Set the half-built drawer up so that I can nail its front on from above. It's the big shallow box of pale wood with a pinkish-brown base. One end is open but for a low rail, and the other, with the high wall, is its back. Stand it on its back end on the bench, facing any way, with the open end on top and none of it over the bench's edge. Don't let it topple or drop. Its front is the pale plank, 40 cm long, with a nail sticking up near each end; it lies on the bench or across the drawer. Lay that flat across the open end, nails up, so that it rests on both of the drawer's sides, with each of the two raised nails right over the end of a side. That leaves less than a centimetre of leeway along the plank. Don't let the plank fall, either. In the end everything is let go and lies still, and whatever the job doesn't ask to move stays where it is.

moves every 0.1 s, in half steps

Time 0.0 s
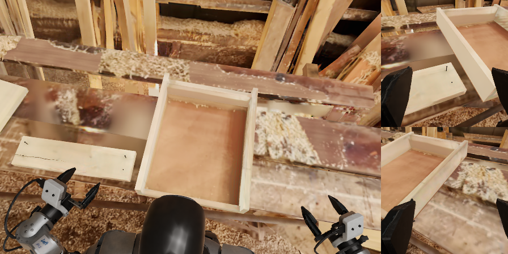C564 R596685288466529590594504534080e576691225 L441690306548528583587494452080e432707246

R495508507500498500460 L502508500500502502460
R490518512500496500460 L504518501499504504460
R484524517500494500460 L506522501499506506460
R482526517498494498460e495500493 L508524501499506508460
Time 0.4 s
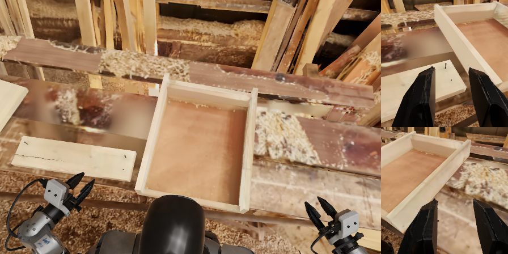C564 R594688290464528589593505536025e576692226 L442693306549529582586494450023e434708245

R481526519498494498467e497496490 L508524501499506508467e511498468
R479522519500490500485 L508524501499506508486e511494466
R477518522504490501500 L510520500501508506500
R480522517502492502500 L510516502503508508500
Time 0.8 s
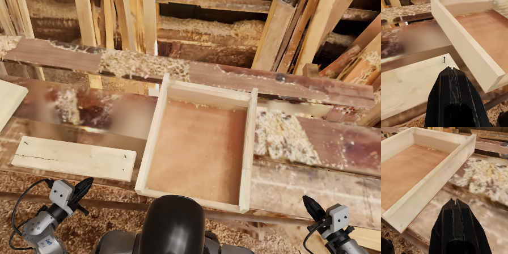C564 R591693293461529587592505539000e575692225 L443697306551532580585497447000e436708240

R480522517500492502500 L509520503501506508500
R480522517500492500500e500500500 L506522501499506508500
R483524519500494498500e500500498 L508524501499506508500
R479522519500492500500 L508524501499506508500
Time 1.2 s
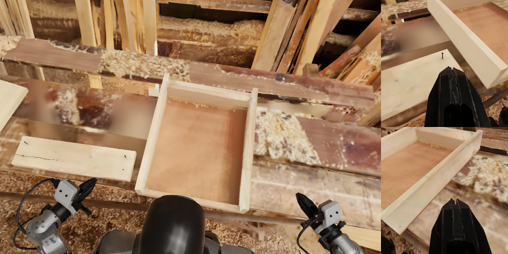C564 R589698296458530586590506542000e575694226 L444701307552535578583500444000e438709239

R479518519502492500500 L506524501501506508500e507494479
R479520519502492500500 L508522499499506508500e507490479
R480522517502492500500 L508520501501506508500
R482524517500494500500 L510518502503508506500
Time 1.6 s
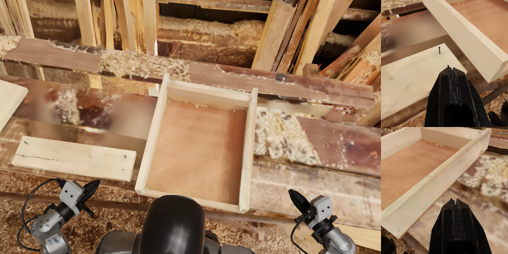C564 R586701299454529584588506546000e575695228 L446706307554537576581503441000e439709236

R482524517500494500500 L506522501501506508500
R483524519500494500500 L506524499499506508500
R483524519500494500500 L506524499499506508500
R484524517500494500500 L506524499499506508500
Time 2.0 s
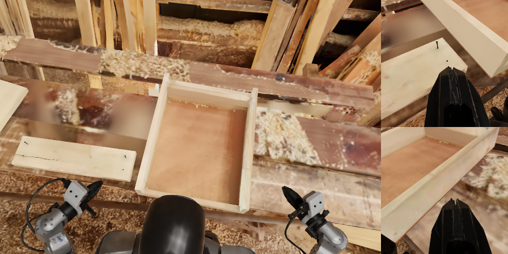C564 R583706303451529582587506550000e575698230 L447710307555539574579505439000e440709235

R484524517500494500500 L506522499499506508500e502492488
R484524517500494500500 L508522499499506508500e502492488
R485524518500494500500 L508522501501506506500
R485524518500494500500 L509520503503506508500
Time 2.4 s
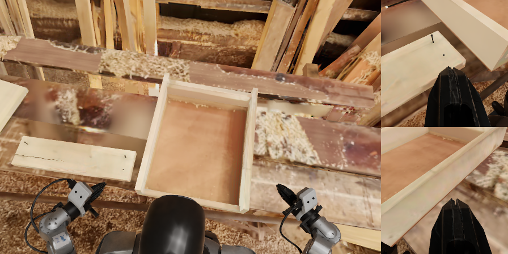C564 R580710306448530580585507553000e575700232 L448715307556542571576507436000e441709234

R483524519500494500500 L507522503501504508500
R482524517500494500500 L507520503501506508500
R482524517500494500500 L506520501501506506500
R484524517500494500500 L508520501501506506500
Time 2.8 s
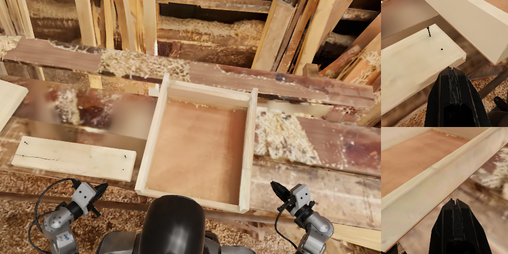C564 R577714309445530578583507555000e574702235 L449719307556545570574509434000e442710234

R483524519502494500500 L508520501501506506500
R483524519502494500500 L509520503501506506500
R482524517500494500500e500506514 L509520503501504506500
R482524517500494500500e500506514 L509520503501504506500
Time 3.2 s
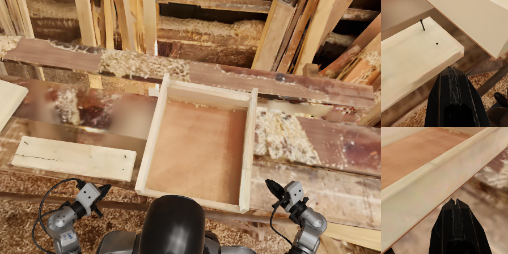C564 R575719311443530576581508558000e574704237 L450723307557547567572511432000e443710234

R480522517500494500500 L509520505501504506500
R483518519502494500500 L507520505503504506500
R484520517502494500500 L507518505503504506500
R488514512 L507510503
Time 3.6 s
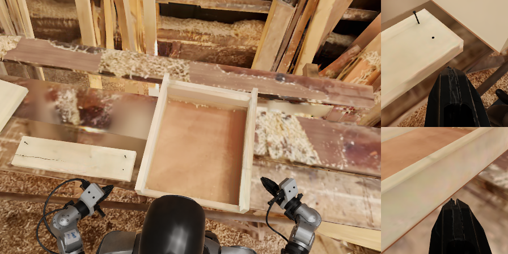C564 R572723314441530575580508560000e574705240 L451728308557549566570512430000e444711234

R487514510 L507508503
R487512508 L505508505
R485512510 L505508505
R487512510 L505508505
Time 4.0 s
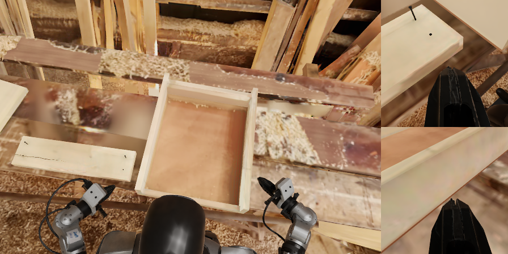C564 R571726315441530574579508560000e573707241 L452730308557549566570513430000e444712234

R487510510 L505506505
R489508510 L505504505
R489506508 L505504505
R491506507 L505502505
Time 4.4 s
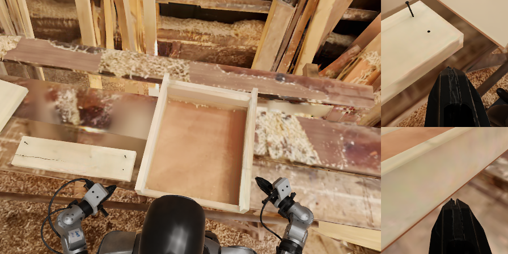C564 R570729316441530574579508560000e572708242 L452732309557549566570513430000e445713235

R491504507 L505502505
R491504507 L505500503
R489502508 L505500503
R489502508 L503500506
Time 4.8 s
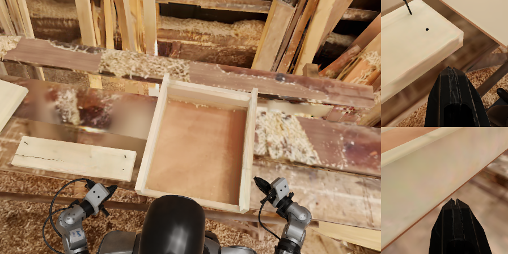C564 R569730316441531574580508560000e571709242 L453733309557549566570513430000e445713235

R489502508 L503500506
R491502507 L503500506
R491504507 L505500503
R491504509 L505500503
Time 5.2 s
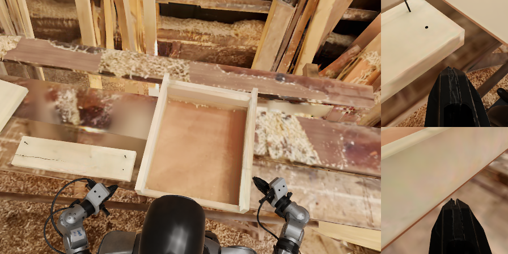C564 R568732317441531574580508560000e571709243 L453734309557549566570513430000e446714235

R489502508 L505500503
R489502508 L505500505
R489500508 L503498506
R493498507 L503496504
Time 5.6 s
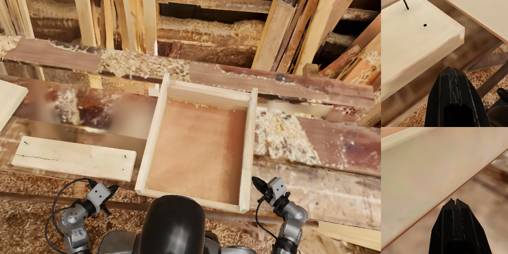C564 R568733317441531575580508560000e570710243 L453735310557549566570513430000e446714236

R493496505 L503494504
R493496505 L503494504
R493494505 L503494504
R493494505 L502492502
R495494505 L502494502
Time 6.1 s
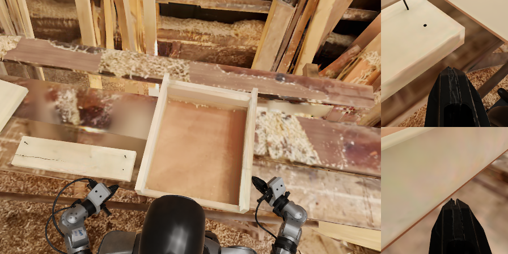C564 R567733317440530574579508560000e570710244 L454735310557549566570513430000e446714236

R496496503 L502494502
R498496502 L500496502
hold
hold
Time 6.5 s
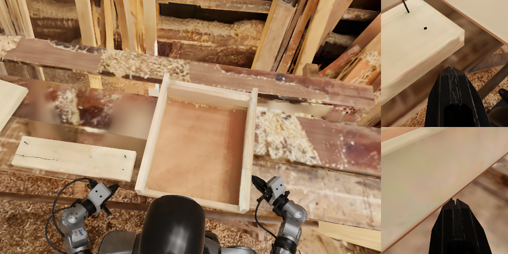C564 R567732318440530574579507561000e570710244 L454735310557549566570514430000e446714236

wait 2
L502496512
L503492522
L505494519
L505500519
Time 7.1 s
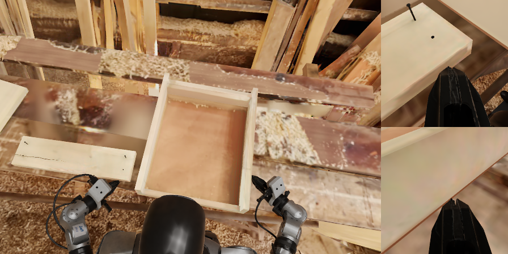C564 R567732318440530574579507561000e570710244 L454733313557548567570514430000e445715238

L506502523
L504504528
L502506530
L500506530
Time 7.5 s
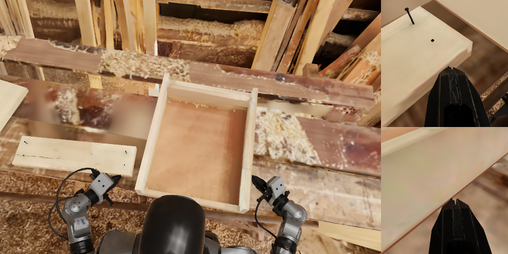C564 R567732318440530574579507561000e570710244 L455733318558548566570514430000e444716243

L501506532
L500508528
L500506528
L500506530
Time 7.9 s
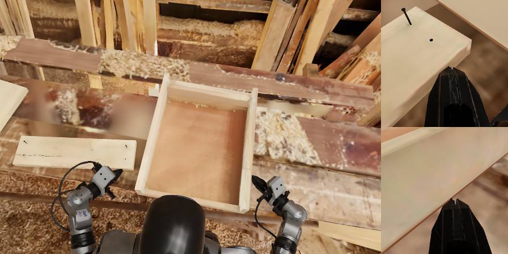C564 R567732318440530574579507561000e570710244 L456733323558548566570513429000e442717248

L501506534
L501506532
L501506532
L501504534
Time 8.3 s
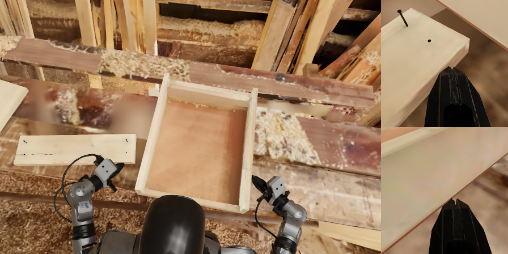C564 R567732318440530574579507561000e570710244 L457733329558548566570513429000e441718253

L501504534
L500506528
L498506529
L499504531
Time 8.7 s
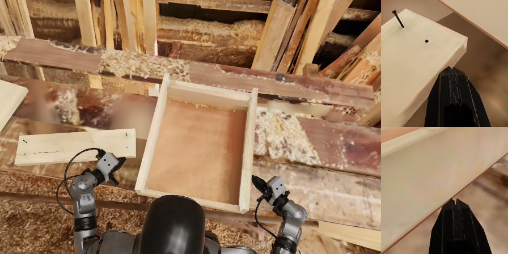C564 R567732318440530574579507561000e570710244 L458734333558548566570513429000e441718258

L500502526
L499502520
L498502516
L498500512
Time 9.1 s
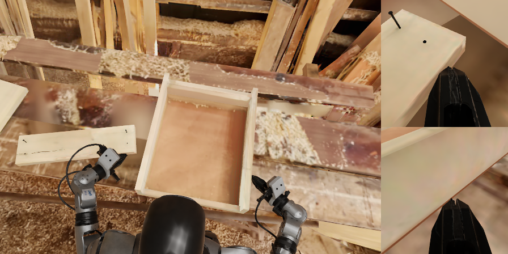C564 R567732318440530574579507561000e570710244 L458734337558548565570512429000e441718261

L497500507
L499496494
L502494484
L511492478500504500500
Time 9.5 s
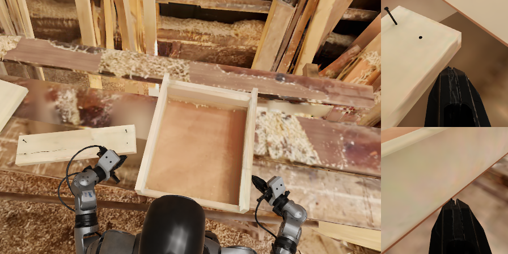C564 R567732318440530574579507561000e570710244 L458734335557549565570513429000e441718259

L519490481501508494500
L523490480500510490500
L526492484500510486500
L527492490500512486500
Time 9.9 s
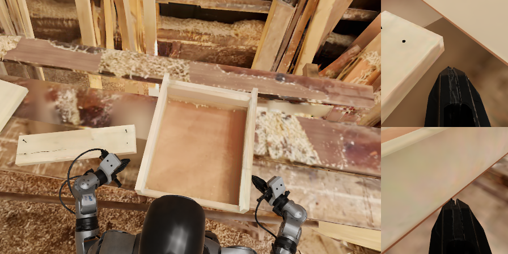C564 R567732318440530574579507561000e570710244 L462733332564546562567508426000e442718257

L525494494500512484500
L524496496500512486500
L522496497500510488500
L518496501500510490500
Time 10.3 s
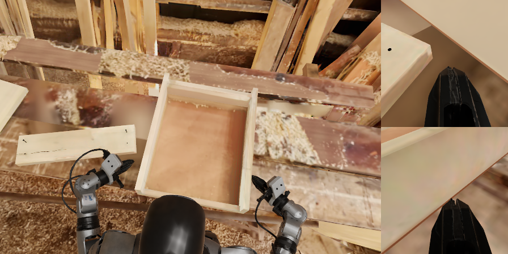C564 R567732318440530574579507561000e570710244 L465733331570541558563502422000e443719258

L519498505500508490500
L517498508499508492500
L517498506499508492500
L515498506499508494500
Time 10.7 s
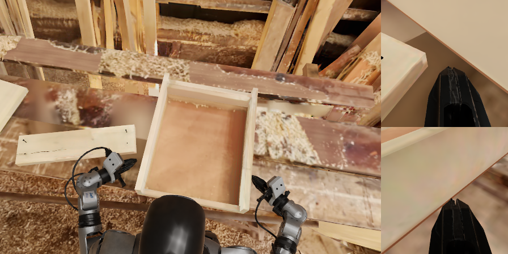C564 R567732318440530574579507561000e570710244 L468733332574537556560498420000e443719260

L513498506499506494500
L513498506499506494500
L513498504501506494500
L511498504501506496500
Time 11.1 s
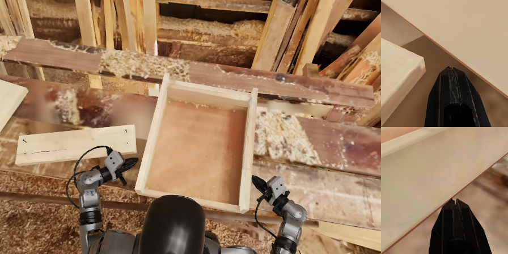C564 R567732318440530574579507561000e570710244 L469733333577535554558496419000e444719262

L511496504501506496500
L513496504501506496500
L513496504501506496500
L513496506499506496500
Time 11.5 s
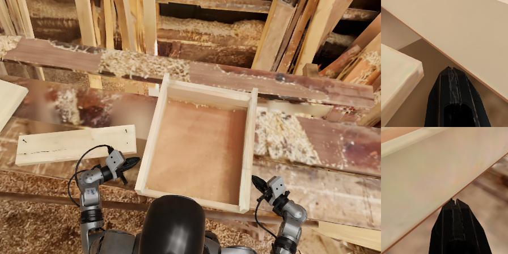C564 R567732318440530574579507561000e570710244 L470732333579533552557495418000e444720263

L513496506499506494500
L513498506499506494500
L513498506499506494500
L513498504501504496500
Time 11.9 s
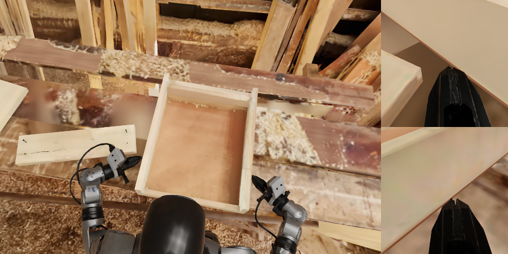C564 R567732318440530574579507561000e570710244 L472732334581531550555492417000e444720264

L509498503
L506496501
L504496501
L504496501
L504496501
L504498501
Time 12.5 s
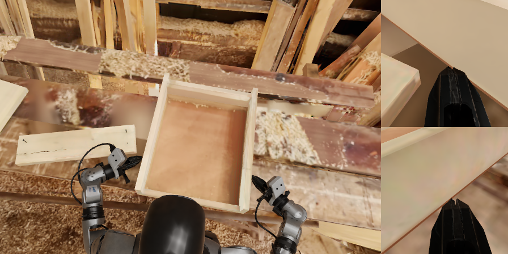C564 R567732318440530574579507561000e570710244 L473732334581530550554492416000e445720265

hold
hold
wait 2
R488498502 L512498498
R476496504500498500500 L524498496
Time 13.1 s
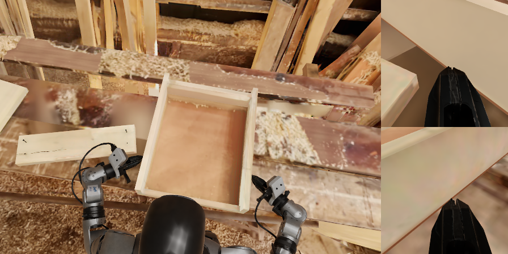C564 R566732318440530575579507561000e570710244 L474732334582530549554493416000e445720265

R466496503 L529498494500502500500
R468500501 L525504494
R472500500 L529504492
R468500501 L531502489498506498500
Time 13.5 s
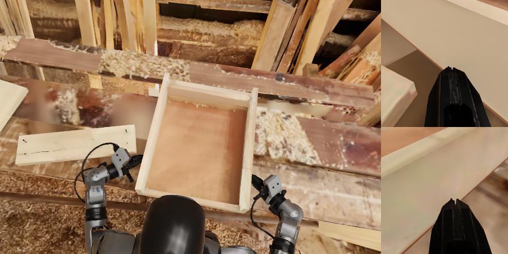C564 R565731319443531576581506558000e569710242 L475732335579531553557495418000e446721264

R467500499498492502500 L532502487497508496500
R464496499501490504500 L536498484497510494500
R459492498501488504500 L538492482499512494500
R455480499503488504500 L540480482499512494500
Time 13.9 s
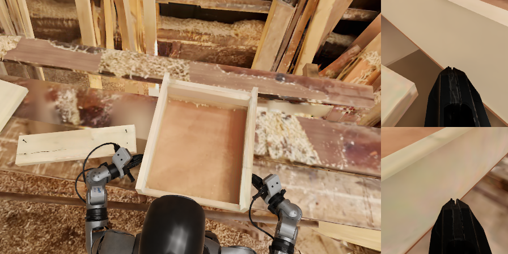C564 R565732320447533578583505555000e569710241 L475732336577533555560495420000e446721264

R453470497505486505500 L544470481501514494500
R451468497507484505500 L544468481503516491500
R451456499511482506500 L546458481506518489500
R449448499511480508500 L548450481508520489500
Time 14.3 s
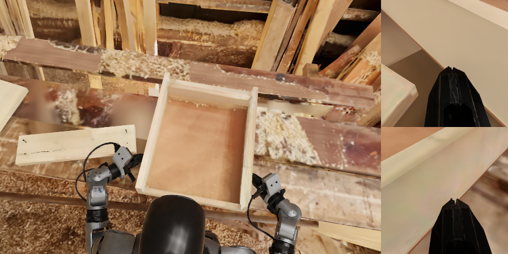C564 R565730320450536579585505552000e570709240 L475730336574535557562494422000e446721264

R447440498514478510500 L550442480510522488500
R447444498514478510500 L549446478508522489500
R445442498516478510500 L549444478510524486500
R445440498515476508500 L551442478510524486500
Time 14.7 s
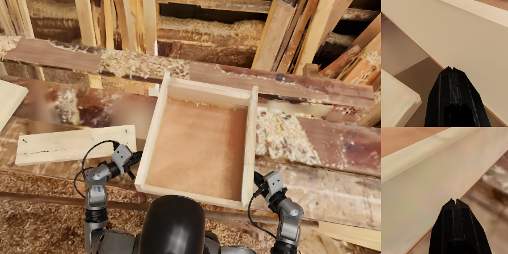C564 R565725320451535580586504551000e571708240 L475725336573534559564496423000e445720265

R443436498515476508500 L551440478510526486500
R443438496515476508500 L553440476510526486500
R443438496516476510500 L553440474510526486500
R445438496516474510500 L553440474510526486500
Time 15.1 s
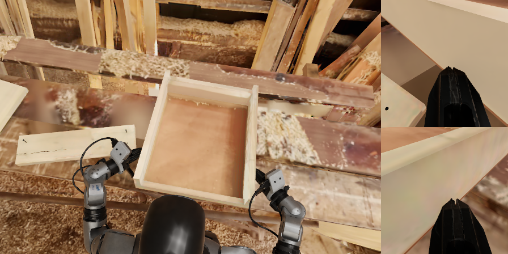C564 R565719321452534581586502551000e572707240 L475719337572533561565497424000e445719267

R445436494516474510500 L552438472510528488500
R445436494515474508500 L552438472510528488500
R445446494515474508500 L552450472510530488500
R445448494515474508500 L552450470510530488500
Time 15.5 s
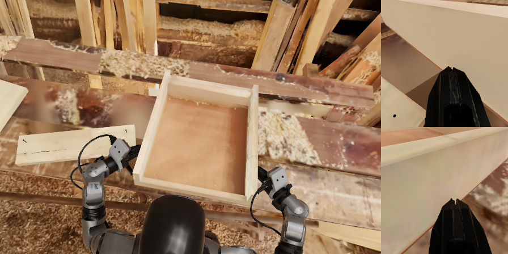C564 R565714321452532582586501551000e574705240 L475714338572531562565499424000e444718269

R445444494515474508500 L552446470510530488500
R444436492515474508500 L552440470510530488500
R444436492515474508500 L552440470513530490500
R446436492515474506500 L552440470513530490500
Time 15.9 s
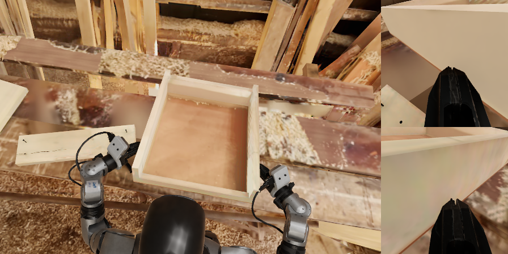C564 R565708322452530583586499550000e575704241 L475708338572529563566500425000e443717272

R446438492515474506500 L552440470513530490500
R446438492515474506500 L552440468511530490500
R446438492515474506500 L552442468511532490500
R446438492515474506500 L554444466511532492500
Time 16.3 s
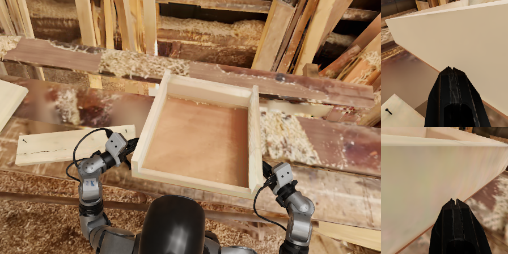C564 R565702323452528583586498550000e576703242 L475702339572526564566502425000e442715276

R446440490515474506500 L554448466511532492500
R446440490517474504500 L554448466511532492500
R446440490515472504500 L554446466511534492500
R446438490517472504500 L554446466511534494500
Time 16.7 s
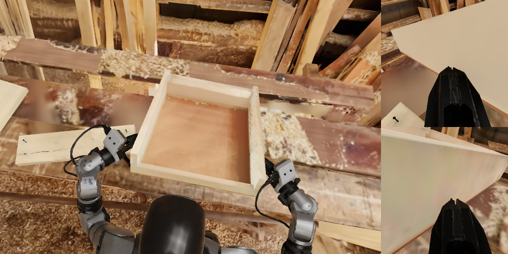C564 R565697323452526584587496550000e578701243 L475695340572524566567504426000e442713280

R446438490517472504500 L553448464511534494500
R446444488515474504500 L553454464509534495500
R446444488514474502500 L553454464509534495500
R448442488514472502500 L553452464511534494500
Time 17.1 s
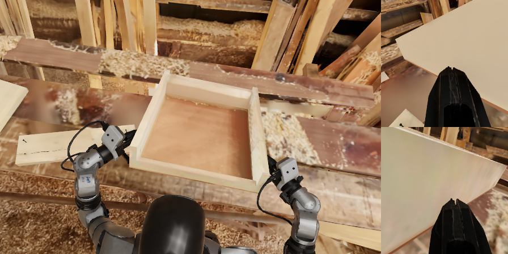C564 R565692324453524585587495550000e579699245 L475690341571522567567505426000e441710283

R448436490518472501500 L555452461511534494500
R448438488516472502500 L555452461512536496500
R447450486515474504500 L555462461510536497500
R447450486515472504500 L555462461510536497500
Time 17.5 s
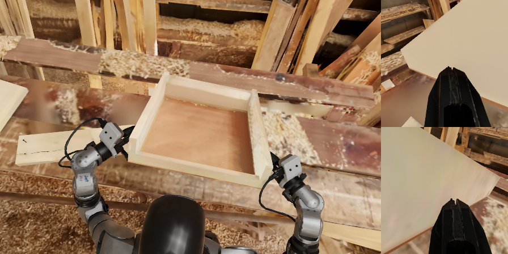C564 R565686325453522585587493549000e580697247 L475684341571519568568508427000e441707287

R448446488516472502500 L555460461508536497500
R448438488518472501500 L555454461510536497500
R448438488518474501500 L555456461510536497500
R449448485514474502500 L557466461508538497500e498482514
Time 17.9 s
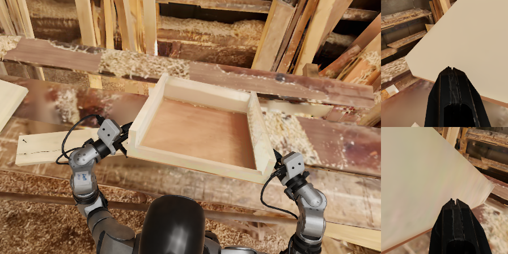C564 R565681325453519586587491549000e581695249 L475678342571516569569509428000e441704290

R449448485514472500500 L557464461510538499500e496480513
R450444487516472500500 L557458461512538498500
R450438487518472499500 L557452463514538498500
R449440485518472499500 L557454463512536498500
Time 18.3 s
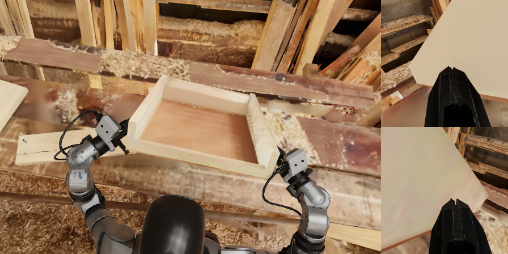C564 R566675327454516587587488548000e582693251 L476673342571513569568512428000e439701291

R449442485516472500500 L557458463510536499500
R443444482516470502500 L552460466510534499500
R441442483516468500500 L550460468512534500500
R442450480514468500500 L552464466510534500500
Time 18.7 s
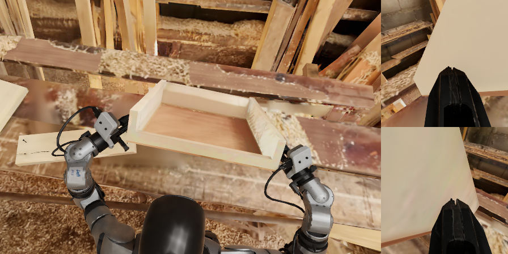C564 R566669328456513589588485546000e583690253 L476667343572510569567514427000e439697294

R443450482514468500500 L552464466510534500500
R443450482512468500500 L552462468508534501500e498474510
R441446483512468498500 L550460468508532501500e495470509
R442458480510468499500 L552468466508534501500
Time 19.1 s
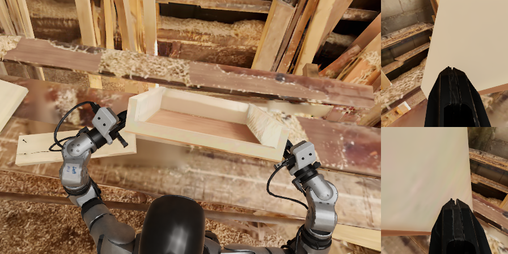C564 R566663329456511589587483546000e584687255 L476663344571511569568516428000e438692295

R444460480508468501500 L554466466508534499500
R445456482508468501500 L552460468508534499500
R443450482508468501500 L552456468508534499500
R442448480510468500500 L550458466506534499500
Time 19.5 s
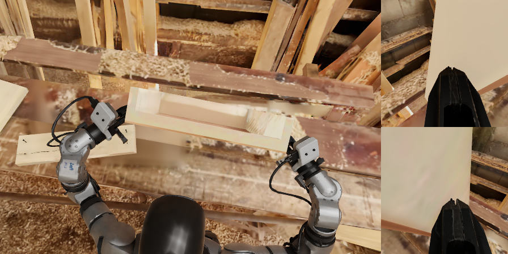C564 R567659330456511589587484546000e585683257 L476657345571509569568516428000e438688296

R444448478508468501500 L551460464506534499500
R442450476510468500500 L551464462506534499500
R444448474510468500500 L551462462506534501500e496470503
R442446474510468500500 L551460462504534501500e494464501
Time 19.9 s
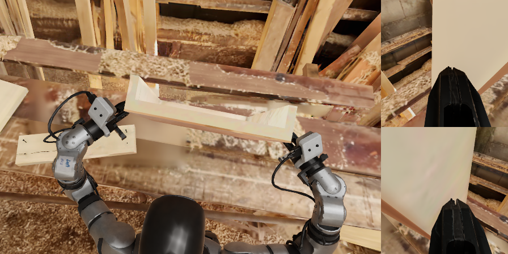C564 R566655330455512589587484546000e585679258 L476653345571510570568517428000e437683297

R444444474510468500500 L553458462506536499500
R446442474510470500500 L555456461508536497500
R446442474510468500500 L553454460508534497500
R444448474512468500500 L553458460508534497500
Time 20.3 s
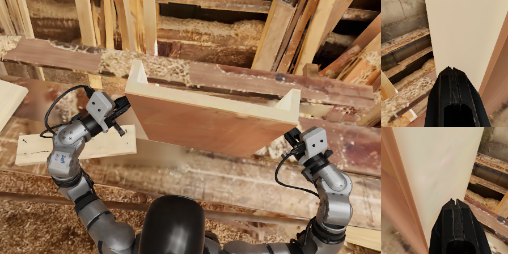C564 R567650330456514589588484546000e585673259 L476648345571511570568517428000e437677296

R444446474514470502500 L551460462508532499500
R444440474516472502500 L551458464508530499500e502472500
R444440476518474499500 L552462466510528499500e502476500
R448452479518474499500 L556472467510530497500
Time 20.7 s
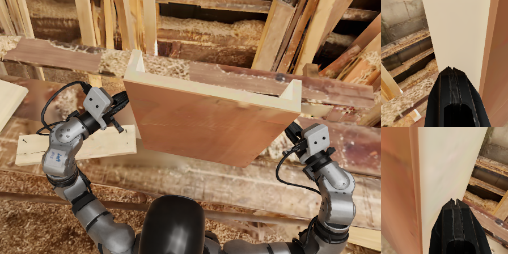C564 R566646331457513589588483545000e585670259 L476644346569511572570518431000e436673296

R453470485516478502500 L558486469512530496500
R451476483518478501500 L554490470514528496500
R451478483520478499500 L552492470514526498500
R450472479520476499500 L550482466514528496500e500506500
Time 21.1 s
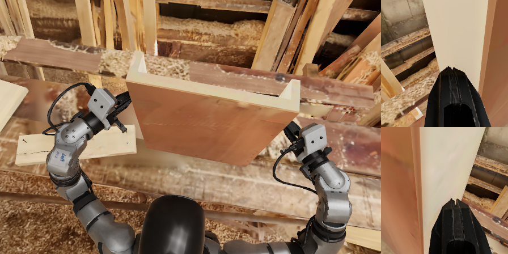C564 R566649332460513591589483542000e585672259 L476647347566512574572519433000e436676296

R452470479520476497500 L548480467514528496500e497506496
R459470480520480497500 L550482468513530494500
R461472482520480497500 L548484471513528494500
R461470482520480499500 L544482469515526494500
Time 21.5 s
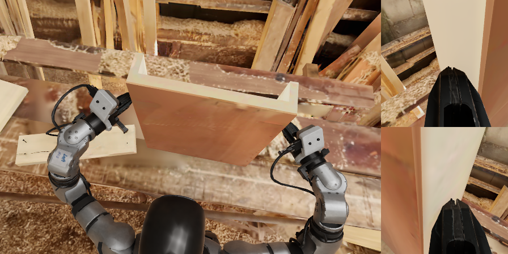C564 R566651332461512591590482541000e585674259 L476650348566512575572520434000e435677295

R463468483520482499500 L542478469515524494500
R463468483520482499500 L540474470515524494500
R463466483520482497500 L540472470515524494500e498502498
R465468485518482497500 L538474472515524494500e497502496
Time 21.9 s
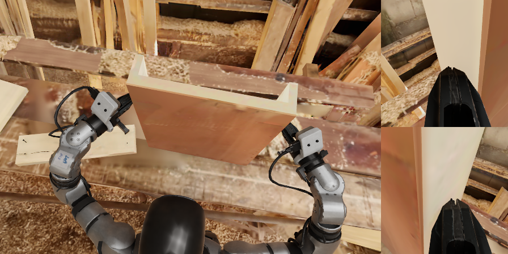C564 R567651332462510592590481539000e585676259 L476651348565510575573521435000e434679294

R468470487518484497500 L538474472513522494500
R472472488518484497500 L535476477513520494500
R472474488518486497500 L533478477513520494500
R474476488516488498500 L529480477513518494500
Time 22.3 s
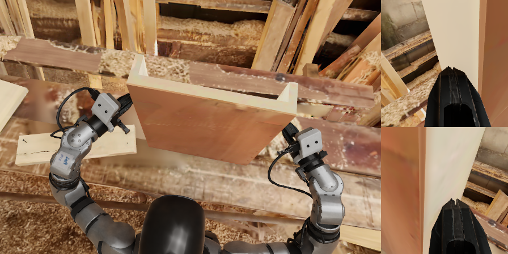C564 R567651333463508592590479538000e585677259 L476650349564508576573523436000e434679293

R478478489514490498500 L527482480511516494500
R476478489512488498500 L527482480509518495500
R478480491512488498500 L528484482509516495500
R481482493512490498500 L526486484509514495500
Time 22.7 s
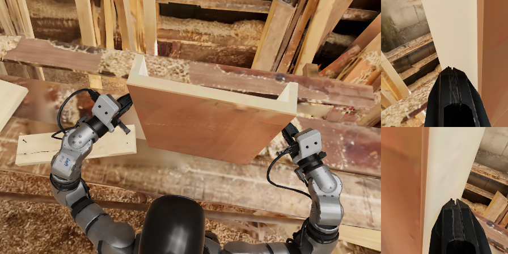C564 R567651333463506593590478537000e585678259 L476650349564506577574524437000e434681293

R481484493512492498500 L524486484507514495500
R481484493512490498500 L524486484507516495500
R480484491510490499500 L526486484505516495500
R480484491508490499500 L526486482506516497500
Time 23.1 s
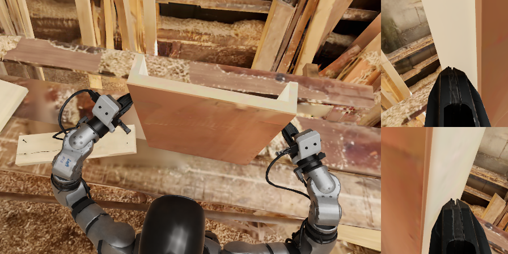C564 R567651333464504593590477536000e585679259 L477650349563505577574525438000e434681293

R480484491508490499500 L526488482506516497500
R480484491508488499500 L526488482506516497500
R480484491506488499500 L526488482503516495500
R481484493506488499500 L526488482503518495500
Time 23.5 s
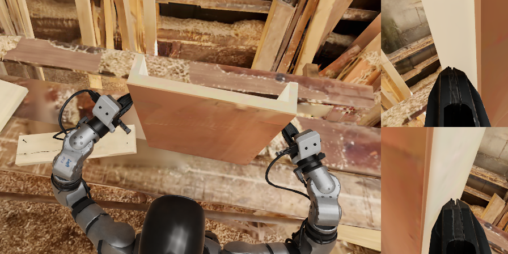C564 R567651333464504593590476536000e585679259 L477650349563504577574525438000e434681293

R481484493506488499500 L526488482503518495500
R481484493508488501500 L526486482503516495500
R481484493508490499500 L526488482503518495500
R481484493508490499500 L526488482504518497500
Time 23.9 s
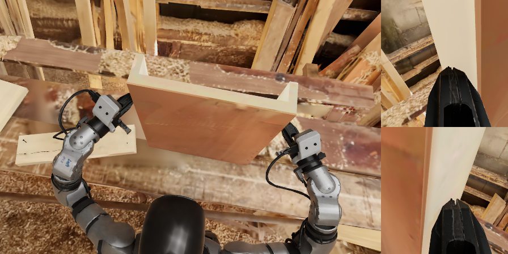C564 R567651333464504593590477536000e585679259 L477650349563504577574525438000e434681293

R480484491506490499500 L526488482504518497500
R480484491506490499500 L526488482504518497500
R482484503506488499500 L527488494503516495500
R484484515506488499500 L531488505503516495500
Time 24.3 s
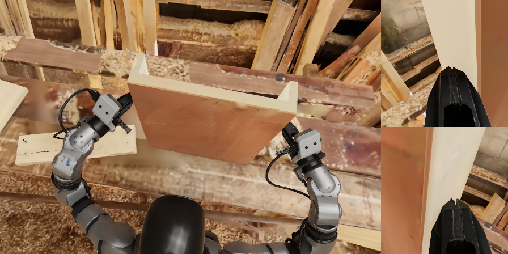C564 R567651334464505593590477536000e585679260 L477650350563505577574525438000e434681293

R485486524508488499500 L530488514506516497500
R484486515508490499500 L529488506506516497500
R483486511508488499500 L529488502506516497500
R483486511506488499500 L529488502504516497500
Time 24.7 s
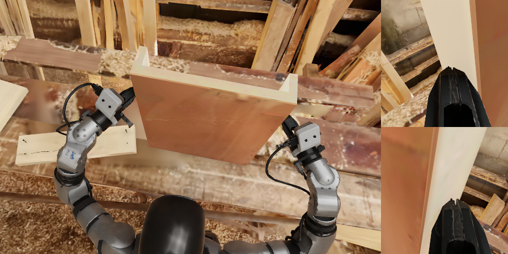C564 R568651338465505593590476535000e585678261 L478651354563504577574525438000e435681294

R487486506506488499500 L524488498503516495500
R490486498506488499500 L517488493503516495500
R495484491508490499500 L510486488504516497500
R502484488508492499500 L504488487504514497500
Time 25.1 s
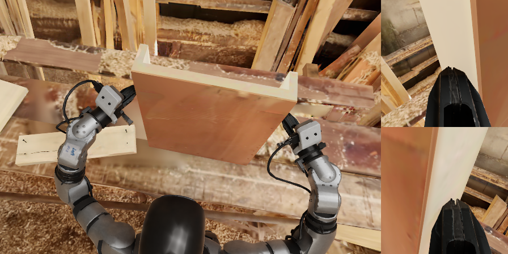C564 R568651338462504592589476538000e585678262 L478651354566504575572525435000e435681295

R508484487506492499500 L498488488504512497500
R509484491506496501500 L497488492505508495500
R515486492 L493488493503506495500
R519490491 L487488494
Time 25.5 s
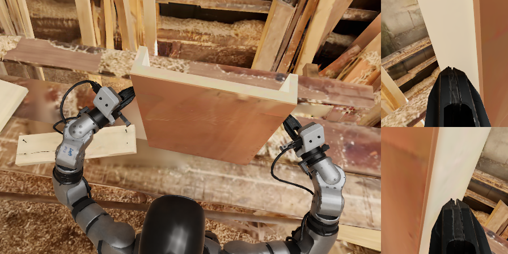C564 R568650336457502590587475542000e585678261 L478650353569504572569525432000e434681294

R521494493 L485488494
R521494493 L481488497
R521494495 L480492499
R521494495 L480492501
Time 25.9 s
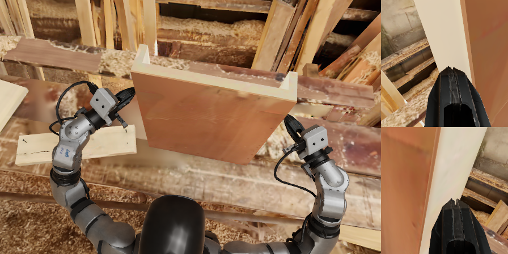C564 R569650335457502590587476542000e585678260 L476650352571503570568525431000e433681293

R521494495 L478492501
R521494495 L478492501
R519494495 L478494503
R519494495 L478494503
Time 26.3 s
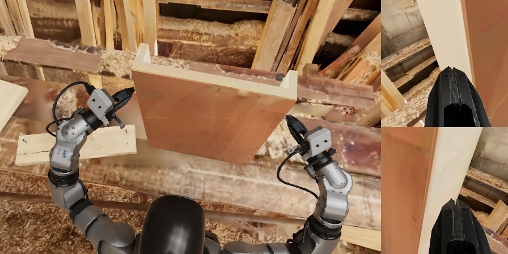C564 R571649334457502590587476542000e585678259 L475650351571503570567525430000e432681292

R519496495 L478492501
R519496495 L478492501
R519496495 L478492501
R519494495 L478494503
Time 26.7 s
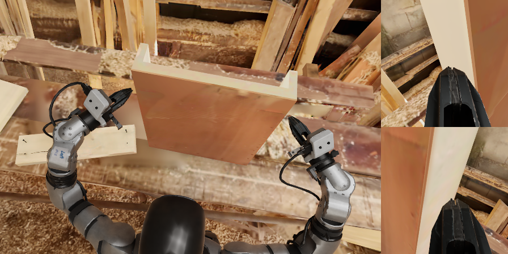C564 R572650333457502590587476542000e585678258 L473650351571503570567525430000e432681291

R519494495 L478492503
R518496497 L480492503
R514496498 L482494505
R512496500 L484494504
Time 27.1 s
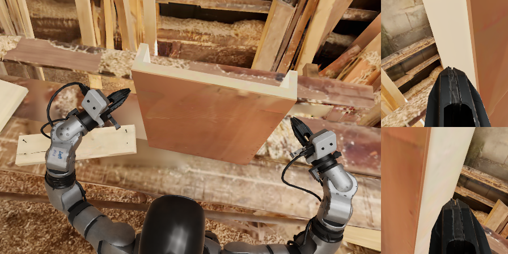C564 R573649332457501590588476542000e585678258 L472650351571503570567524430000e431681290

R512498500 L487494506
R512498500 L486494504
R512498500 L486494504
R508498501 L488496504
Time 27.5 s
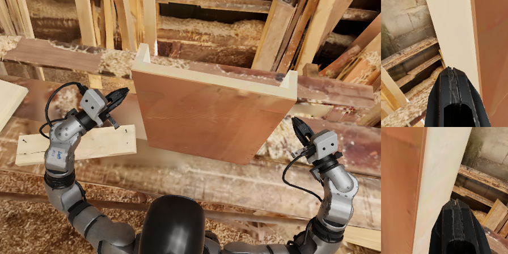C564 R574649332458501591588476541000e585678258 L471649351571502571568524431000e431681290

R506498501 L494498503
hold
hold
hold
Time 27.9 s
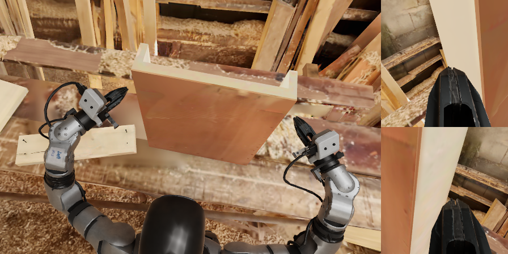C564 R575649333459501591588476540000e585678258 L471649351570502571569524432000e431681290

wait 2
R503502493 L489504496
R508504487 L479506493
R513504480 L472508488
R511502480 L472504486
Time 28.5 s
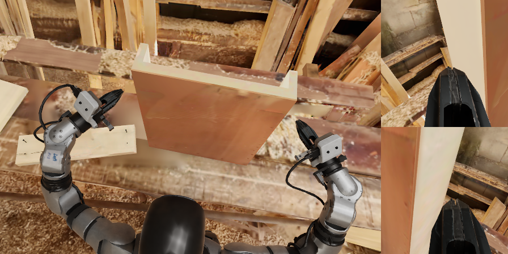C564 R577650330459502591588476540000e585679256 L467651350570502572569524432000e430682288

R511502480 L472506486502500500500
R511502480 L472506488
R513502478 L472504486
R508500485 L480500491
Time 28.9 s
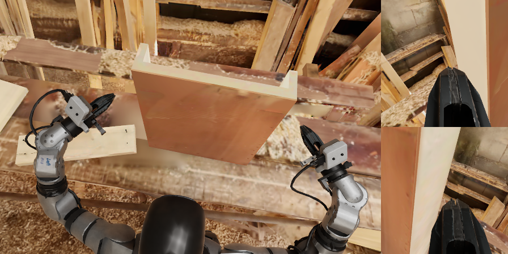C564 R579650327459501591588476540000e585680254 L462653348569502572570523432000e428684284

R508506485 L483506494498494500500
R509512480 L482516499494490501500
R513516476 L478524499492486503500
R512512474 L478522499492488503500
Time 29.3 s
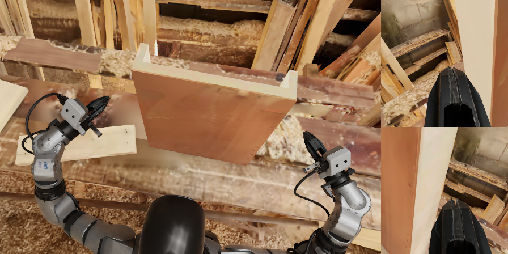C564 R581652324459501591589476540000e585682252 L458656348565505576574521436000e427685283

R512512474 L478522499492486503500
R509508480 L484516500494490501500
R508512483 L486518500494490501500
R505518481 L484522502492490501500
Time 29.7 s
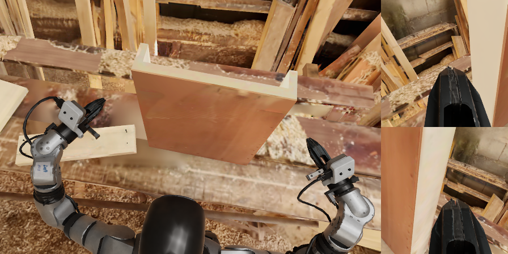C564 R583655320459501591589476540000e585684250 L455659349559508580578520440000e426686281

R507524479 L482528505490488501500
R507522477 L481526505490486501500
R507522477 L480526503490486501500
R504514485 L488520502492490501500
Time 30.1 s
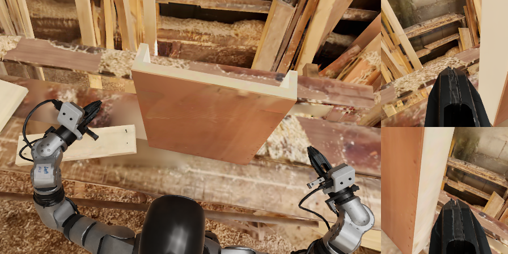C564 R585658317459500591589476540000e584688247 L451663349552513584582517446000e426687280

R502514486 L488520502494490501500
R504520483 L486522504492490501500
R505526479 L482528503490488501500
R505526479 L480528503490486501500
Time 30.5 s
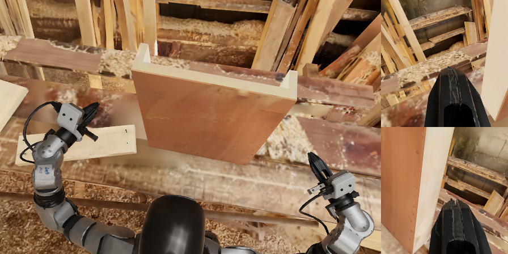C564 R586661314459500591589476540000e583690245 L449666350548517586585516450000e426687279

R505526477 L480528503490486501500
R502518486 L488520502492490501500
R502518486 L488520502492490501500
R504522483 L486524502492488501500
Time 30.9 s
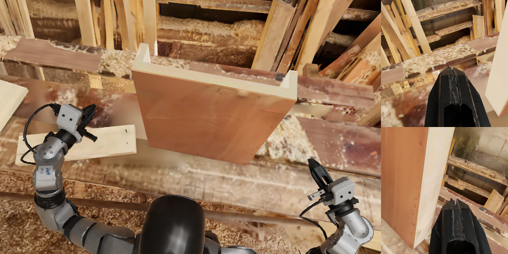C564 R587665311459500591589476540000e581694242 L446670350540522589589514457000e426688279

R505528479 L482528503490488501500
R505526479 L482530503490486501500
R505526477 L481530505490486501500
R502518486 L488520502492490503500
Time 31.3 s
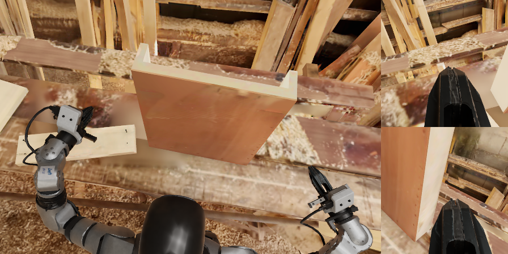C564 R588669307459500591589476540000e580696240 L442674351533526591592512463000e426689279

R504518485 L486522502492490503500
R506522483 L484526502490490501500
R507528479 L482528503490488501500
R507528477 L480532503488486502500
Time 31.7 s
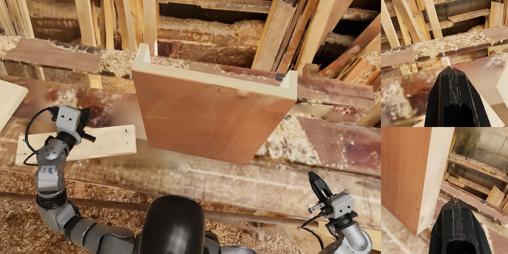C564 R589673304459500591588476540000e578698238 L439677351526530592594512469000e426690279

R507528477 L481534505488486502500
R506520485e494498477 L488524502490490503500e495494491
R501510492e497492480 L488524502490490501500e495494491
R496502499 L490526501490490501500
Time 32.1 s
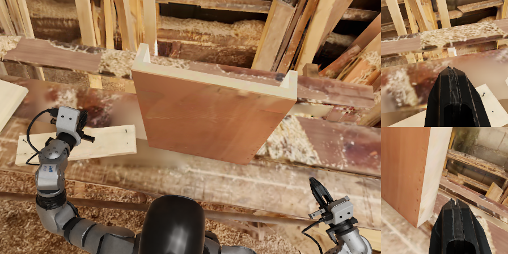C564 R591676302460501592589475539000e577699235 L436681352518536592596512476000e426689278

R494498501 L484528504490488500500
R494500501 L482532505488486502500
R496502499 L484530502490488501500
R496502499 L484530502490488501500
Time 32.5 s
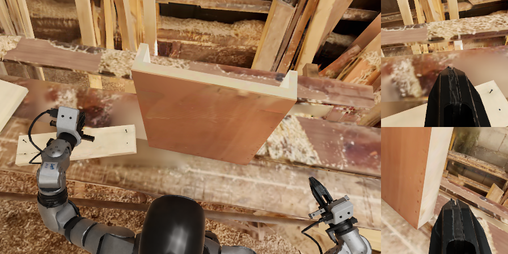C564 R591676302460500592589476539000e577698235 L433685352510541591598511484000e426690279

Re500490488 L482530503490486501500e497494492
Re502488488 L480532503488486502500e495492493
L486532502488488500500
L486524504492488499500
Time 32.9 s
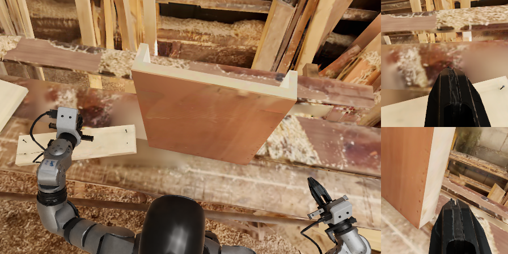C564 R590676302459501591588475540000e577697233 L429690353501546589599512492000e426690278

L486526502490488500500
L484532502488488500500e498494498
L482532503488486502500e495490497
L482530503488486502500
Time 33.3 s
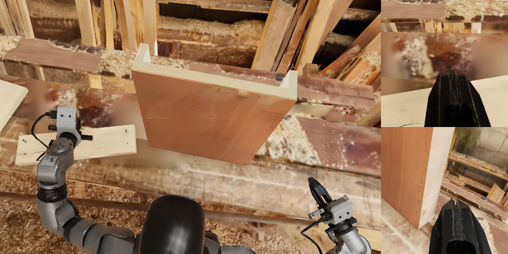C564 R590676302459500591588476540000e577697233 L425695353493552585599512500000e426689279

L486524502492488501500
L484524502490488501500
L484528502490488501500
Re503490491 L482532503488486500500e498492502
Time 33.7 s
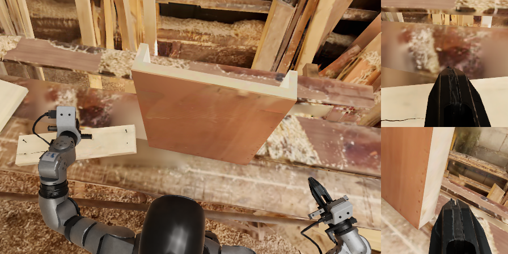C564 R590676302459501591588476540000e577697233 L422699354485556582599514508000e427689280

Re503488491 L482534501488486500500e498490500
L486526502490488500500
L486526502492488501500
L482524505492488501500
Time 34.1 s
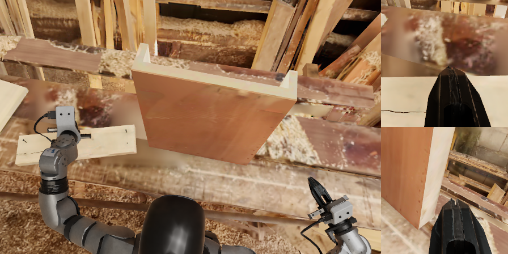C564 R590676302459501591588476540000e577696232 L419704354479561577598515516000e427688281

L482528503490486501500
L478528503488484502500
L482528501490488501500e501492508
L482530501490488501500e501492504
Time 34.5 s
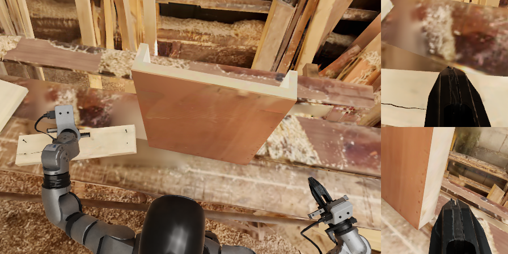C564 R590676302459500591588475540000e577696232 L415708355471565571596517523000e428688283

L486528504492490501500
L485528506492488501500
L484528504492488501500
L482528503490488501500
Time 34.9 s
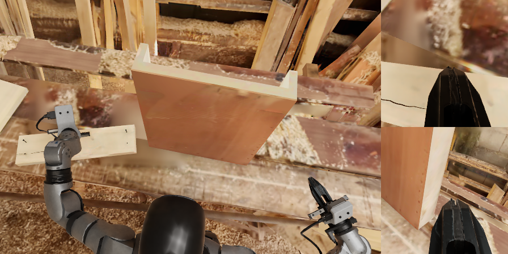C564 R590676302459500591588476540000e577696232 L412713355466568565594519529000e429688285

L486522504492490501500
L489522506494494503500
L493522505
Re501490494 L495520509
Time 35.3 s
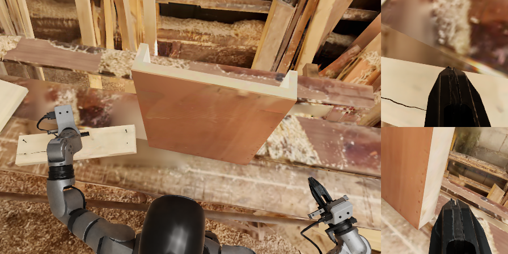C564 R590676302459501591588476540000e577696232 L410716356463570561592520533000e430688287

Re501490494 L499518508
L499518506
L499514508
L501514508
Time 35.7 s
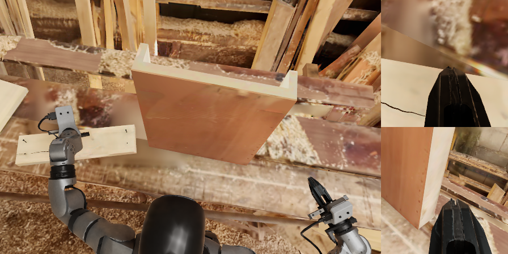C564 R590676302459501591588476540000e577695231 L409720357463570561592521533000e431689287

L501512506
L501508508
L501508508
L501510506
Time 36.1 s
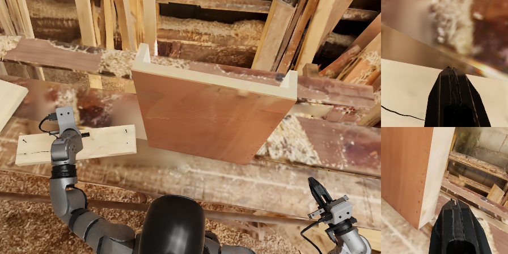C564 R590676302459500591588475540000e577695231 L409722357463570561592521533000e431690287

L503506508
L503506508
L503508506
L503506508
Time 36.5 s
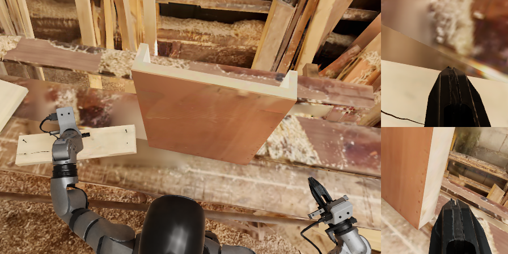C564 R590676302459500591588475540000e577695231 L408723358463570561592521533000e431690288

L501508506
L501508506
L501506508
L503508506
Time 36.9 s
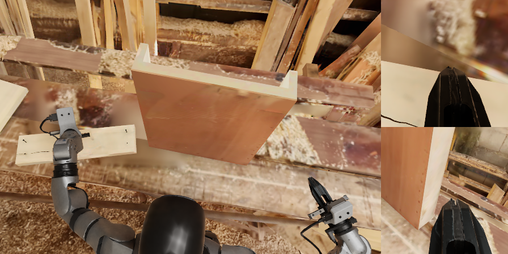C564 R590676302459500591588475540000e577695231 L408725358463570561592521533000e432690288

L505504505
L505500505
L505500503
L505500503
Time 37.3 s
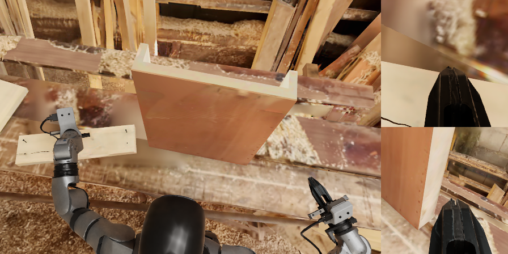C564 R590676302459500591588476540000e577695231 L408725359462570561592521533000e432691288

L505498503
L505498503
L505498503
L505498503
L503498504
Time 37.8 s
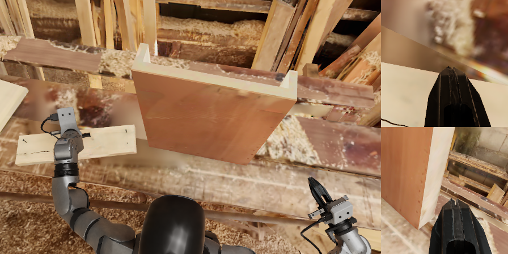C564 R590676302459500591588476540000e577695231 L408725359463570562592521532000e432691288

hold
hold
hold
hold
L497510505
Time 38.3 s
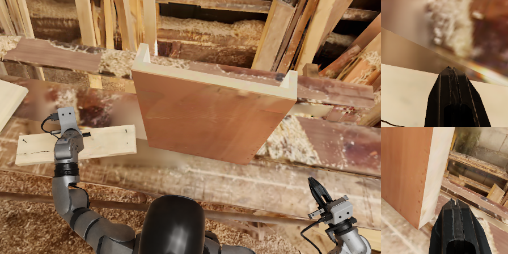C564 R590676302459500591588476540000e577695231 L408725359463569562592521532000e432691289

L494520511
L488526514
L486524512
L486524512
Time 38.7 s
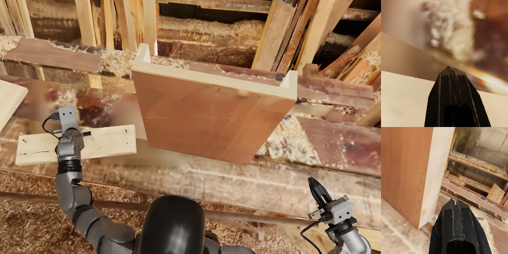C564 R590676302459500591588476540000e577695231 L407729362464569562593520532000e434691291

L486526514
L486526512
L483526511
L485524508
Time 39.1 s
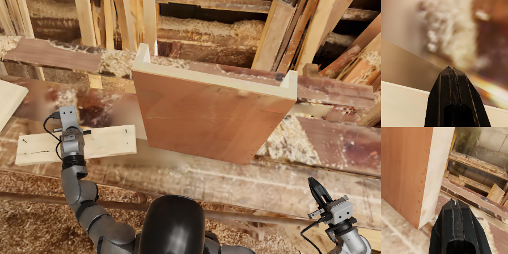C564 R590676302459500591588476540000e577695231 L406733365464569563593519532000e438691295

L488516504
L490510498
L495506495
L497506496
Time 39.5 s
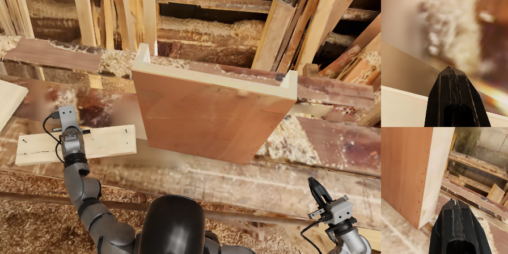C564 R590676302459500591588476540000e577695231 L405734366463569563593520532000e439690296

L499506490496498501500
L498506486
L500506476495496497500
L499508468495494493500
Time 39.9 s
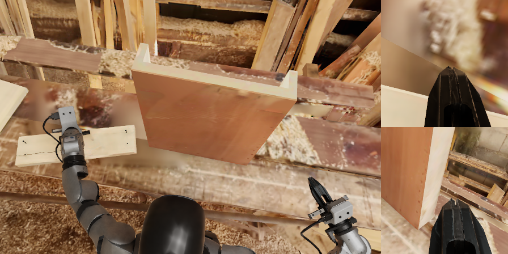C564 R590676302459500591588476540000e577695231 L404733364463568563592520533000e437691294

L500508462495492493500
L502510459495492491500
L501512455493492491500
L503514455493494491500
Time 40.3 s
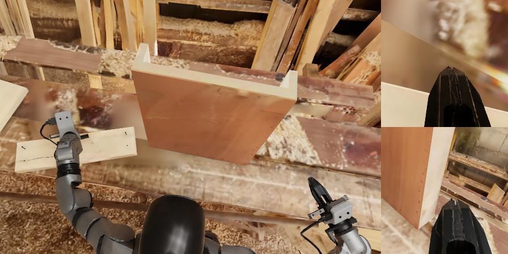C564 R590676302459500591588476540000e577695231 L404732359462569562591516537000e433693288

L503516453493494491500
L503516453490494489500
L504518457490494489500
L503520455489494492500
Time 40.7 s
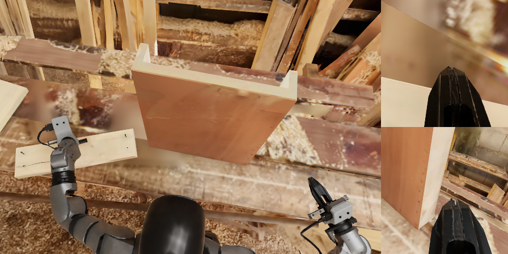C564 R590676302459500591588476540000e577695231 L404732354463570561591512541000e430694283

L503520453489494492500
L502522449489494492500
L501522451489494492500
L501524453489494492500
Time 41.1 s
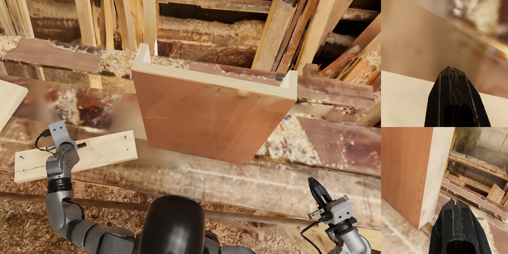C564 R590676302459500591588476540000e577695231 L404731350463570561590509544000e428696279

L501526455487494492500e499516480
L502526457487496494500
L502528457485496494500
L502528457485496494500
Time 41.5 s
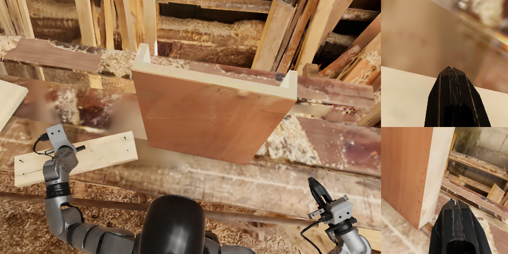C564 R590676302459500591588476540000e577695231 L404731346464571560589507546000e428697276

L502530461485496494500
L503530463487498494500
L503532463487498496500
L503532463487498496500
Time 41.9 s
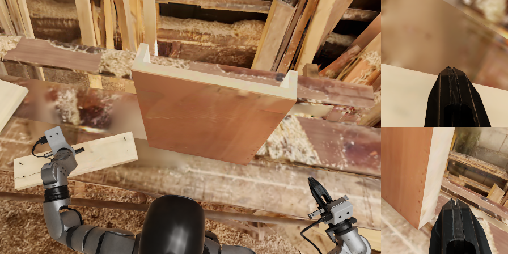C564 R590676302459500591588476540000e577695231 L404731344464572559588505547000e427698274

L503532465485498494500
L503532465485498494500
L503534463485498494500
L503532463485498494500
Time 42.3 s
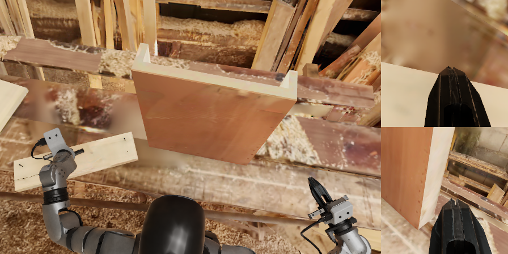C564 R590676302459500591588476540000e577695231 L404730342464572559587504548000e427698273

L503532465485498496500
L503534465485498496500
L503532465485498496500
L503534465485498494500
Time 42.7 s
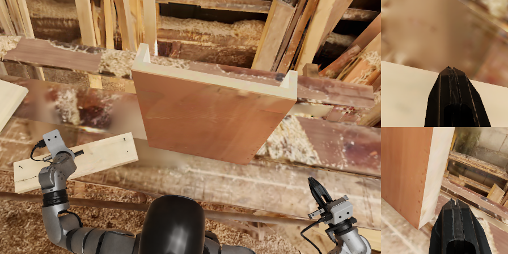C564 R590676302459500591588476540000e577695231 L404730341464572559587504549000e427699272

L503534463485500494500
L503534463485500494500
L503534463485498494500
L503534467483498496500
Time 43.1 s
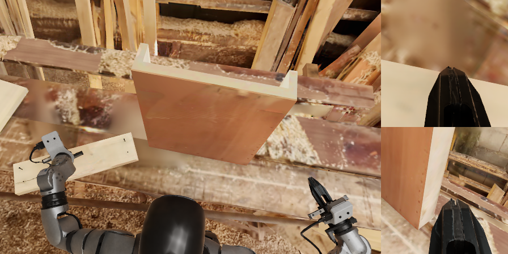C564 R590676302459500591588476540000e577695231 L404730340464573559586502550000e427699271

L503534469483500496500
L503536469483500496500
L503536469483500496500
L504534471483500496500
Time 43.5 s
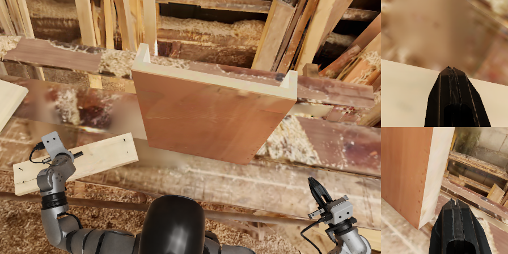C564 R590676302459500591588476540000e577695231 L404730339464573558586502551000e427699271

L504536471485502496500
L504536471483502496500
L504536471485502496500
L504536471483500496500
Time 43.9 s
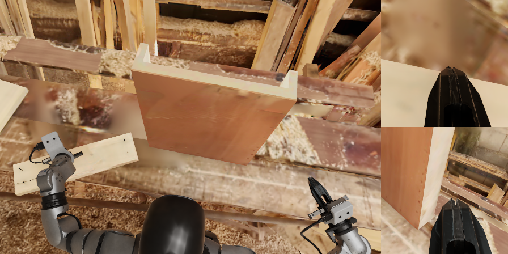C564 R590676302459500591588476540000e577695231 L404730339464573559586502550000e427699271

L504534473484502498500
L502536471484500498500
L502536471484500498500
L504536471483500496500
L500500500500500500500
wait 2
L501504496
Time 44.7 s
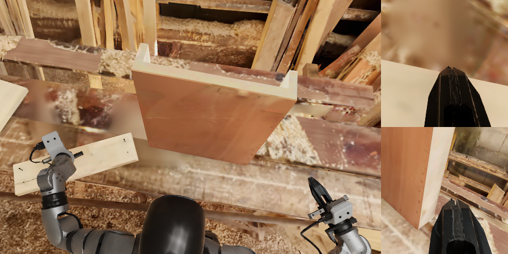C564 R590676302459500591588476540000e577695231 L404730339464573558586503550000e427699271

L501504496
L498500502487504492500
L497496509474508488500
L496500511463510483500
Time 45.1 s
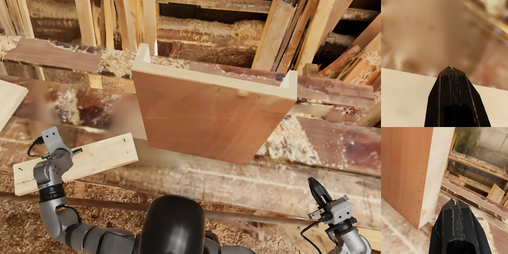C564 R590676302459500591588476540000e577695231 L405728342471579554589501546000e428693277

L491506505459510484500
L483520494456508486500
L475528483452508491500
L468528472462502500500
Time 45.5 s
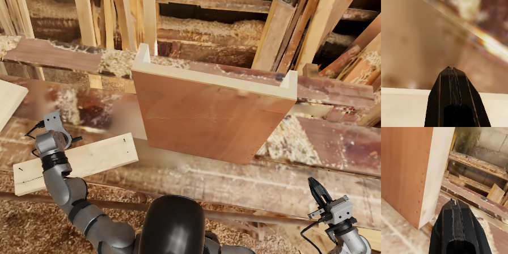C564 R590676302459500591588476540000e577695231 L408727349487590542593495538000e434680294

L457524456471496510500e538474539
L458528462484494513500
L484524488495500507500
L493518497
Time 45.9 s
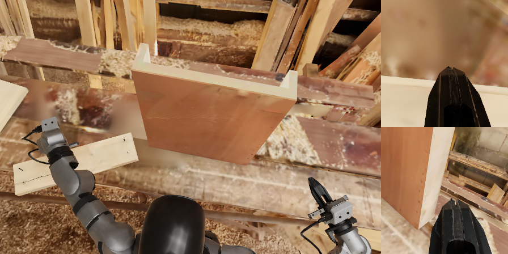C564 R590676302459500591588476540000e577695231 L404732343483593533592503540000e439678298

L496514501
L499514504e493512493
L497512505
L498508502
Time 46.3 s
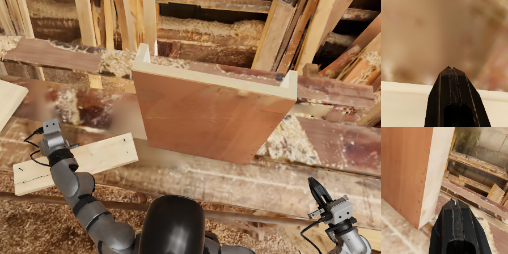C564 R590676302459500591588476540000e577695231 L404735344483592534592502539000e438680297

L497506496
L495504495
L497504490
L498504484
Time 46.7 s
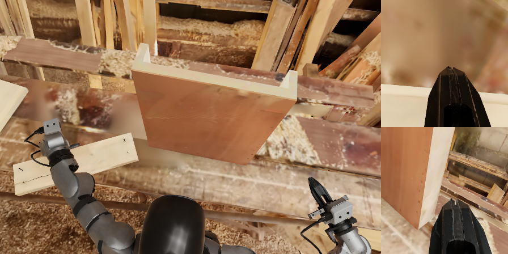C564 R590676302459500591588476540000e577695231 L404735344483592536592502538000e437681296

L498502476e464516459
L503502469
L505504469494498499500
L508506473493498497500
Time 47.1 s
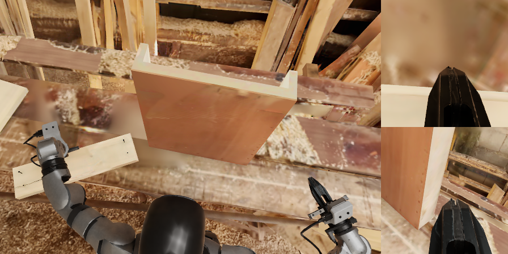C564 R590676302459500591588476540000e577695231 L403735342481591537592504539000e432684290

L508506471493498497500
L508508471493498497500
L508508471493500497500
L508510471491500497500
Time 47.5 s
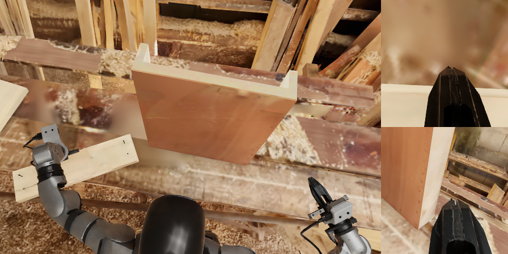C564 R590676302459500591588476540000e577695231 L403734339481591538592503539000e429685286

L506510475491500497500
L506512475491498497500
L504512475491498497500
L506514473491500497500
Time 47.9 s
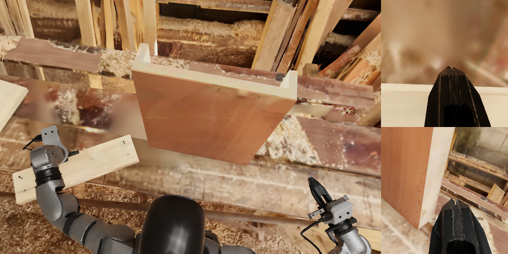C564 R590676302459500591588476540000e577695231 L404734338481590538592502539000e428685284

L504514471490500498500
L504514471490500498500e492492485
L503516469490498498500e492490485
L504516471490500500500
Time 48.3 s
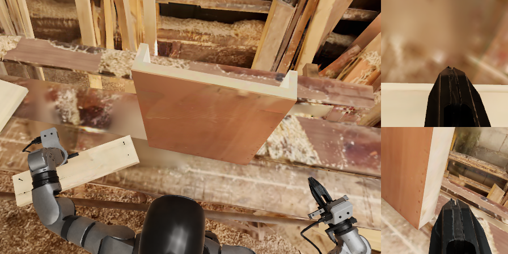C564 R590676302459500591588476540000e577695231 L404734336481590539592502539000e427684281

L504516475490500500500
L504518473488500498500
L504518471490500498500
L505518469490500498500
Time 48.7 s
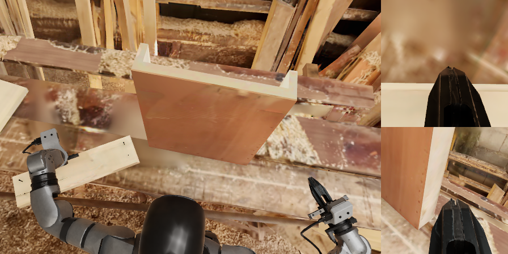C564 R590676302459500591588476540000e577695231 L404733335481590539592502539000e426684280

L505518467488500498500
L503518469488498498500
L504520471488498498500
L502520475488500498500
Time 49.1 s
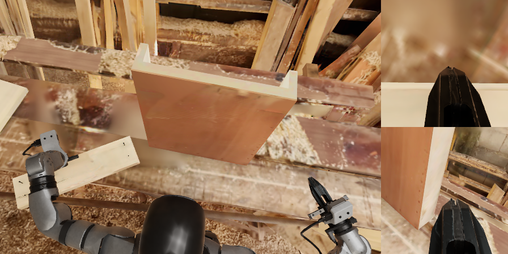C564 R590676302459500591588476540000e577695231 L404733334481590539592502540000e425684278

L502520475488500498500
L502520475488500498500
L502520475488500498500
L502520475488500498500
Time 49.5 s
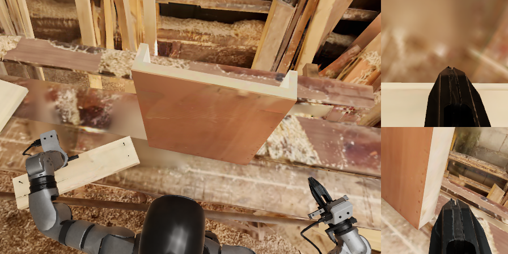C564 R590676302459500591588476540000e577695231 L404733334481590539592502540000e425684278

L502520475488500498500
L502520475488500498500
L502520475488500498500
L502520475488500498500
L502520475488500498500
L502520475488500498500
L502520475488500498500
L501508478488500498540
L501496480488500498540
L504486485489502496540
L501478492494502499528
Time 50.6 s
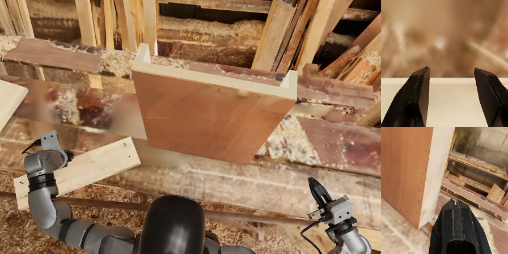C564 R590676302459500591588476540000e577695231 L405732332483592535592503538049e425683279

L493470495496500503515
L490464500501498504505
L488462502
L488468500
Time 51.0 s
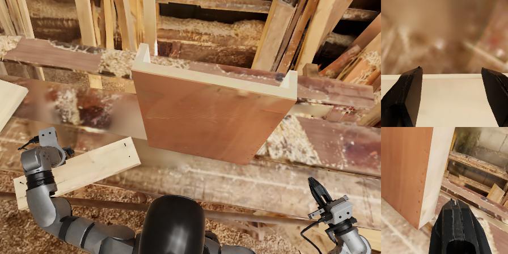C564 R590676302459500591588476540000e577695231 L405727333483592535593503537059e426680280

L489468494501504510500
L490468485505510518500
L497460490511518521500e484454446
L507462509516514512500e490462463
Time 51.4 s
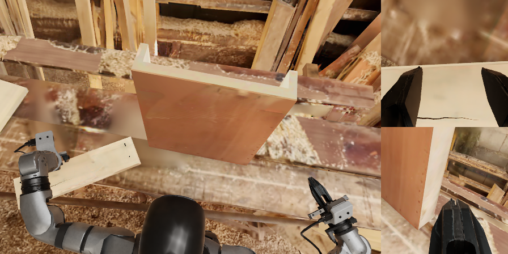C564 R590676302459500591588476540000e577695231 L402724328475591534594514532059e424677274

L515460516520518513500
L513464508521520517500
L506450515523518517500
L504430528532520522500
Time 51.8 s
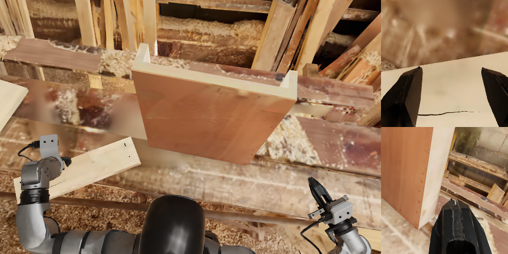C564 R590676302459500591588476540000e577695231 L404721327473586543596519522059e422677267

L496446501523522529500
L495462495516516524500
L493456497518518528500
L495462491519522530500e497506452
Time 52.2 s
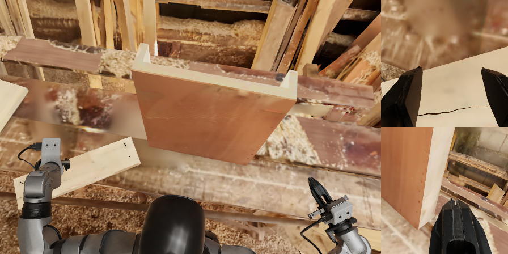C564 R590676302459500591588476540000e577695231 L404718324467579552594531513059e421682261

L495464482519526534500e499506437
L499450494524530537500
L501450496526530537500
L499458490524530537500
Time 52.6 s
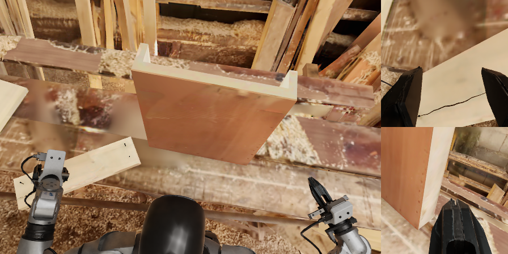C564 R590676302459500591588476540000e577695231 L404714319463568564588547500059e422683248

L500462488524532537500
L502466488522532537500
L504472485522532537500
L504476485520532537500
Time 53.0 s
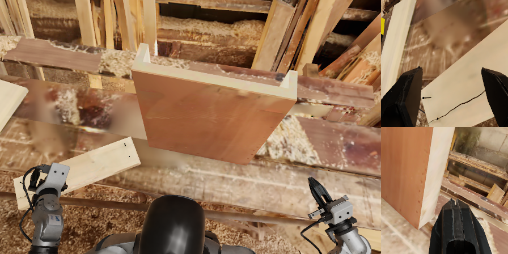C564 R590676302459500591588476540000e577695231 L404711315464552577577564492059e427684235

L505484479518532538500
L507488479518532538500
L506496475516530536500
L506502473513530534500
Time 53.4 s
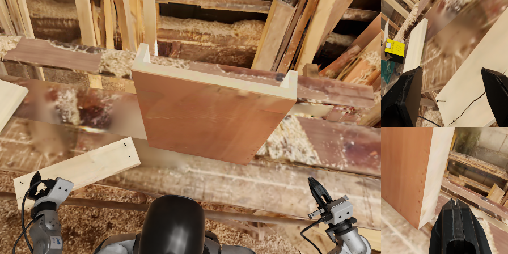C564 R590676302459500591588476540000e577695231 L405710311469537588560579488059e433685226

L505504479508522525500
L505506477508520525500
L502508473508522527500
L500508474508518523500
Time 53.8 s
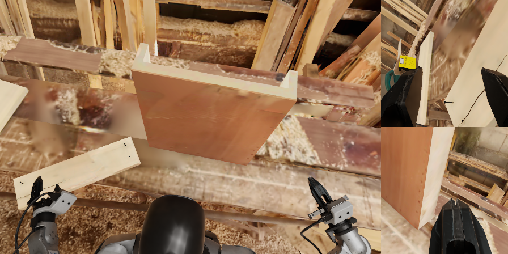C564 R590676302459500591588476540000e577695231 L406711307476527593546588486059e437686223

L502510473508520523500
L504510471509520523500
L502512471507518521500
L503512469507518521500
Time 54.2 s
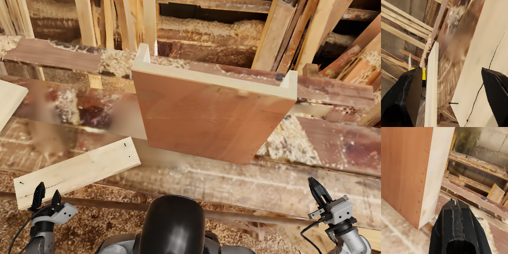C564 R590676302459500591588476540000e577695231 L407713304485520597532594486059e438689223

L501514467508518523500
L501514467507516521500
L501516467507518521500
L501516465509518521500
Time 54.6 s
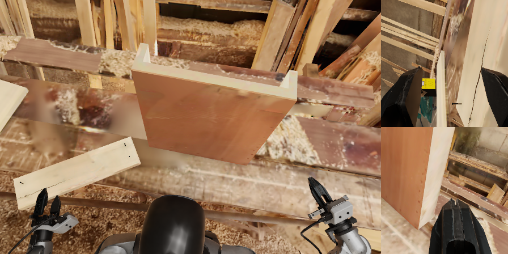C564 R590676302459500591588476540000e577695231 L408716300494512599518598489059e438692224

L499516466507518521500
L502520471505514518500
L500524476502510514500
L499528480502508512500
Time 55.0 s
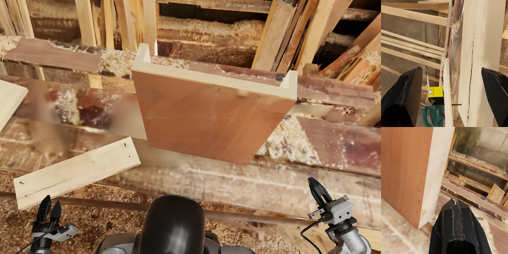C564 R590676302459500591588476540000e577695231 L409720296502508600506599492059e437695226

L499530480501506510500
L499528482501506508500
L500518486501504504500
L497516492
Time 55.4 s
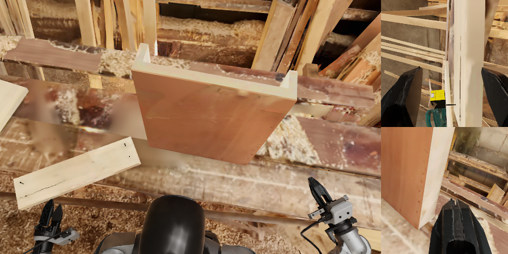C564 R590676302459500591588476540000e577695231 L409724295505506600502600494059e436697229

L497516496
L496518499
L494518499
L494516499
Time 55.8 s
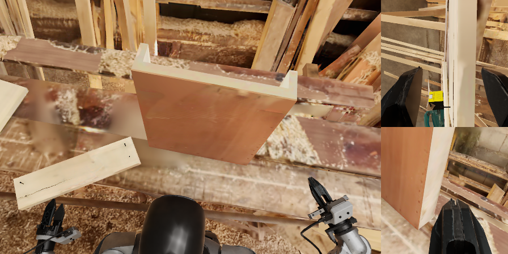C564 R590676302459500591588476540000e577695231 L409727296506506600502600494059e435699231

L495516497
L495514497
L495512497
L495510497
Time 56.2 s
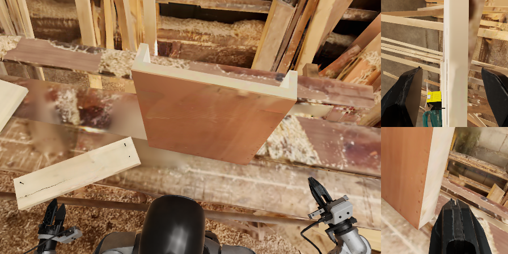C564 R590676302459500591588476540000e577695231 L409730296506506600502600494059e435700232

L495508497
L495508497
L493508497
L495508497
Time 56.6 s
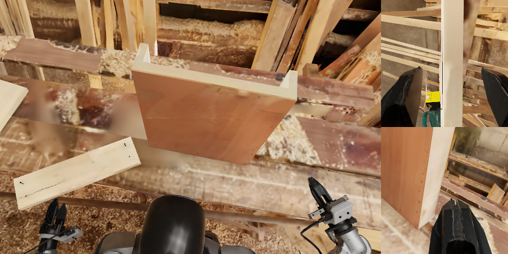C564 R590676302459500591588476540000e577695231 L409732297506506600502600494059e435701233

L495508497
L495508497
L495510497
L495508497
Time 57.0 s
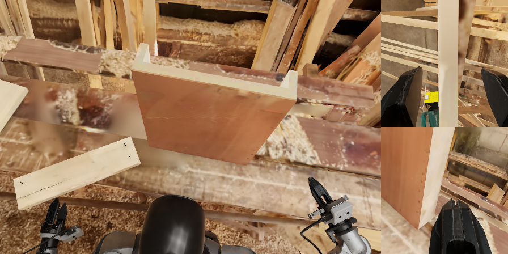C564 R590676302459500591588476540000e577695231 L409733297506506600502600494059e434702235

L495508495
L495508497
L495506497
L495502495
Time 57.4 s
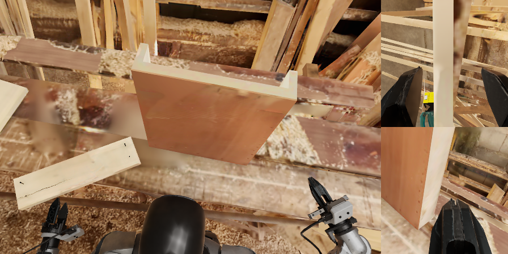C564 R590676302459500591588476540000e577695231 L409735298506506600502600494059e434703236

L495500493
L497498494
L497498494
L497498494
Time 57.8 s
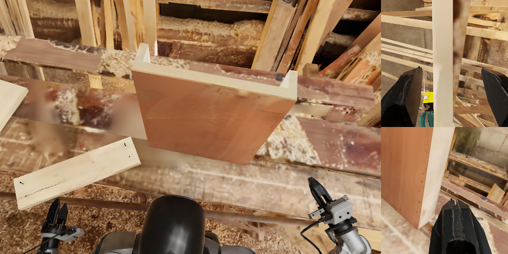C564 R590676302459500591588476540000e577695231 L409735297506506600502600494059e434703236

L497498494
L497498496
hold
hold
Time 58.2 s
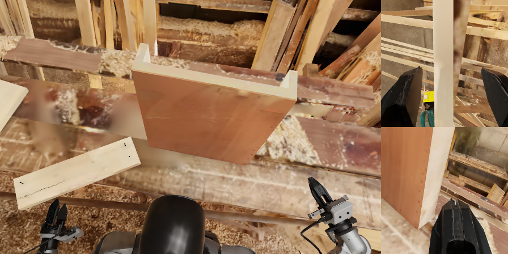C564 R590676302459500591588476540000e577695231 L409735297505506600502600493059e434702235

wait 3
L501500510
L501498520502500502500
L502498524
L502498524
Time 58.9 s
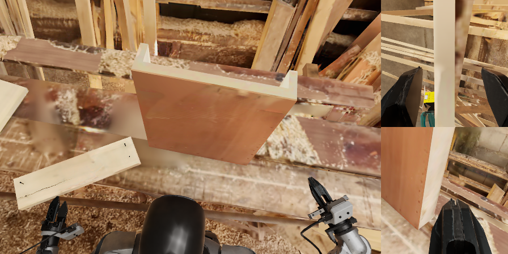C564 R590676302459500591588476540000e577695231 L409734299505506600502600494059e434703236

L504498524502500502500
L504496524
L503496520504502501500
L503498518
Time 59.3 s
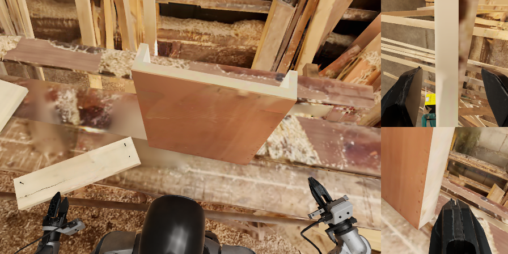C564 R590676302459500591588476540000e577695231 L409734303505504600501600496059e434704237

L502498516
L502500514
L502498516
L502496516504500501500
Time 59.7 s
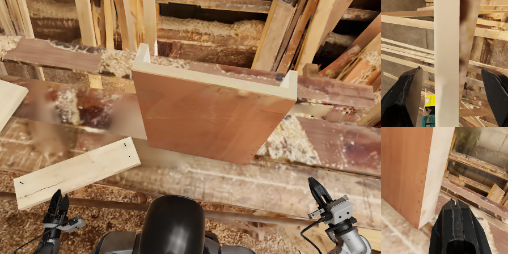C564 R590676302459500591588476540000e577695231 L409734304505504600501600496059e434704238

L502496516
L502498512
L501498510
L502498512
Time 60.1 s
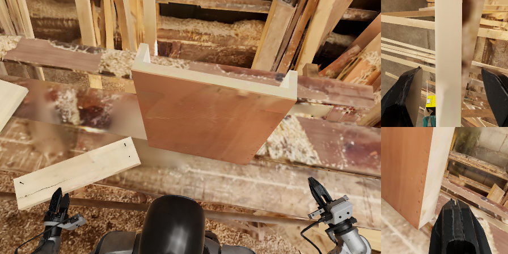C564 R590676302459500591588476540000e577695231 L409734306505503600501600497059e434705239

L502498514
L502496516
L504496516
L504496516504500501500
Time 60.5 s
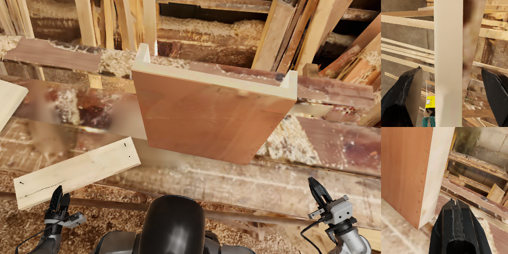C564 R590676302459500591588476540000e577695231 L409734308505503600501600497059e434705240

L502496516
L502498512
L503500506
L501498504
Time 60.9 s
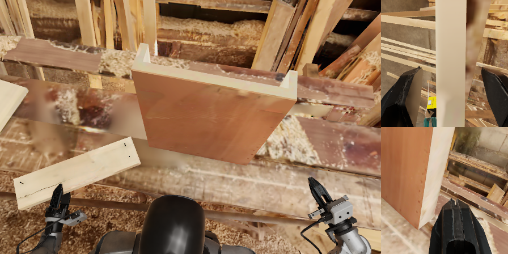C564 R590676302459500591588476540000e577695231 L409733309505502600500600498059e434706240

L503498506
L503498506
L503498504
hold
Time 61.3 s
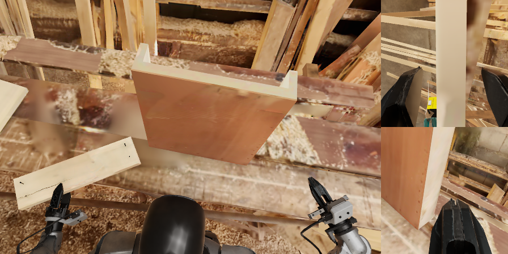C564 R590676302459500591588476540000e577695231 L410733309505502600500600498059e434706240

hold
L500500502500502500460
L500500502500502500460
L500502500500500500460
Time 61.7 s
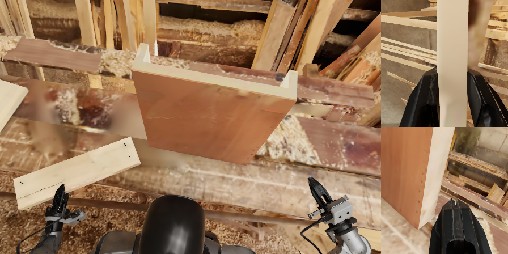C564 R590676302459500591588476540000e577695231 L410733310505501600500600499024e434706241

L500500500500500500475
L500502500498500500476
L500502500498500500476
L500502500498500500476
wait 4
L498490500
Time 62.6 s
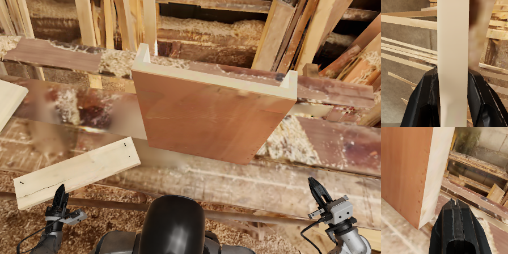C564 R590676302459500591588476540000e577695231 L410733310505501600500600499024e434706240

L494478501500498500490
L492468501
L490460503504496501490
L489454506506494501490
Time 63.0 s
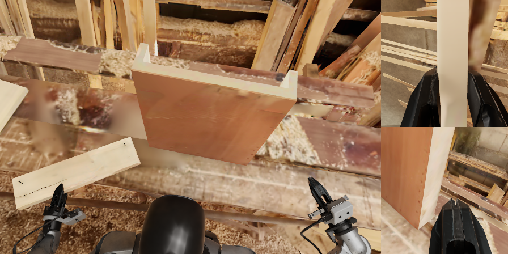C564 R590676302459500591588476540000e577695231 L409731309505506600500600494024e434704238

L487448506508494501490
L483442509512492500490
L483444509516494500490
L490442518518492499490
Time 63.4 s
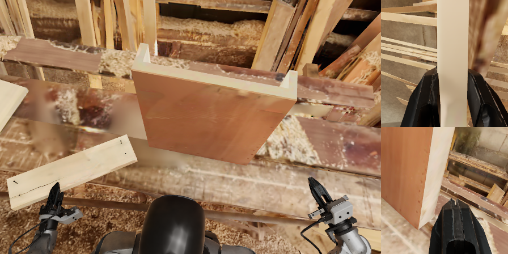C564 R590676302459500591588476540000e577695231 L407727310502509600500600491024e434703236

L495442523516490500490
L496438527516490500490
L494436527518488499490
L494438527518488499490
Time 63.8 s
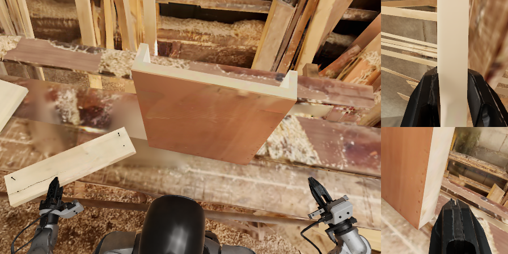C564 R590676302459500591588476540000e577695231 L407723313496510599500600490024e435703234

L494438527518488499490
L494436527516488502490
L495442523516490502490
L498444525518490501490
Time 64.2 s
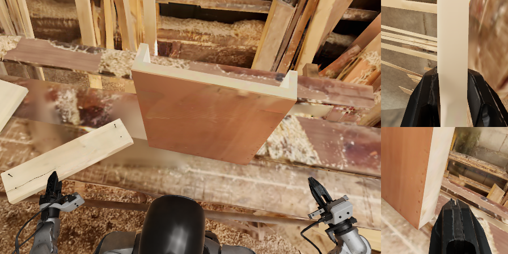C564 R590676302459500591588476540000e577695231 L407719316490510599500600490024e436704234

L498446527516490500490
L500444528516488500490
L500444530516488502490
L500442530516488502490
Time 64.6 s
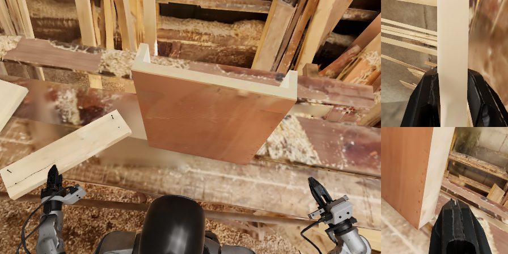C564 R590676302459500591588476540000e577695231 L407715321483509598501600491024e437706235

L500444530516488502490
L502448530514488502490
L504452524514492502490
L504452524515492504490
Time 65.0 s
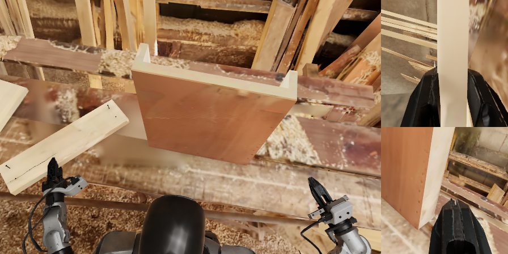C564 R590676302459500591588476540000e577695231 L407711325478508597502600492024e438708237

L504452526513490504490e506522525
L504446530515490504490e504524530
L504446528515490506490
L502446528513488506490
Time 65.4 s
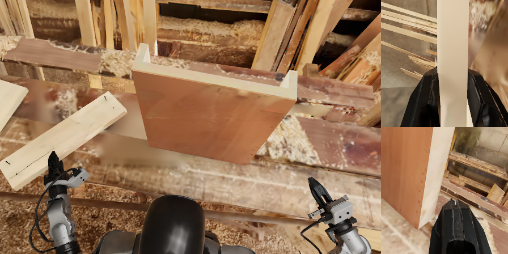C564 R590676302459500591588476540000e577695231 L408708329471509595504600492024e438711241

L506446529513488506490
L508444529513490508490
L506448523513492508490
L505446521513494508490
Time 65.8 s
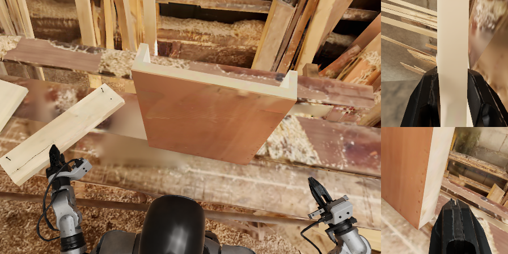C564 R590676302459500591588476540000e577695231 L408705333465510593505600492024e438713246

L505440521513494508490
L508434523514494510490
L509434523514494510490
L508436523513492508490
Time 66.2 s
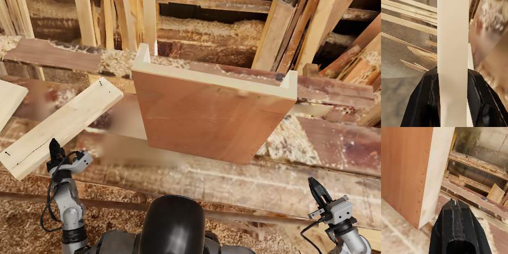C564 R590676302459500591588476540000e577695231 L409701337462510592505599491024e437714251

L507434521515492508490
L507432521516492510490
L506440515516494510490
L506438513516496510490
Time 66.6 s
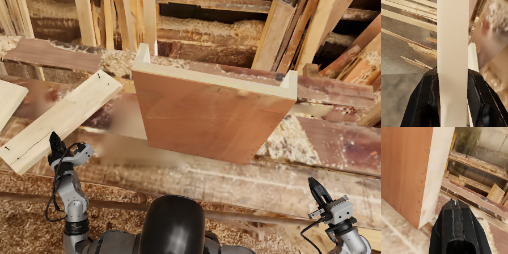C564 R590676302459500591588476540000e577695231 L410697340458510590505599491024e436713257

L506434511513496508490
L506424513516496510490
L508424513516496510490
L506428511516496510490
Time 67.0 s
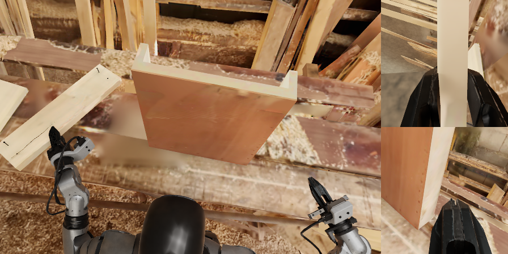C564 R590676302459500591588476540000e577695231 L411692342457511590505599490024e434712261

L506428511516496510490
L505426509518496510490
L503432508518496510490
L503432506516496510490
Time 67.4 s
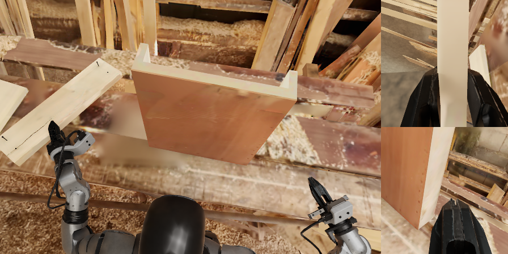C564 R590676302459500591588476540000e577695231 L412687344456511589505599490024e433710266

L503430506516496510490
L503424506518496510490
L503424504517496508490
L503426504515496508490
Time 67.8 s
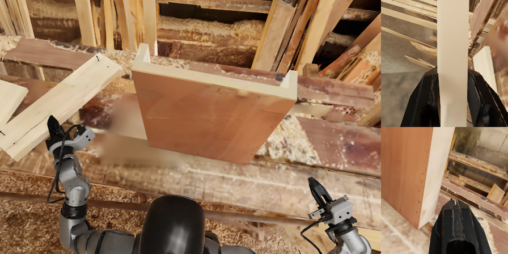C564 R590676302459500591588476540000e577695231 L413681346456511589505599490024e432707270

L503426504515496508490
L501426504515496508490
L500432502517496508490
L500432500517496508490
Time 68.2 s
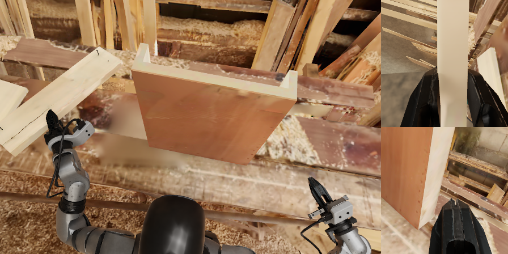C564 R590676302459500591588476540000e577695231 L414676347456511589504599490024e430703273

L500430500517498508490e488470516
L500424500517498508490e489466518
L500424500517498506490
L502426500517498506490
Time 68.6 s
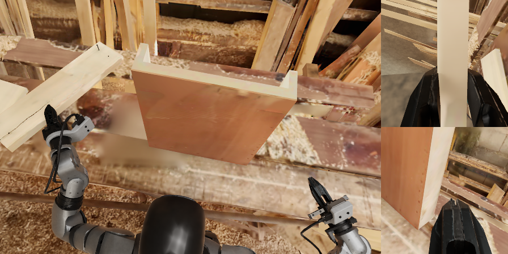C564 R590676302459500591588476540000e577695231 L415670348457511590504599490024e429699276

L500426500517496506490
L500426500517496506490
L500434498517496506490
L499434496517498506490
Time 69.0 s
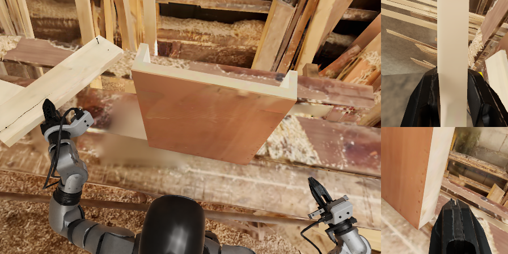C564 R590676302459500591588476540000e577695231 L416665349457511590503599490024e428695279

L499432496517498506490
L499424496517498506490
L500424498517496506490
L500428498517496506490
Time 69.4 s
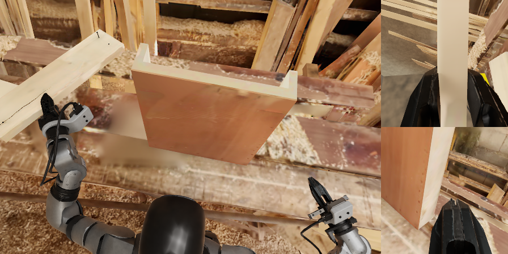C564 R590676302459500591588476540000e577695231 L417659350458510590503599490024e428690281

L500430498517496506490
L497428496515496506490
L497434494515496504490
L495434495515496504490
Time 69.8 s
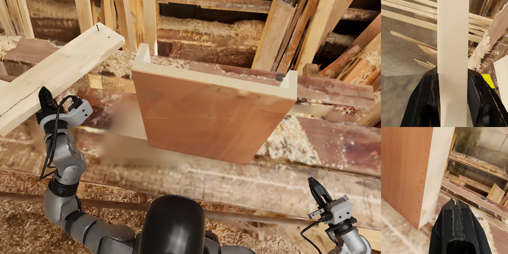C564 R590676302459500591588476540000e577695231 L418654351458510590503599490024e428686284

L497436494515498504490
L497428494517498506490
L497428494517496506490
L497430494517496506490
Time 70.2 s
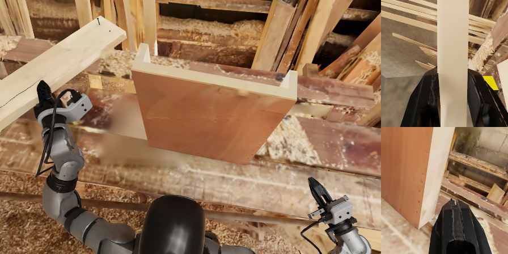C564 R590676302459500591588476540000e577695231 L420648352459509591503600491024e429682286

L497432494515496504490
L495432495515496504490
L495438493515496504490
L493440493515496504490
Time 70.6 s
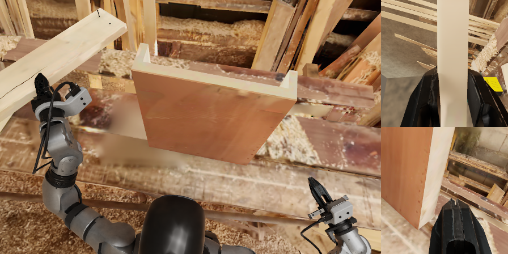C564 R590676302459500591588476540000e577695231 L421642353459510591502600491024e430677289

L495438493515496504490
L495430493517496504490
L497432494515496504490
L497436496513496504490
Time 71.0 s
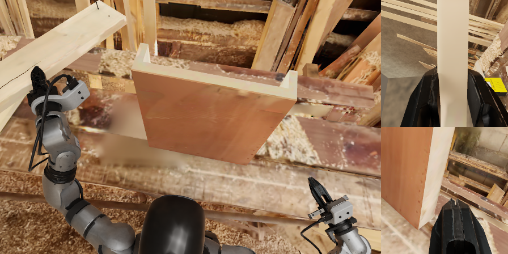C564 R590676302459500591588476540000e577695231 L421636354459509591502600491024e432673291

L499438496513496504490
L497438496515496504490
L497444496515496504490
L497444494515498504490
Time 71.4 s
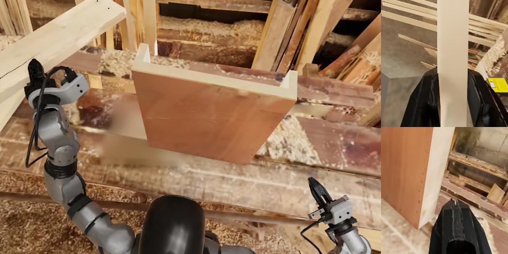C564 R590676302459500591588476540000e577695231 L422631355459509591502600491024e435669293

L499440494513498504490
L503434493515498504490
L503436495515498504490
L502438498513498504490
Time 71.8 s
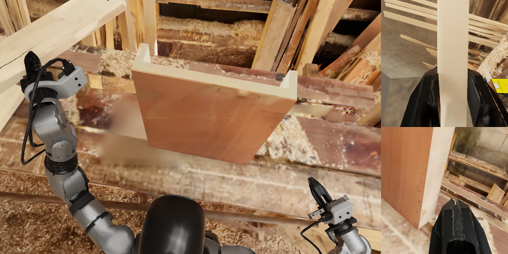C564 R590676302459500591588476540000e577695231 L423625355459508591502600492024e438665295

L502438498513498504490
L503436495513498504490
L503442495513498506490
L503440495513498506490
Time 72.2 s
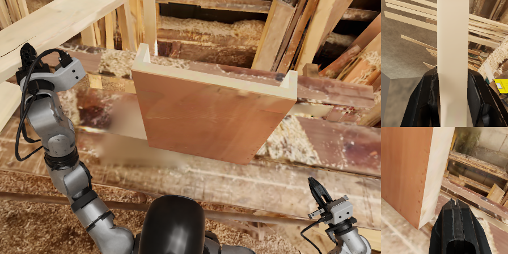C564 R590676302459500591588476540000e577695231 L423620356459509591502600491024e441660296

L505438495515498506490
L507434495515498504490
L510434497515500506490
L508434497513500506490
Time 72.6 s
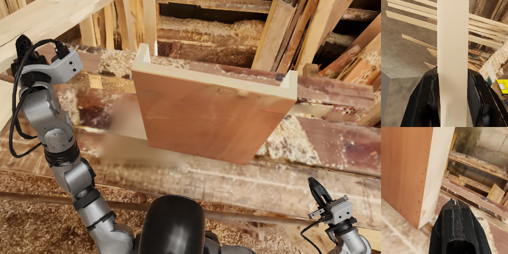C564 R590676302459500591588476540000e577695231 L423614357459509591503600492024e445654296

L507434495513498506490
L510434497513498506490
L509442495513498508490
L507454493513498508490
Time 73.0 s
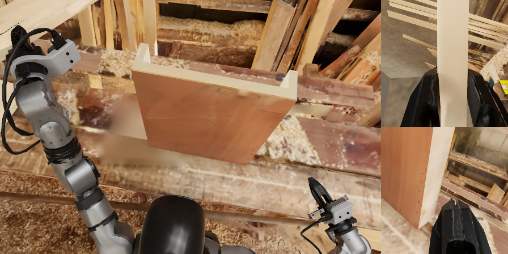C564 R590676302459500591588476540000e577695231 L424610358459509591504600491024e449648295

L507460491513498508490
L510456488515500508490
L514454486515502508490
L514454486517500508490
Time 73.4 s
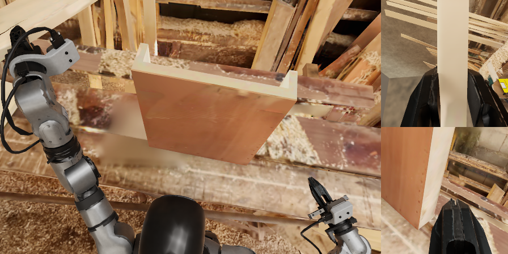C564 R590676302459500591588476540000e577695231 L423610358459510591503600491024e449647294

L514454486517500508490
L510464488513500506490
L505478493507500505490
L504492497
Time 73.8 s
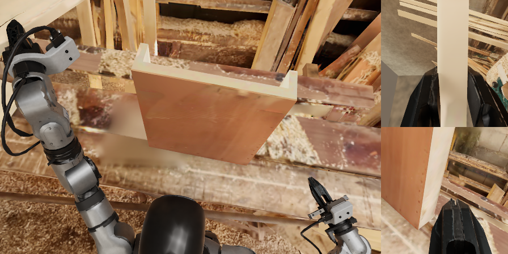C564 R590676302459500591588476540000e577695231 L425605357459502591500600498024e450646294

hold
hold
hold
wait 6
L510500499500504500490
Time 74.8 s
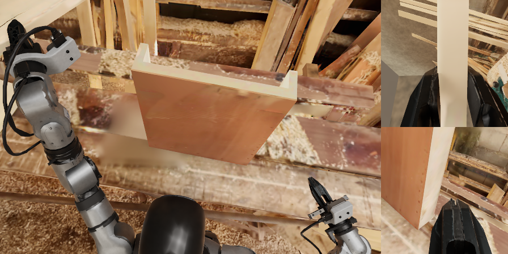C564 R590676302459500591588476540000e577695231 L425605357459502591500600497024e450647294

L521500495500510500490
L531500493502514498490
L535498491502516498490
L537498490502514498490
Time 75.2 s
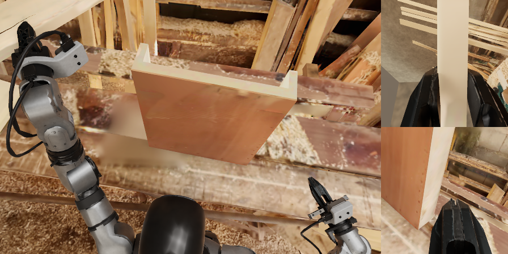C564 R590676302459500591588476540000e577695231 L430605356465503594499600497024e449648295

L533498489502514498490
L521498493502510498490
L521498493502512498490
L525500492500512498490
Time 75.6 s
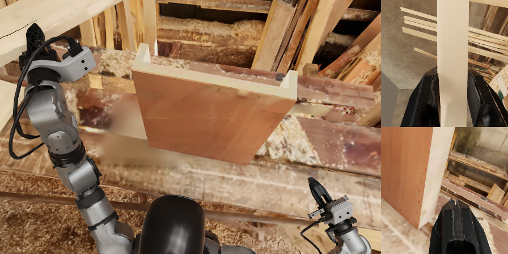C564 R590676302459500591588476540000e577695231 L435605355471502596499600497024e449649296

L531502493500514498490
L533500491502514498490
L533500493502514498490
L535500493500516498490
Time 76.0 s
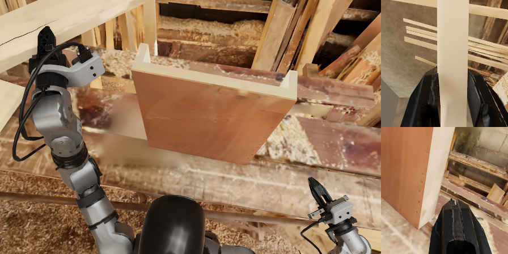C564 R590676302459500591588476540000e577695231 L441605353478502598498600498024e449650296

L523500494499512496490
L523502494499510496490
L525502494500512498490
L529502494500514498490
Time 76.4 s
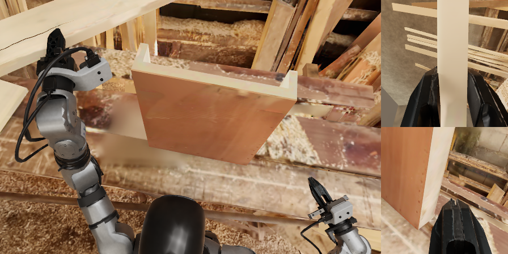C564 R590676302459500591588476540000e577695231 L446605352485502599498600498024e449651297

L531500493500514498490
L531502493499514496490
L531502493499514496490e493498495
L519502495499510496490e489498492
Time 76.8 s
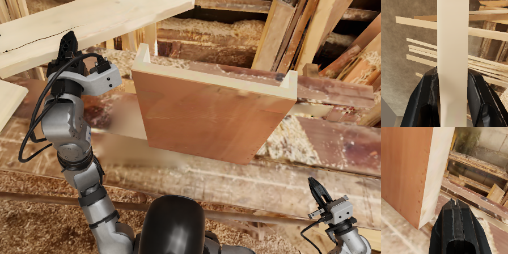C564 R590676302459500591588476540000e577695231 L453605351493502600498600498024e450651297

L522502497500510498490
L521498495501510496490
L525496490501512496490
L525500492499512496490
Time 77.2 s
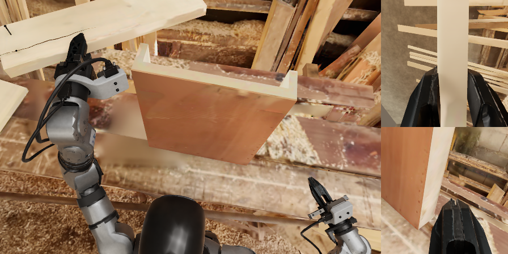C564 R590676302459500591588476540000e577695231 L458605350499502600498600498024e449651297

L529500492499514496490
L527500492499514496490
L516502496499510496490e493496493
L516502496497510496490e491496491
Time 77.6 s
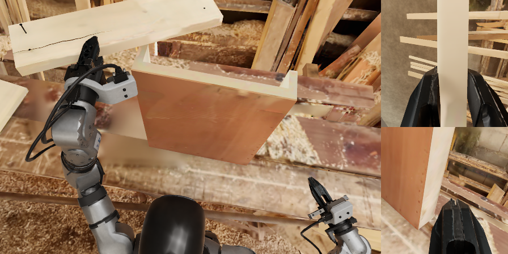C564 R590676302459500591588476540000e577695231 L464606349507502600497600498024e450651297

L519502495497510496490
L525496492499512494490
L525494492501512496490
L525496492501514496490
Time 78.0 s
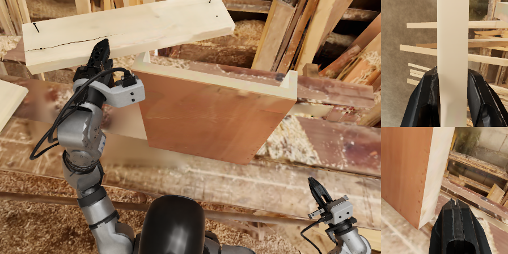C564 R590676302459500591588476540000e577695231 L469606348514503599497600498024e450650297

L523496491501512496490
L513496494499508494490e493494491
L516498496499508494490e490492489
L518500495499510494490
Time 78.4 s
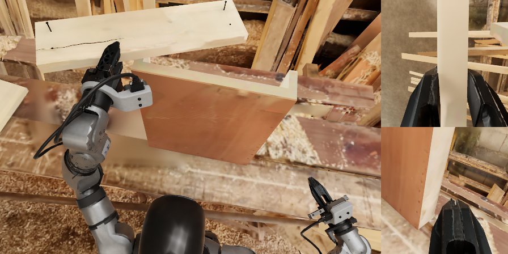C564 R590676302459500591588476540000e577695231 L475606346521503598496600498024e450649296

L521498495499512494490
L521494493499512494490
L519494493499512494490
L521492493501512494490
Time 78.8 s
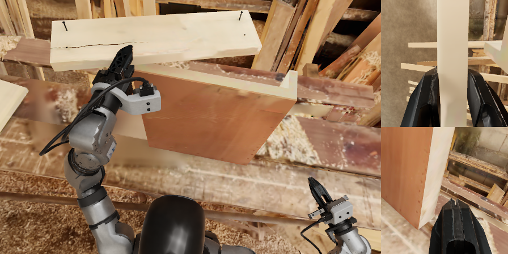C564 R590676302459500591588476540000e577695231 L481607345529504596495600497024e451649297

L511490492501508492490
L509492495501508492490e493494491
L513494494501510492490e493494491
L519494493501512494490
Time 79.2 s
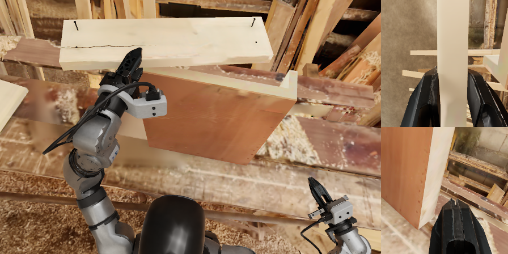C564 R590676302459500591588476540000e577695231 L485607343535503594496600498024e451648296

L521494495499512494490
L521492495499512494490
L519490493501512492490
L507488495501508492490
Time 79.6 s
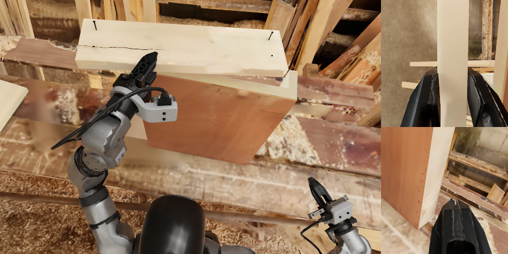C564 R590676302459500591588476540000e577695231 L492608342543504590495600498024e453648297

L505488495500506490490
L512492496499508492490
L518492495501510492490e499496496
L519492495501512492490e499496496
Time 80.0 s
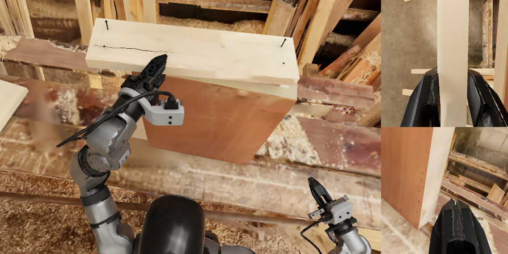C564 R590676302459500591588476540000e577695231 L497608341549504587495600499024e454648297

L514494498499510492490
L510492497499508492490
L510490497501508492490
L506494497499506492490
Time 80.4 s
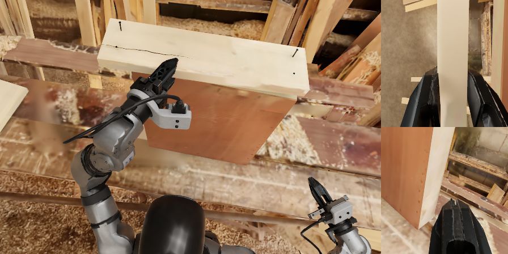C564 R590676302459500591588476540000e577695231 L502609339554504584494600499024e455648298

L500498500499504492490
L496500501499504492490
L496498503500502490490
L494494501500502490490
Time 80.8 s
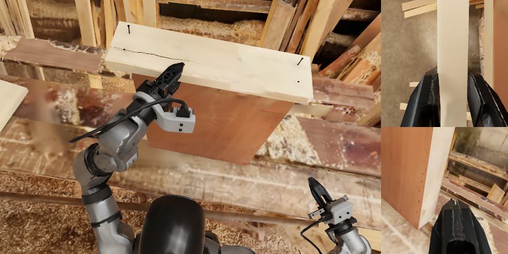C564 R590676302459500591588476540000e577695231 L505611339557505582494600498024e455649299

L492492501500502490490
L490492501501502492490
L490494501501502492490
L490492501500500490490
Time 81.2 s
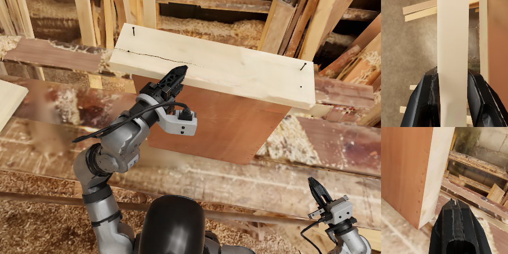C564 R590676302459500591588476540000e577695231 L507613338559505581494600499024e455650299

L490490503499500490490
L488488504499500490490
L488490504499500490490
L488492504500500490490
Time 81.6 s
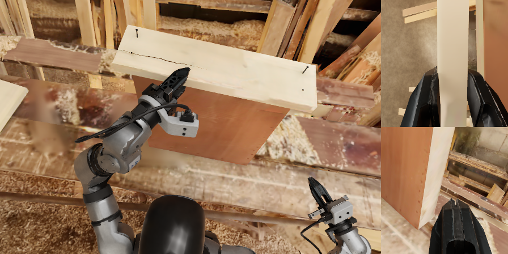C564 R590676302459500591588476540000e577695231 L508614338560505580494600498024e455651300

L490492503500500490490
L490490503501500492490
L488488504500500490490
L488490504500500490490
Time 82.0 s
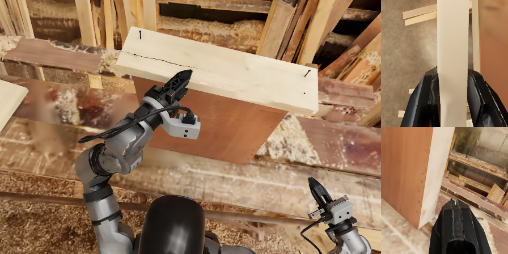C564 R590676302459500591588476540000e577695231 L509615338561505579494600499024e455651300

L488490504499500490490
L486486504500498490490
L482484505500498490490
L481482505500498490490
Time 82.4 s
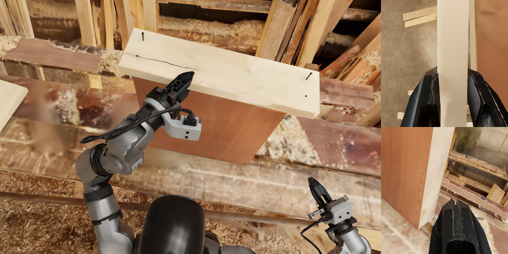C564 R590676302459500591588476540000e577695231 L510616337562505578494600498024e455652301

L481482507501498492490
L481482507501496492490
L483486507499496492490
L488490504
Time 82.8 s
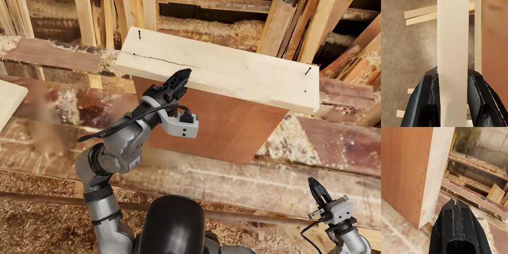C564 R590676302459500591588476540000e577695231 L508614338562503579497600498024e455652301

L492492501
L496496499
hold
hold
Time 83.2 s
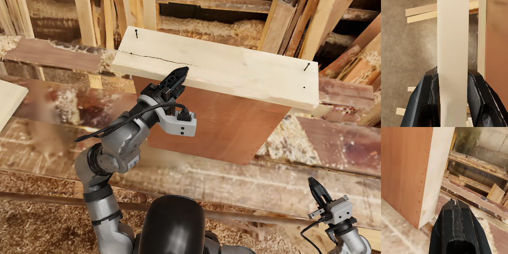C564 R590676302459500591588476540000e577695231 L507613338561502579499600498024e455652301

hold
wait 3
L500506500
L498512500500498502490
L498516500500496502490
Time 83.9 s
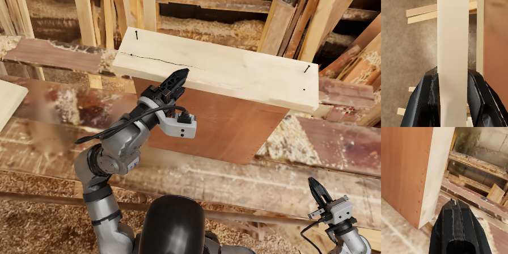C564 R590676302459500591588476540000e577695231 L507614337561502579498600499024e455652301

L497516505
L499516504
L499516506
L499516506
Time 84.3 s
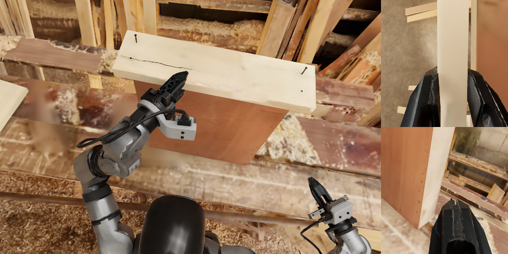C564 R590676302459500591588476540000e577695231 L507616337560502580498600499024e454653301

L499514504
L499510504
L499508504
L499510504
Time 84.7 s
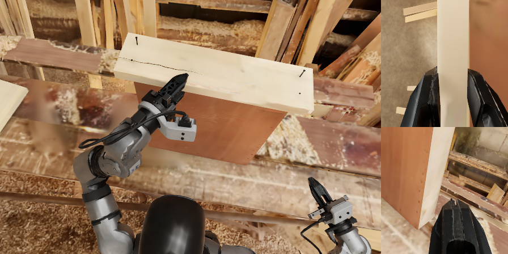C564 R590676302459500591588476540000e577695231 L507618338560503580497600498024e453654301

L499510504
L498508502
L498508502
L498510502
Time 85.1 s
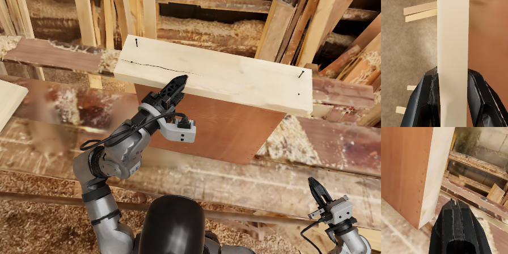C564 R590676302459500591588476540000e577695231 L507619337560502580498600499024e453655301

L499510504
L501512504
L501514504
L501512504
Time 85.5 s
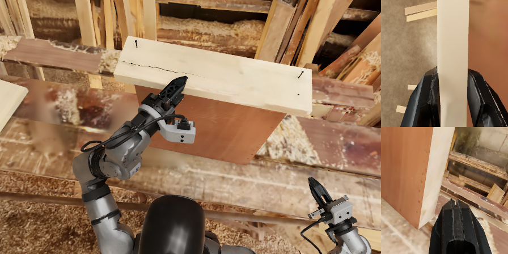C564 R590676302459500591588476540000e577695231 L507620337560501580499600500024e452656302

L501510504
L501508506
L501508506
L501510506
L501508504
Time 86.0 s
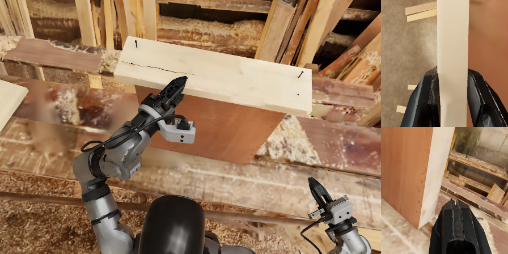C564 R590676302459500591588476540000e577695231 L507620337560501580499600500024e452656302

L501508504
L501508504
L501508504
L500506502
L500506502
L500506502
L500506502
L500504502
L500504502
L500504502
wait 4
L502502500500500500534
L502502500500500500534
L500496498502500498526
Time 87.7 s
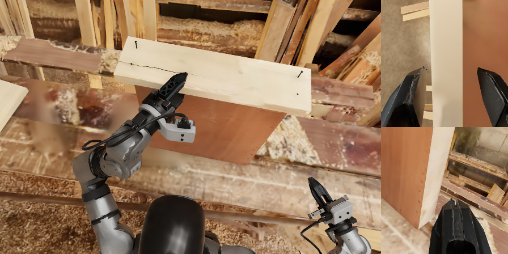C564 R590676302459500591588476540000e577695231 L507622338559504580497600498053e452657302

L501492496504500497507
L501492496
L501494496
L501496496
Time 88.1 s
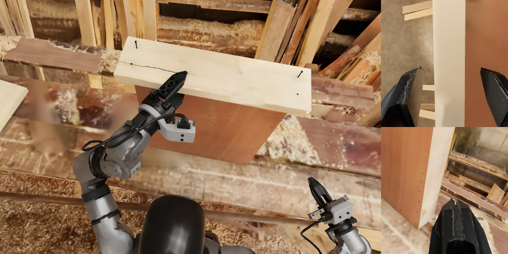C564 R590676302459500591588476540000e577695231 L507621338559502581498600499057e452657302

L502496498
hold
L494498489
L487500480
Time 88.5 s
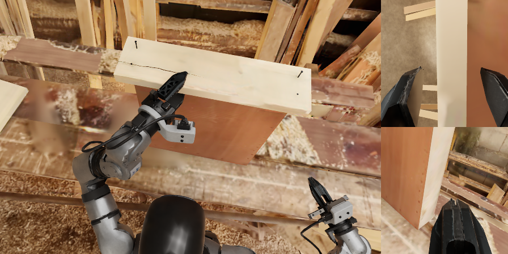C564 R590676302459500591588476540000e577695231 L507620338559502580498600499057e452656302

L480502473
L479502471
L485502478
L485504478
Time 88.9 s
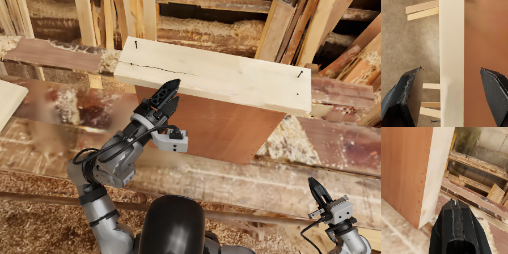C564 R590676302459500591588476540000e577695231 L503620333559501581498600500057e449656300

L483506478
L478508475
L480510475
L483510482
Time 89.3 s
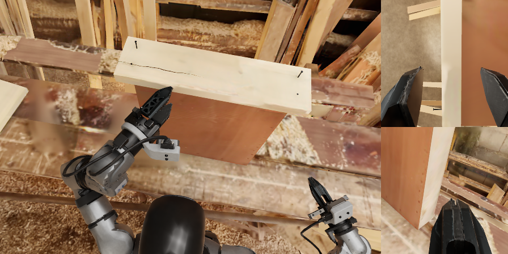C564 R590676302459500591588476540000e577695231 L499620328559500581499600501057e446656298

L482516489e473504484
L478520491e469510480
L476524491
L480526491
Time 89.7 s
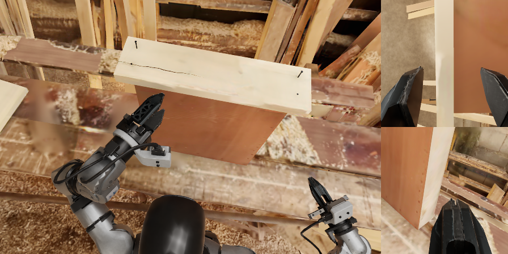C564 R590676302459500591588476540000e577695231 L495622326559501581499600500057e441657295

L483520492
L483518492
L483520492
L481520495
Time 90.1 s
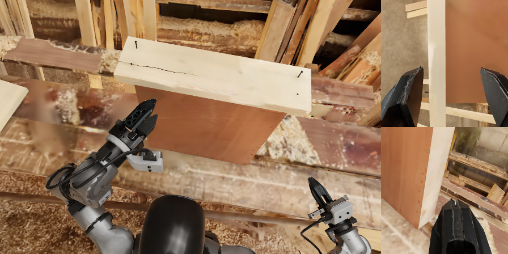C564 R590676302459500591588476540000e577695231 L491625324559501581499600500057e438660293

L485518494
L485516494e479514481
L485516494e479512481
L490516498
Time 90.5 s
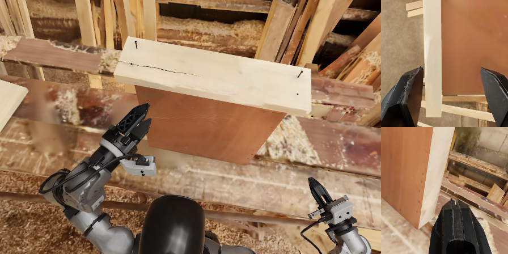C564 R590676302459500591588476540000e577695231 L488627323559500581499600500057e434663291

L494514499
L492512499
L490514500
L492514499
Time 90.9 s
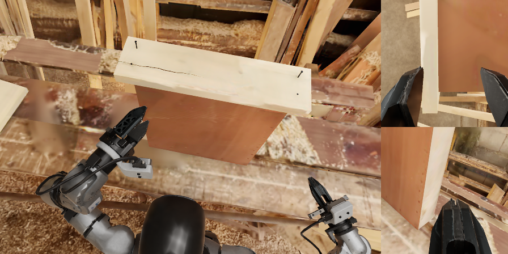C564 R590676302459500591588476540000e577695231 L487628322560500580499600500057e433664290

L492512499
L492510501
L492512501
L492512501
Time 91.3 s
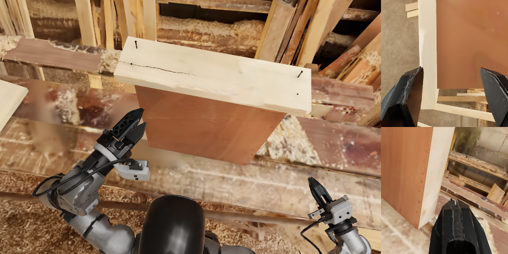C564 R590676302459500591588476540000e577695231 L485629321560500580499600501057e432666289

L492512501
L492512501
L492514501
L494514501
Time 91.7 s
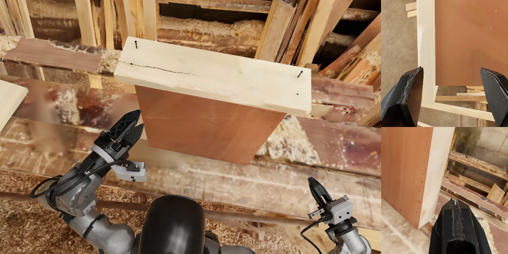C564 R590676302459500591588476540000e577695231 L484630321560500580500600501057e431667288

L494512501
L492514501
L494514503
L496510503
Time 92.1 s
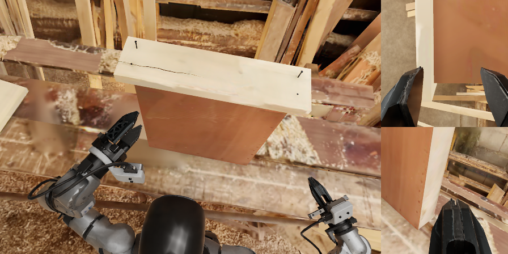C564 R590676302459500591588476540000e577695231 L483630320560499580500600501057e431669288

L498508502e494500489
L499510504
L501510506
L501510508
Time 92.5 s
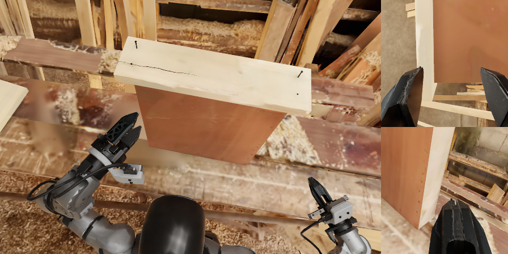C564 R590676302459500591588476540000e577695231 L483631320560500580499600501057e430668287

L501508506
L501504504
hold
hold
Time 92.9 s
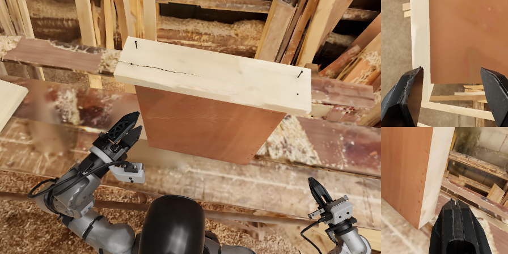C564 R590676302459500591588476540000e577695231 L483632321560502580499600499057e430668287

hold
hold
hold
hold
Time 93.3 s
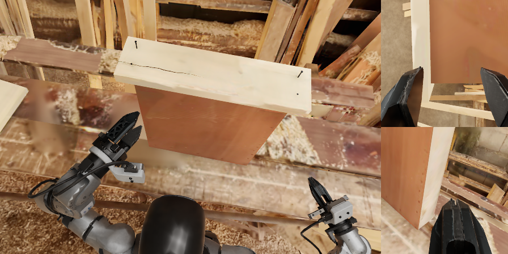C564 R590676302459500591588476540000e577695231 L483631321560502580499600499057e430668287

hold
hold
hold
hold
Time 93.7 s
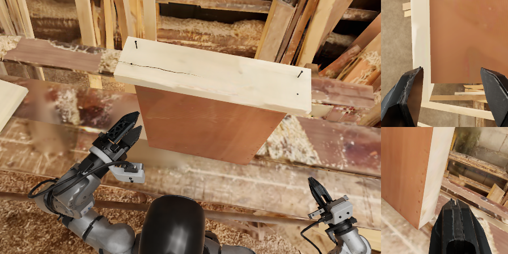C564 R590676302459500591588476540000e577695231 L483631321560502580499600499057e430668287

hold
hold
hold
hold
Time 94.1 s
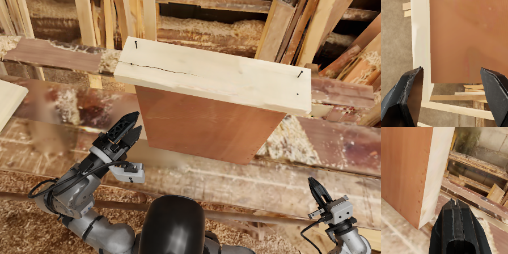C564 R590676302459500591588476540000e577695231 L483631321560502580499600499057e430668287

done
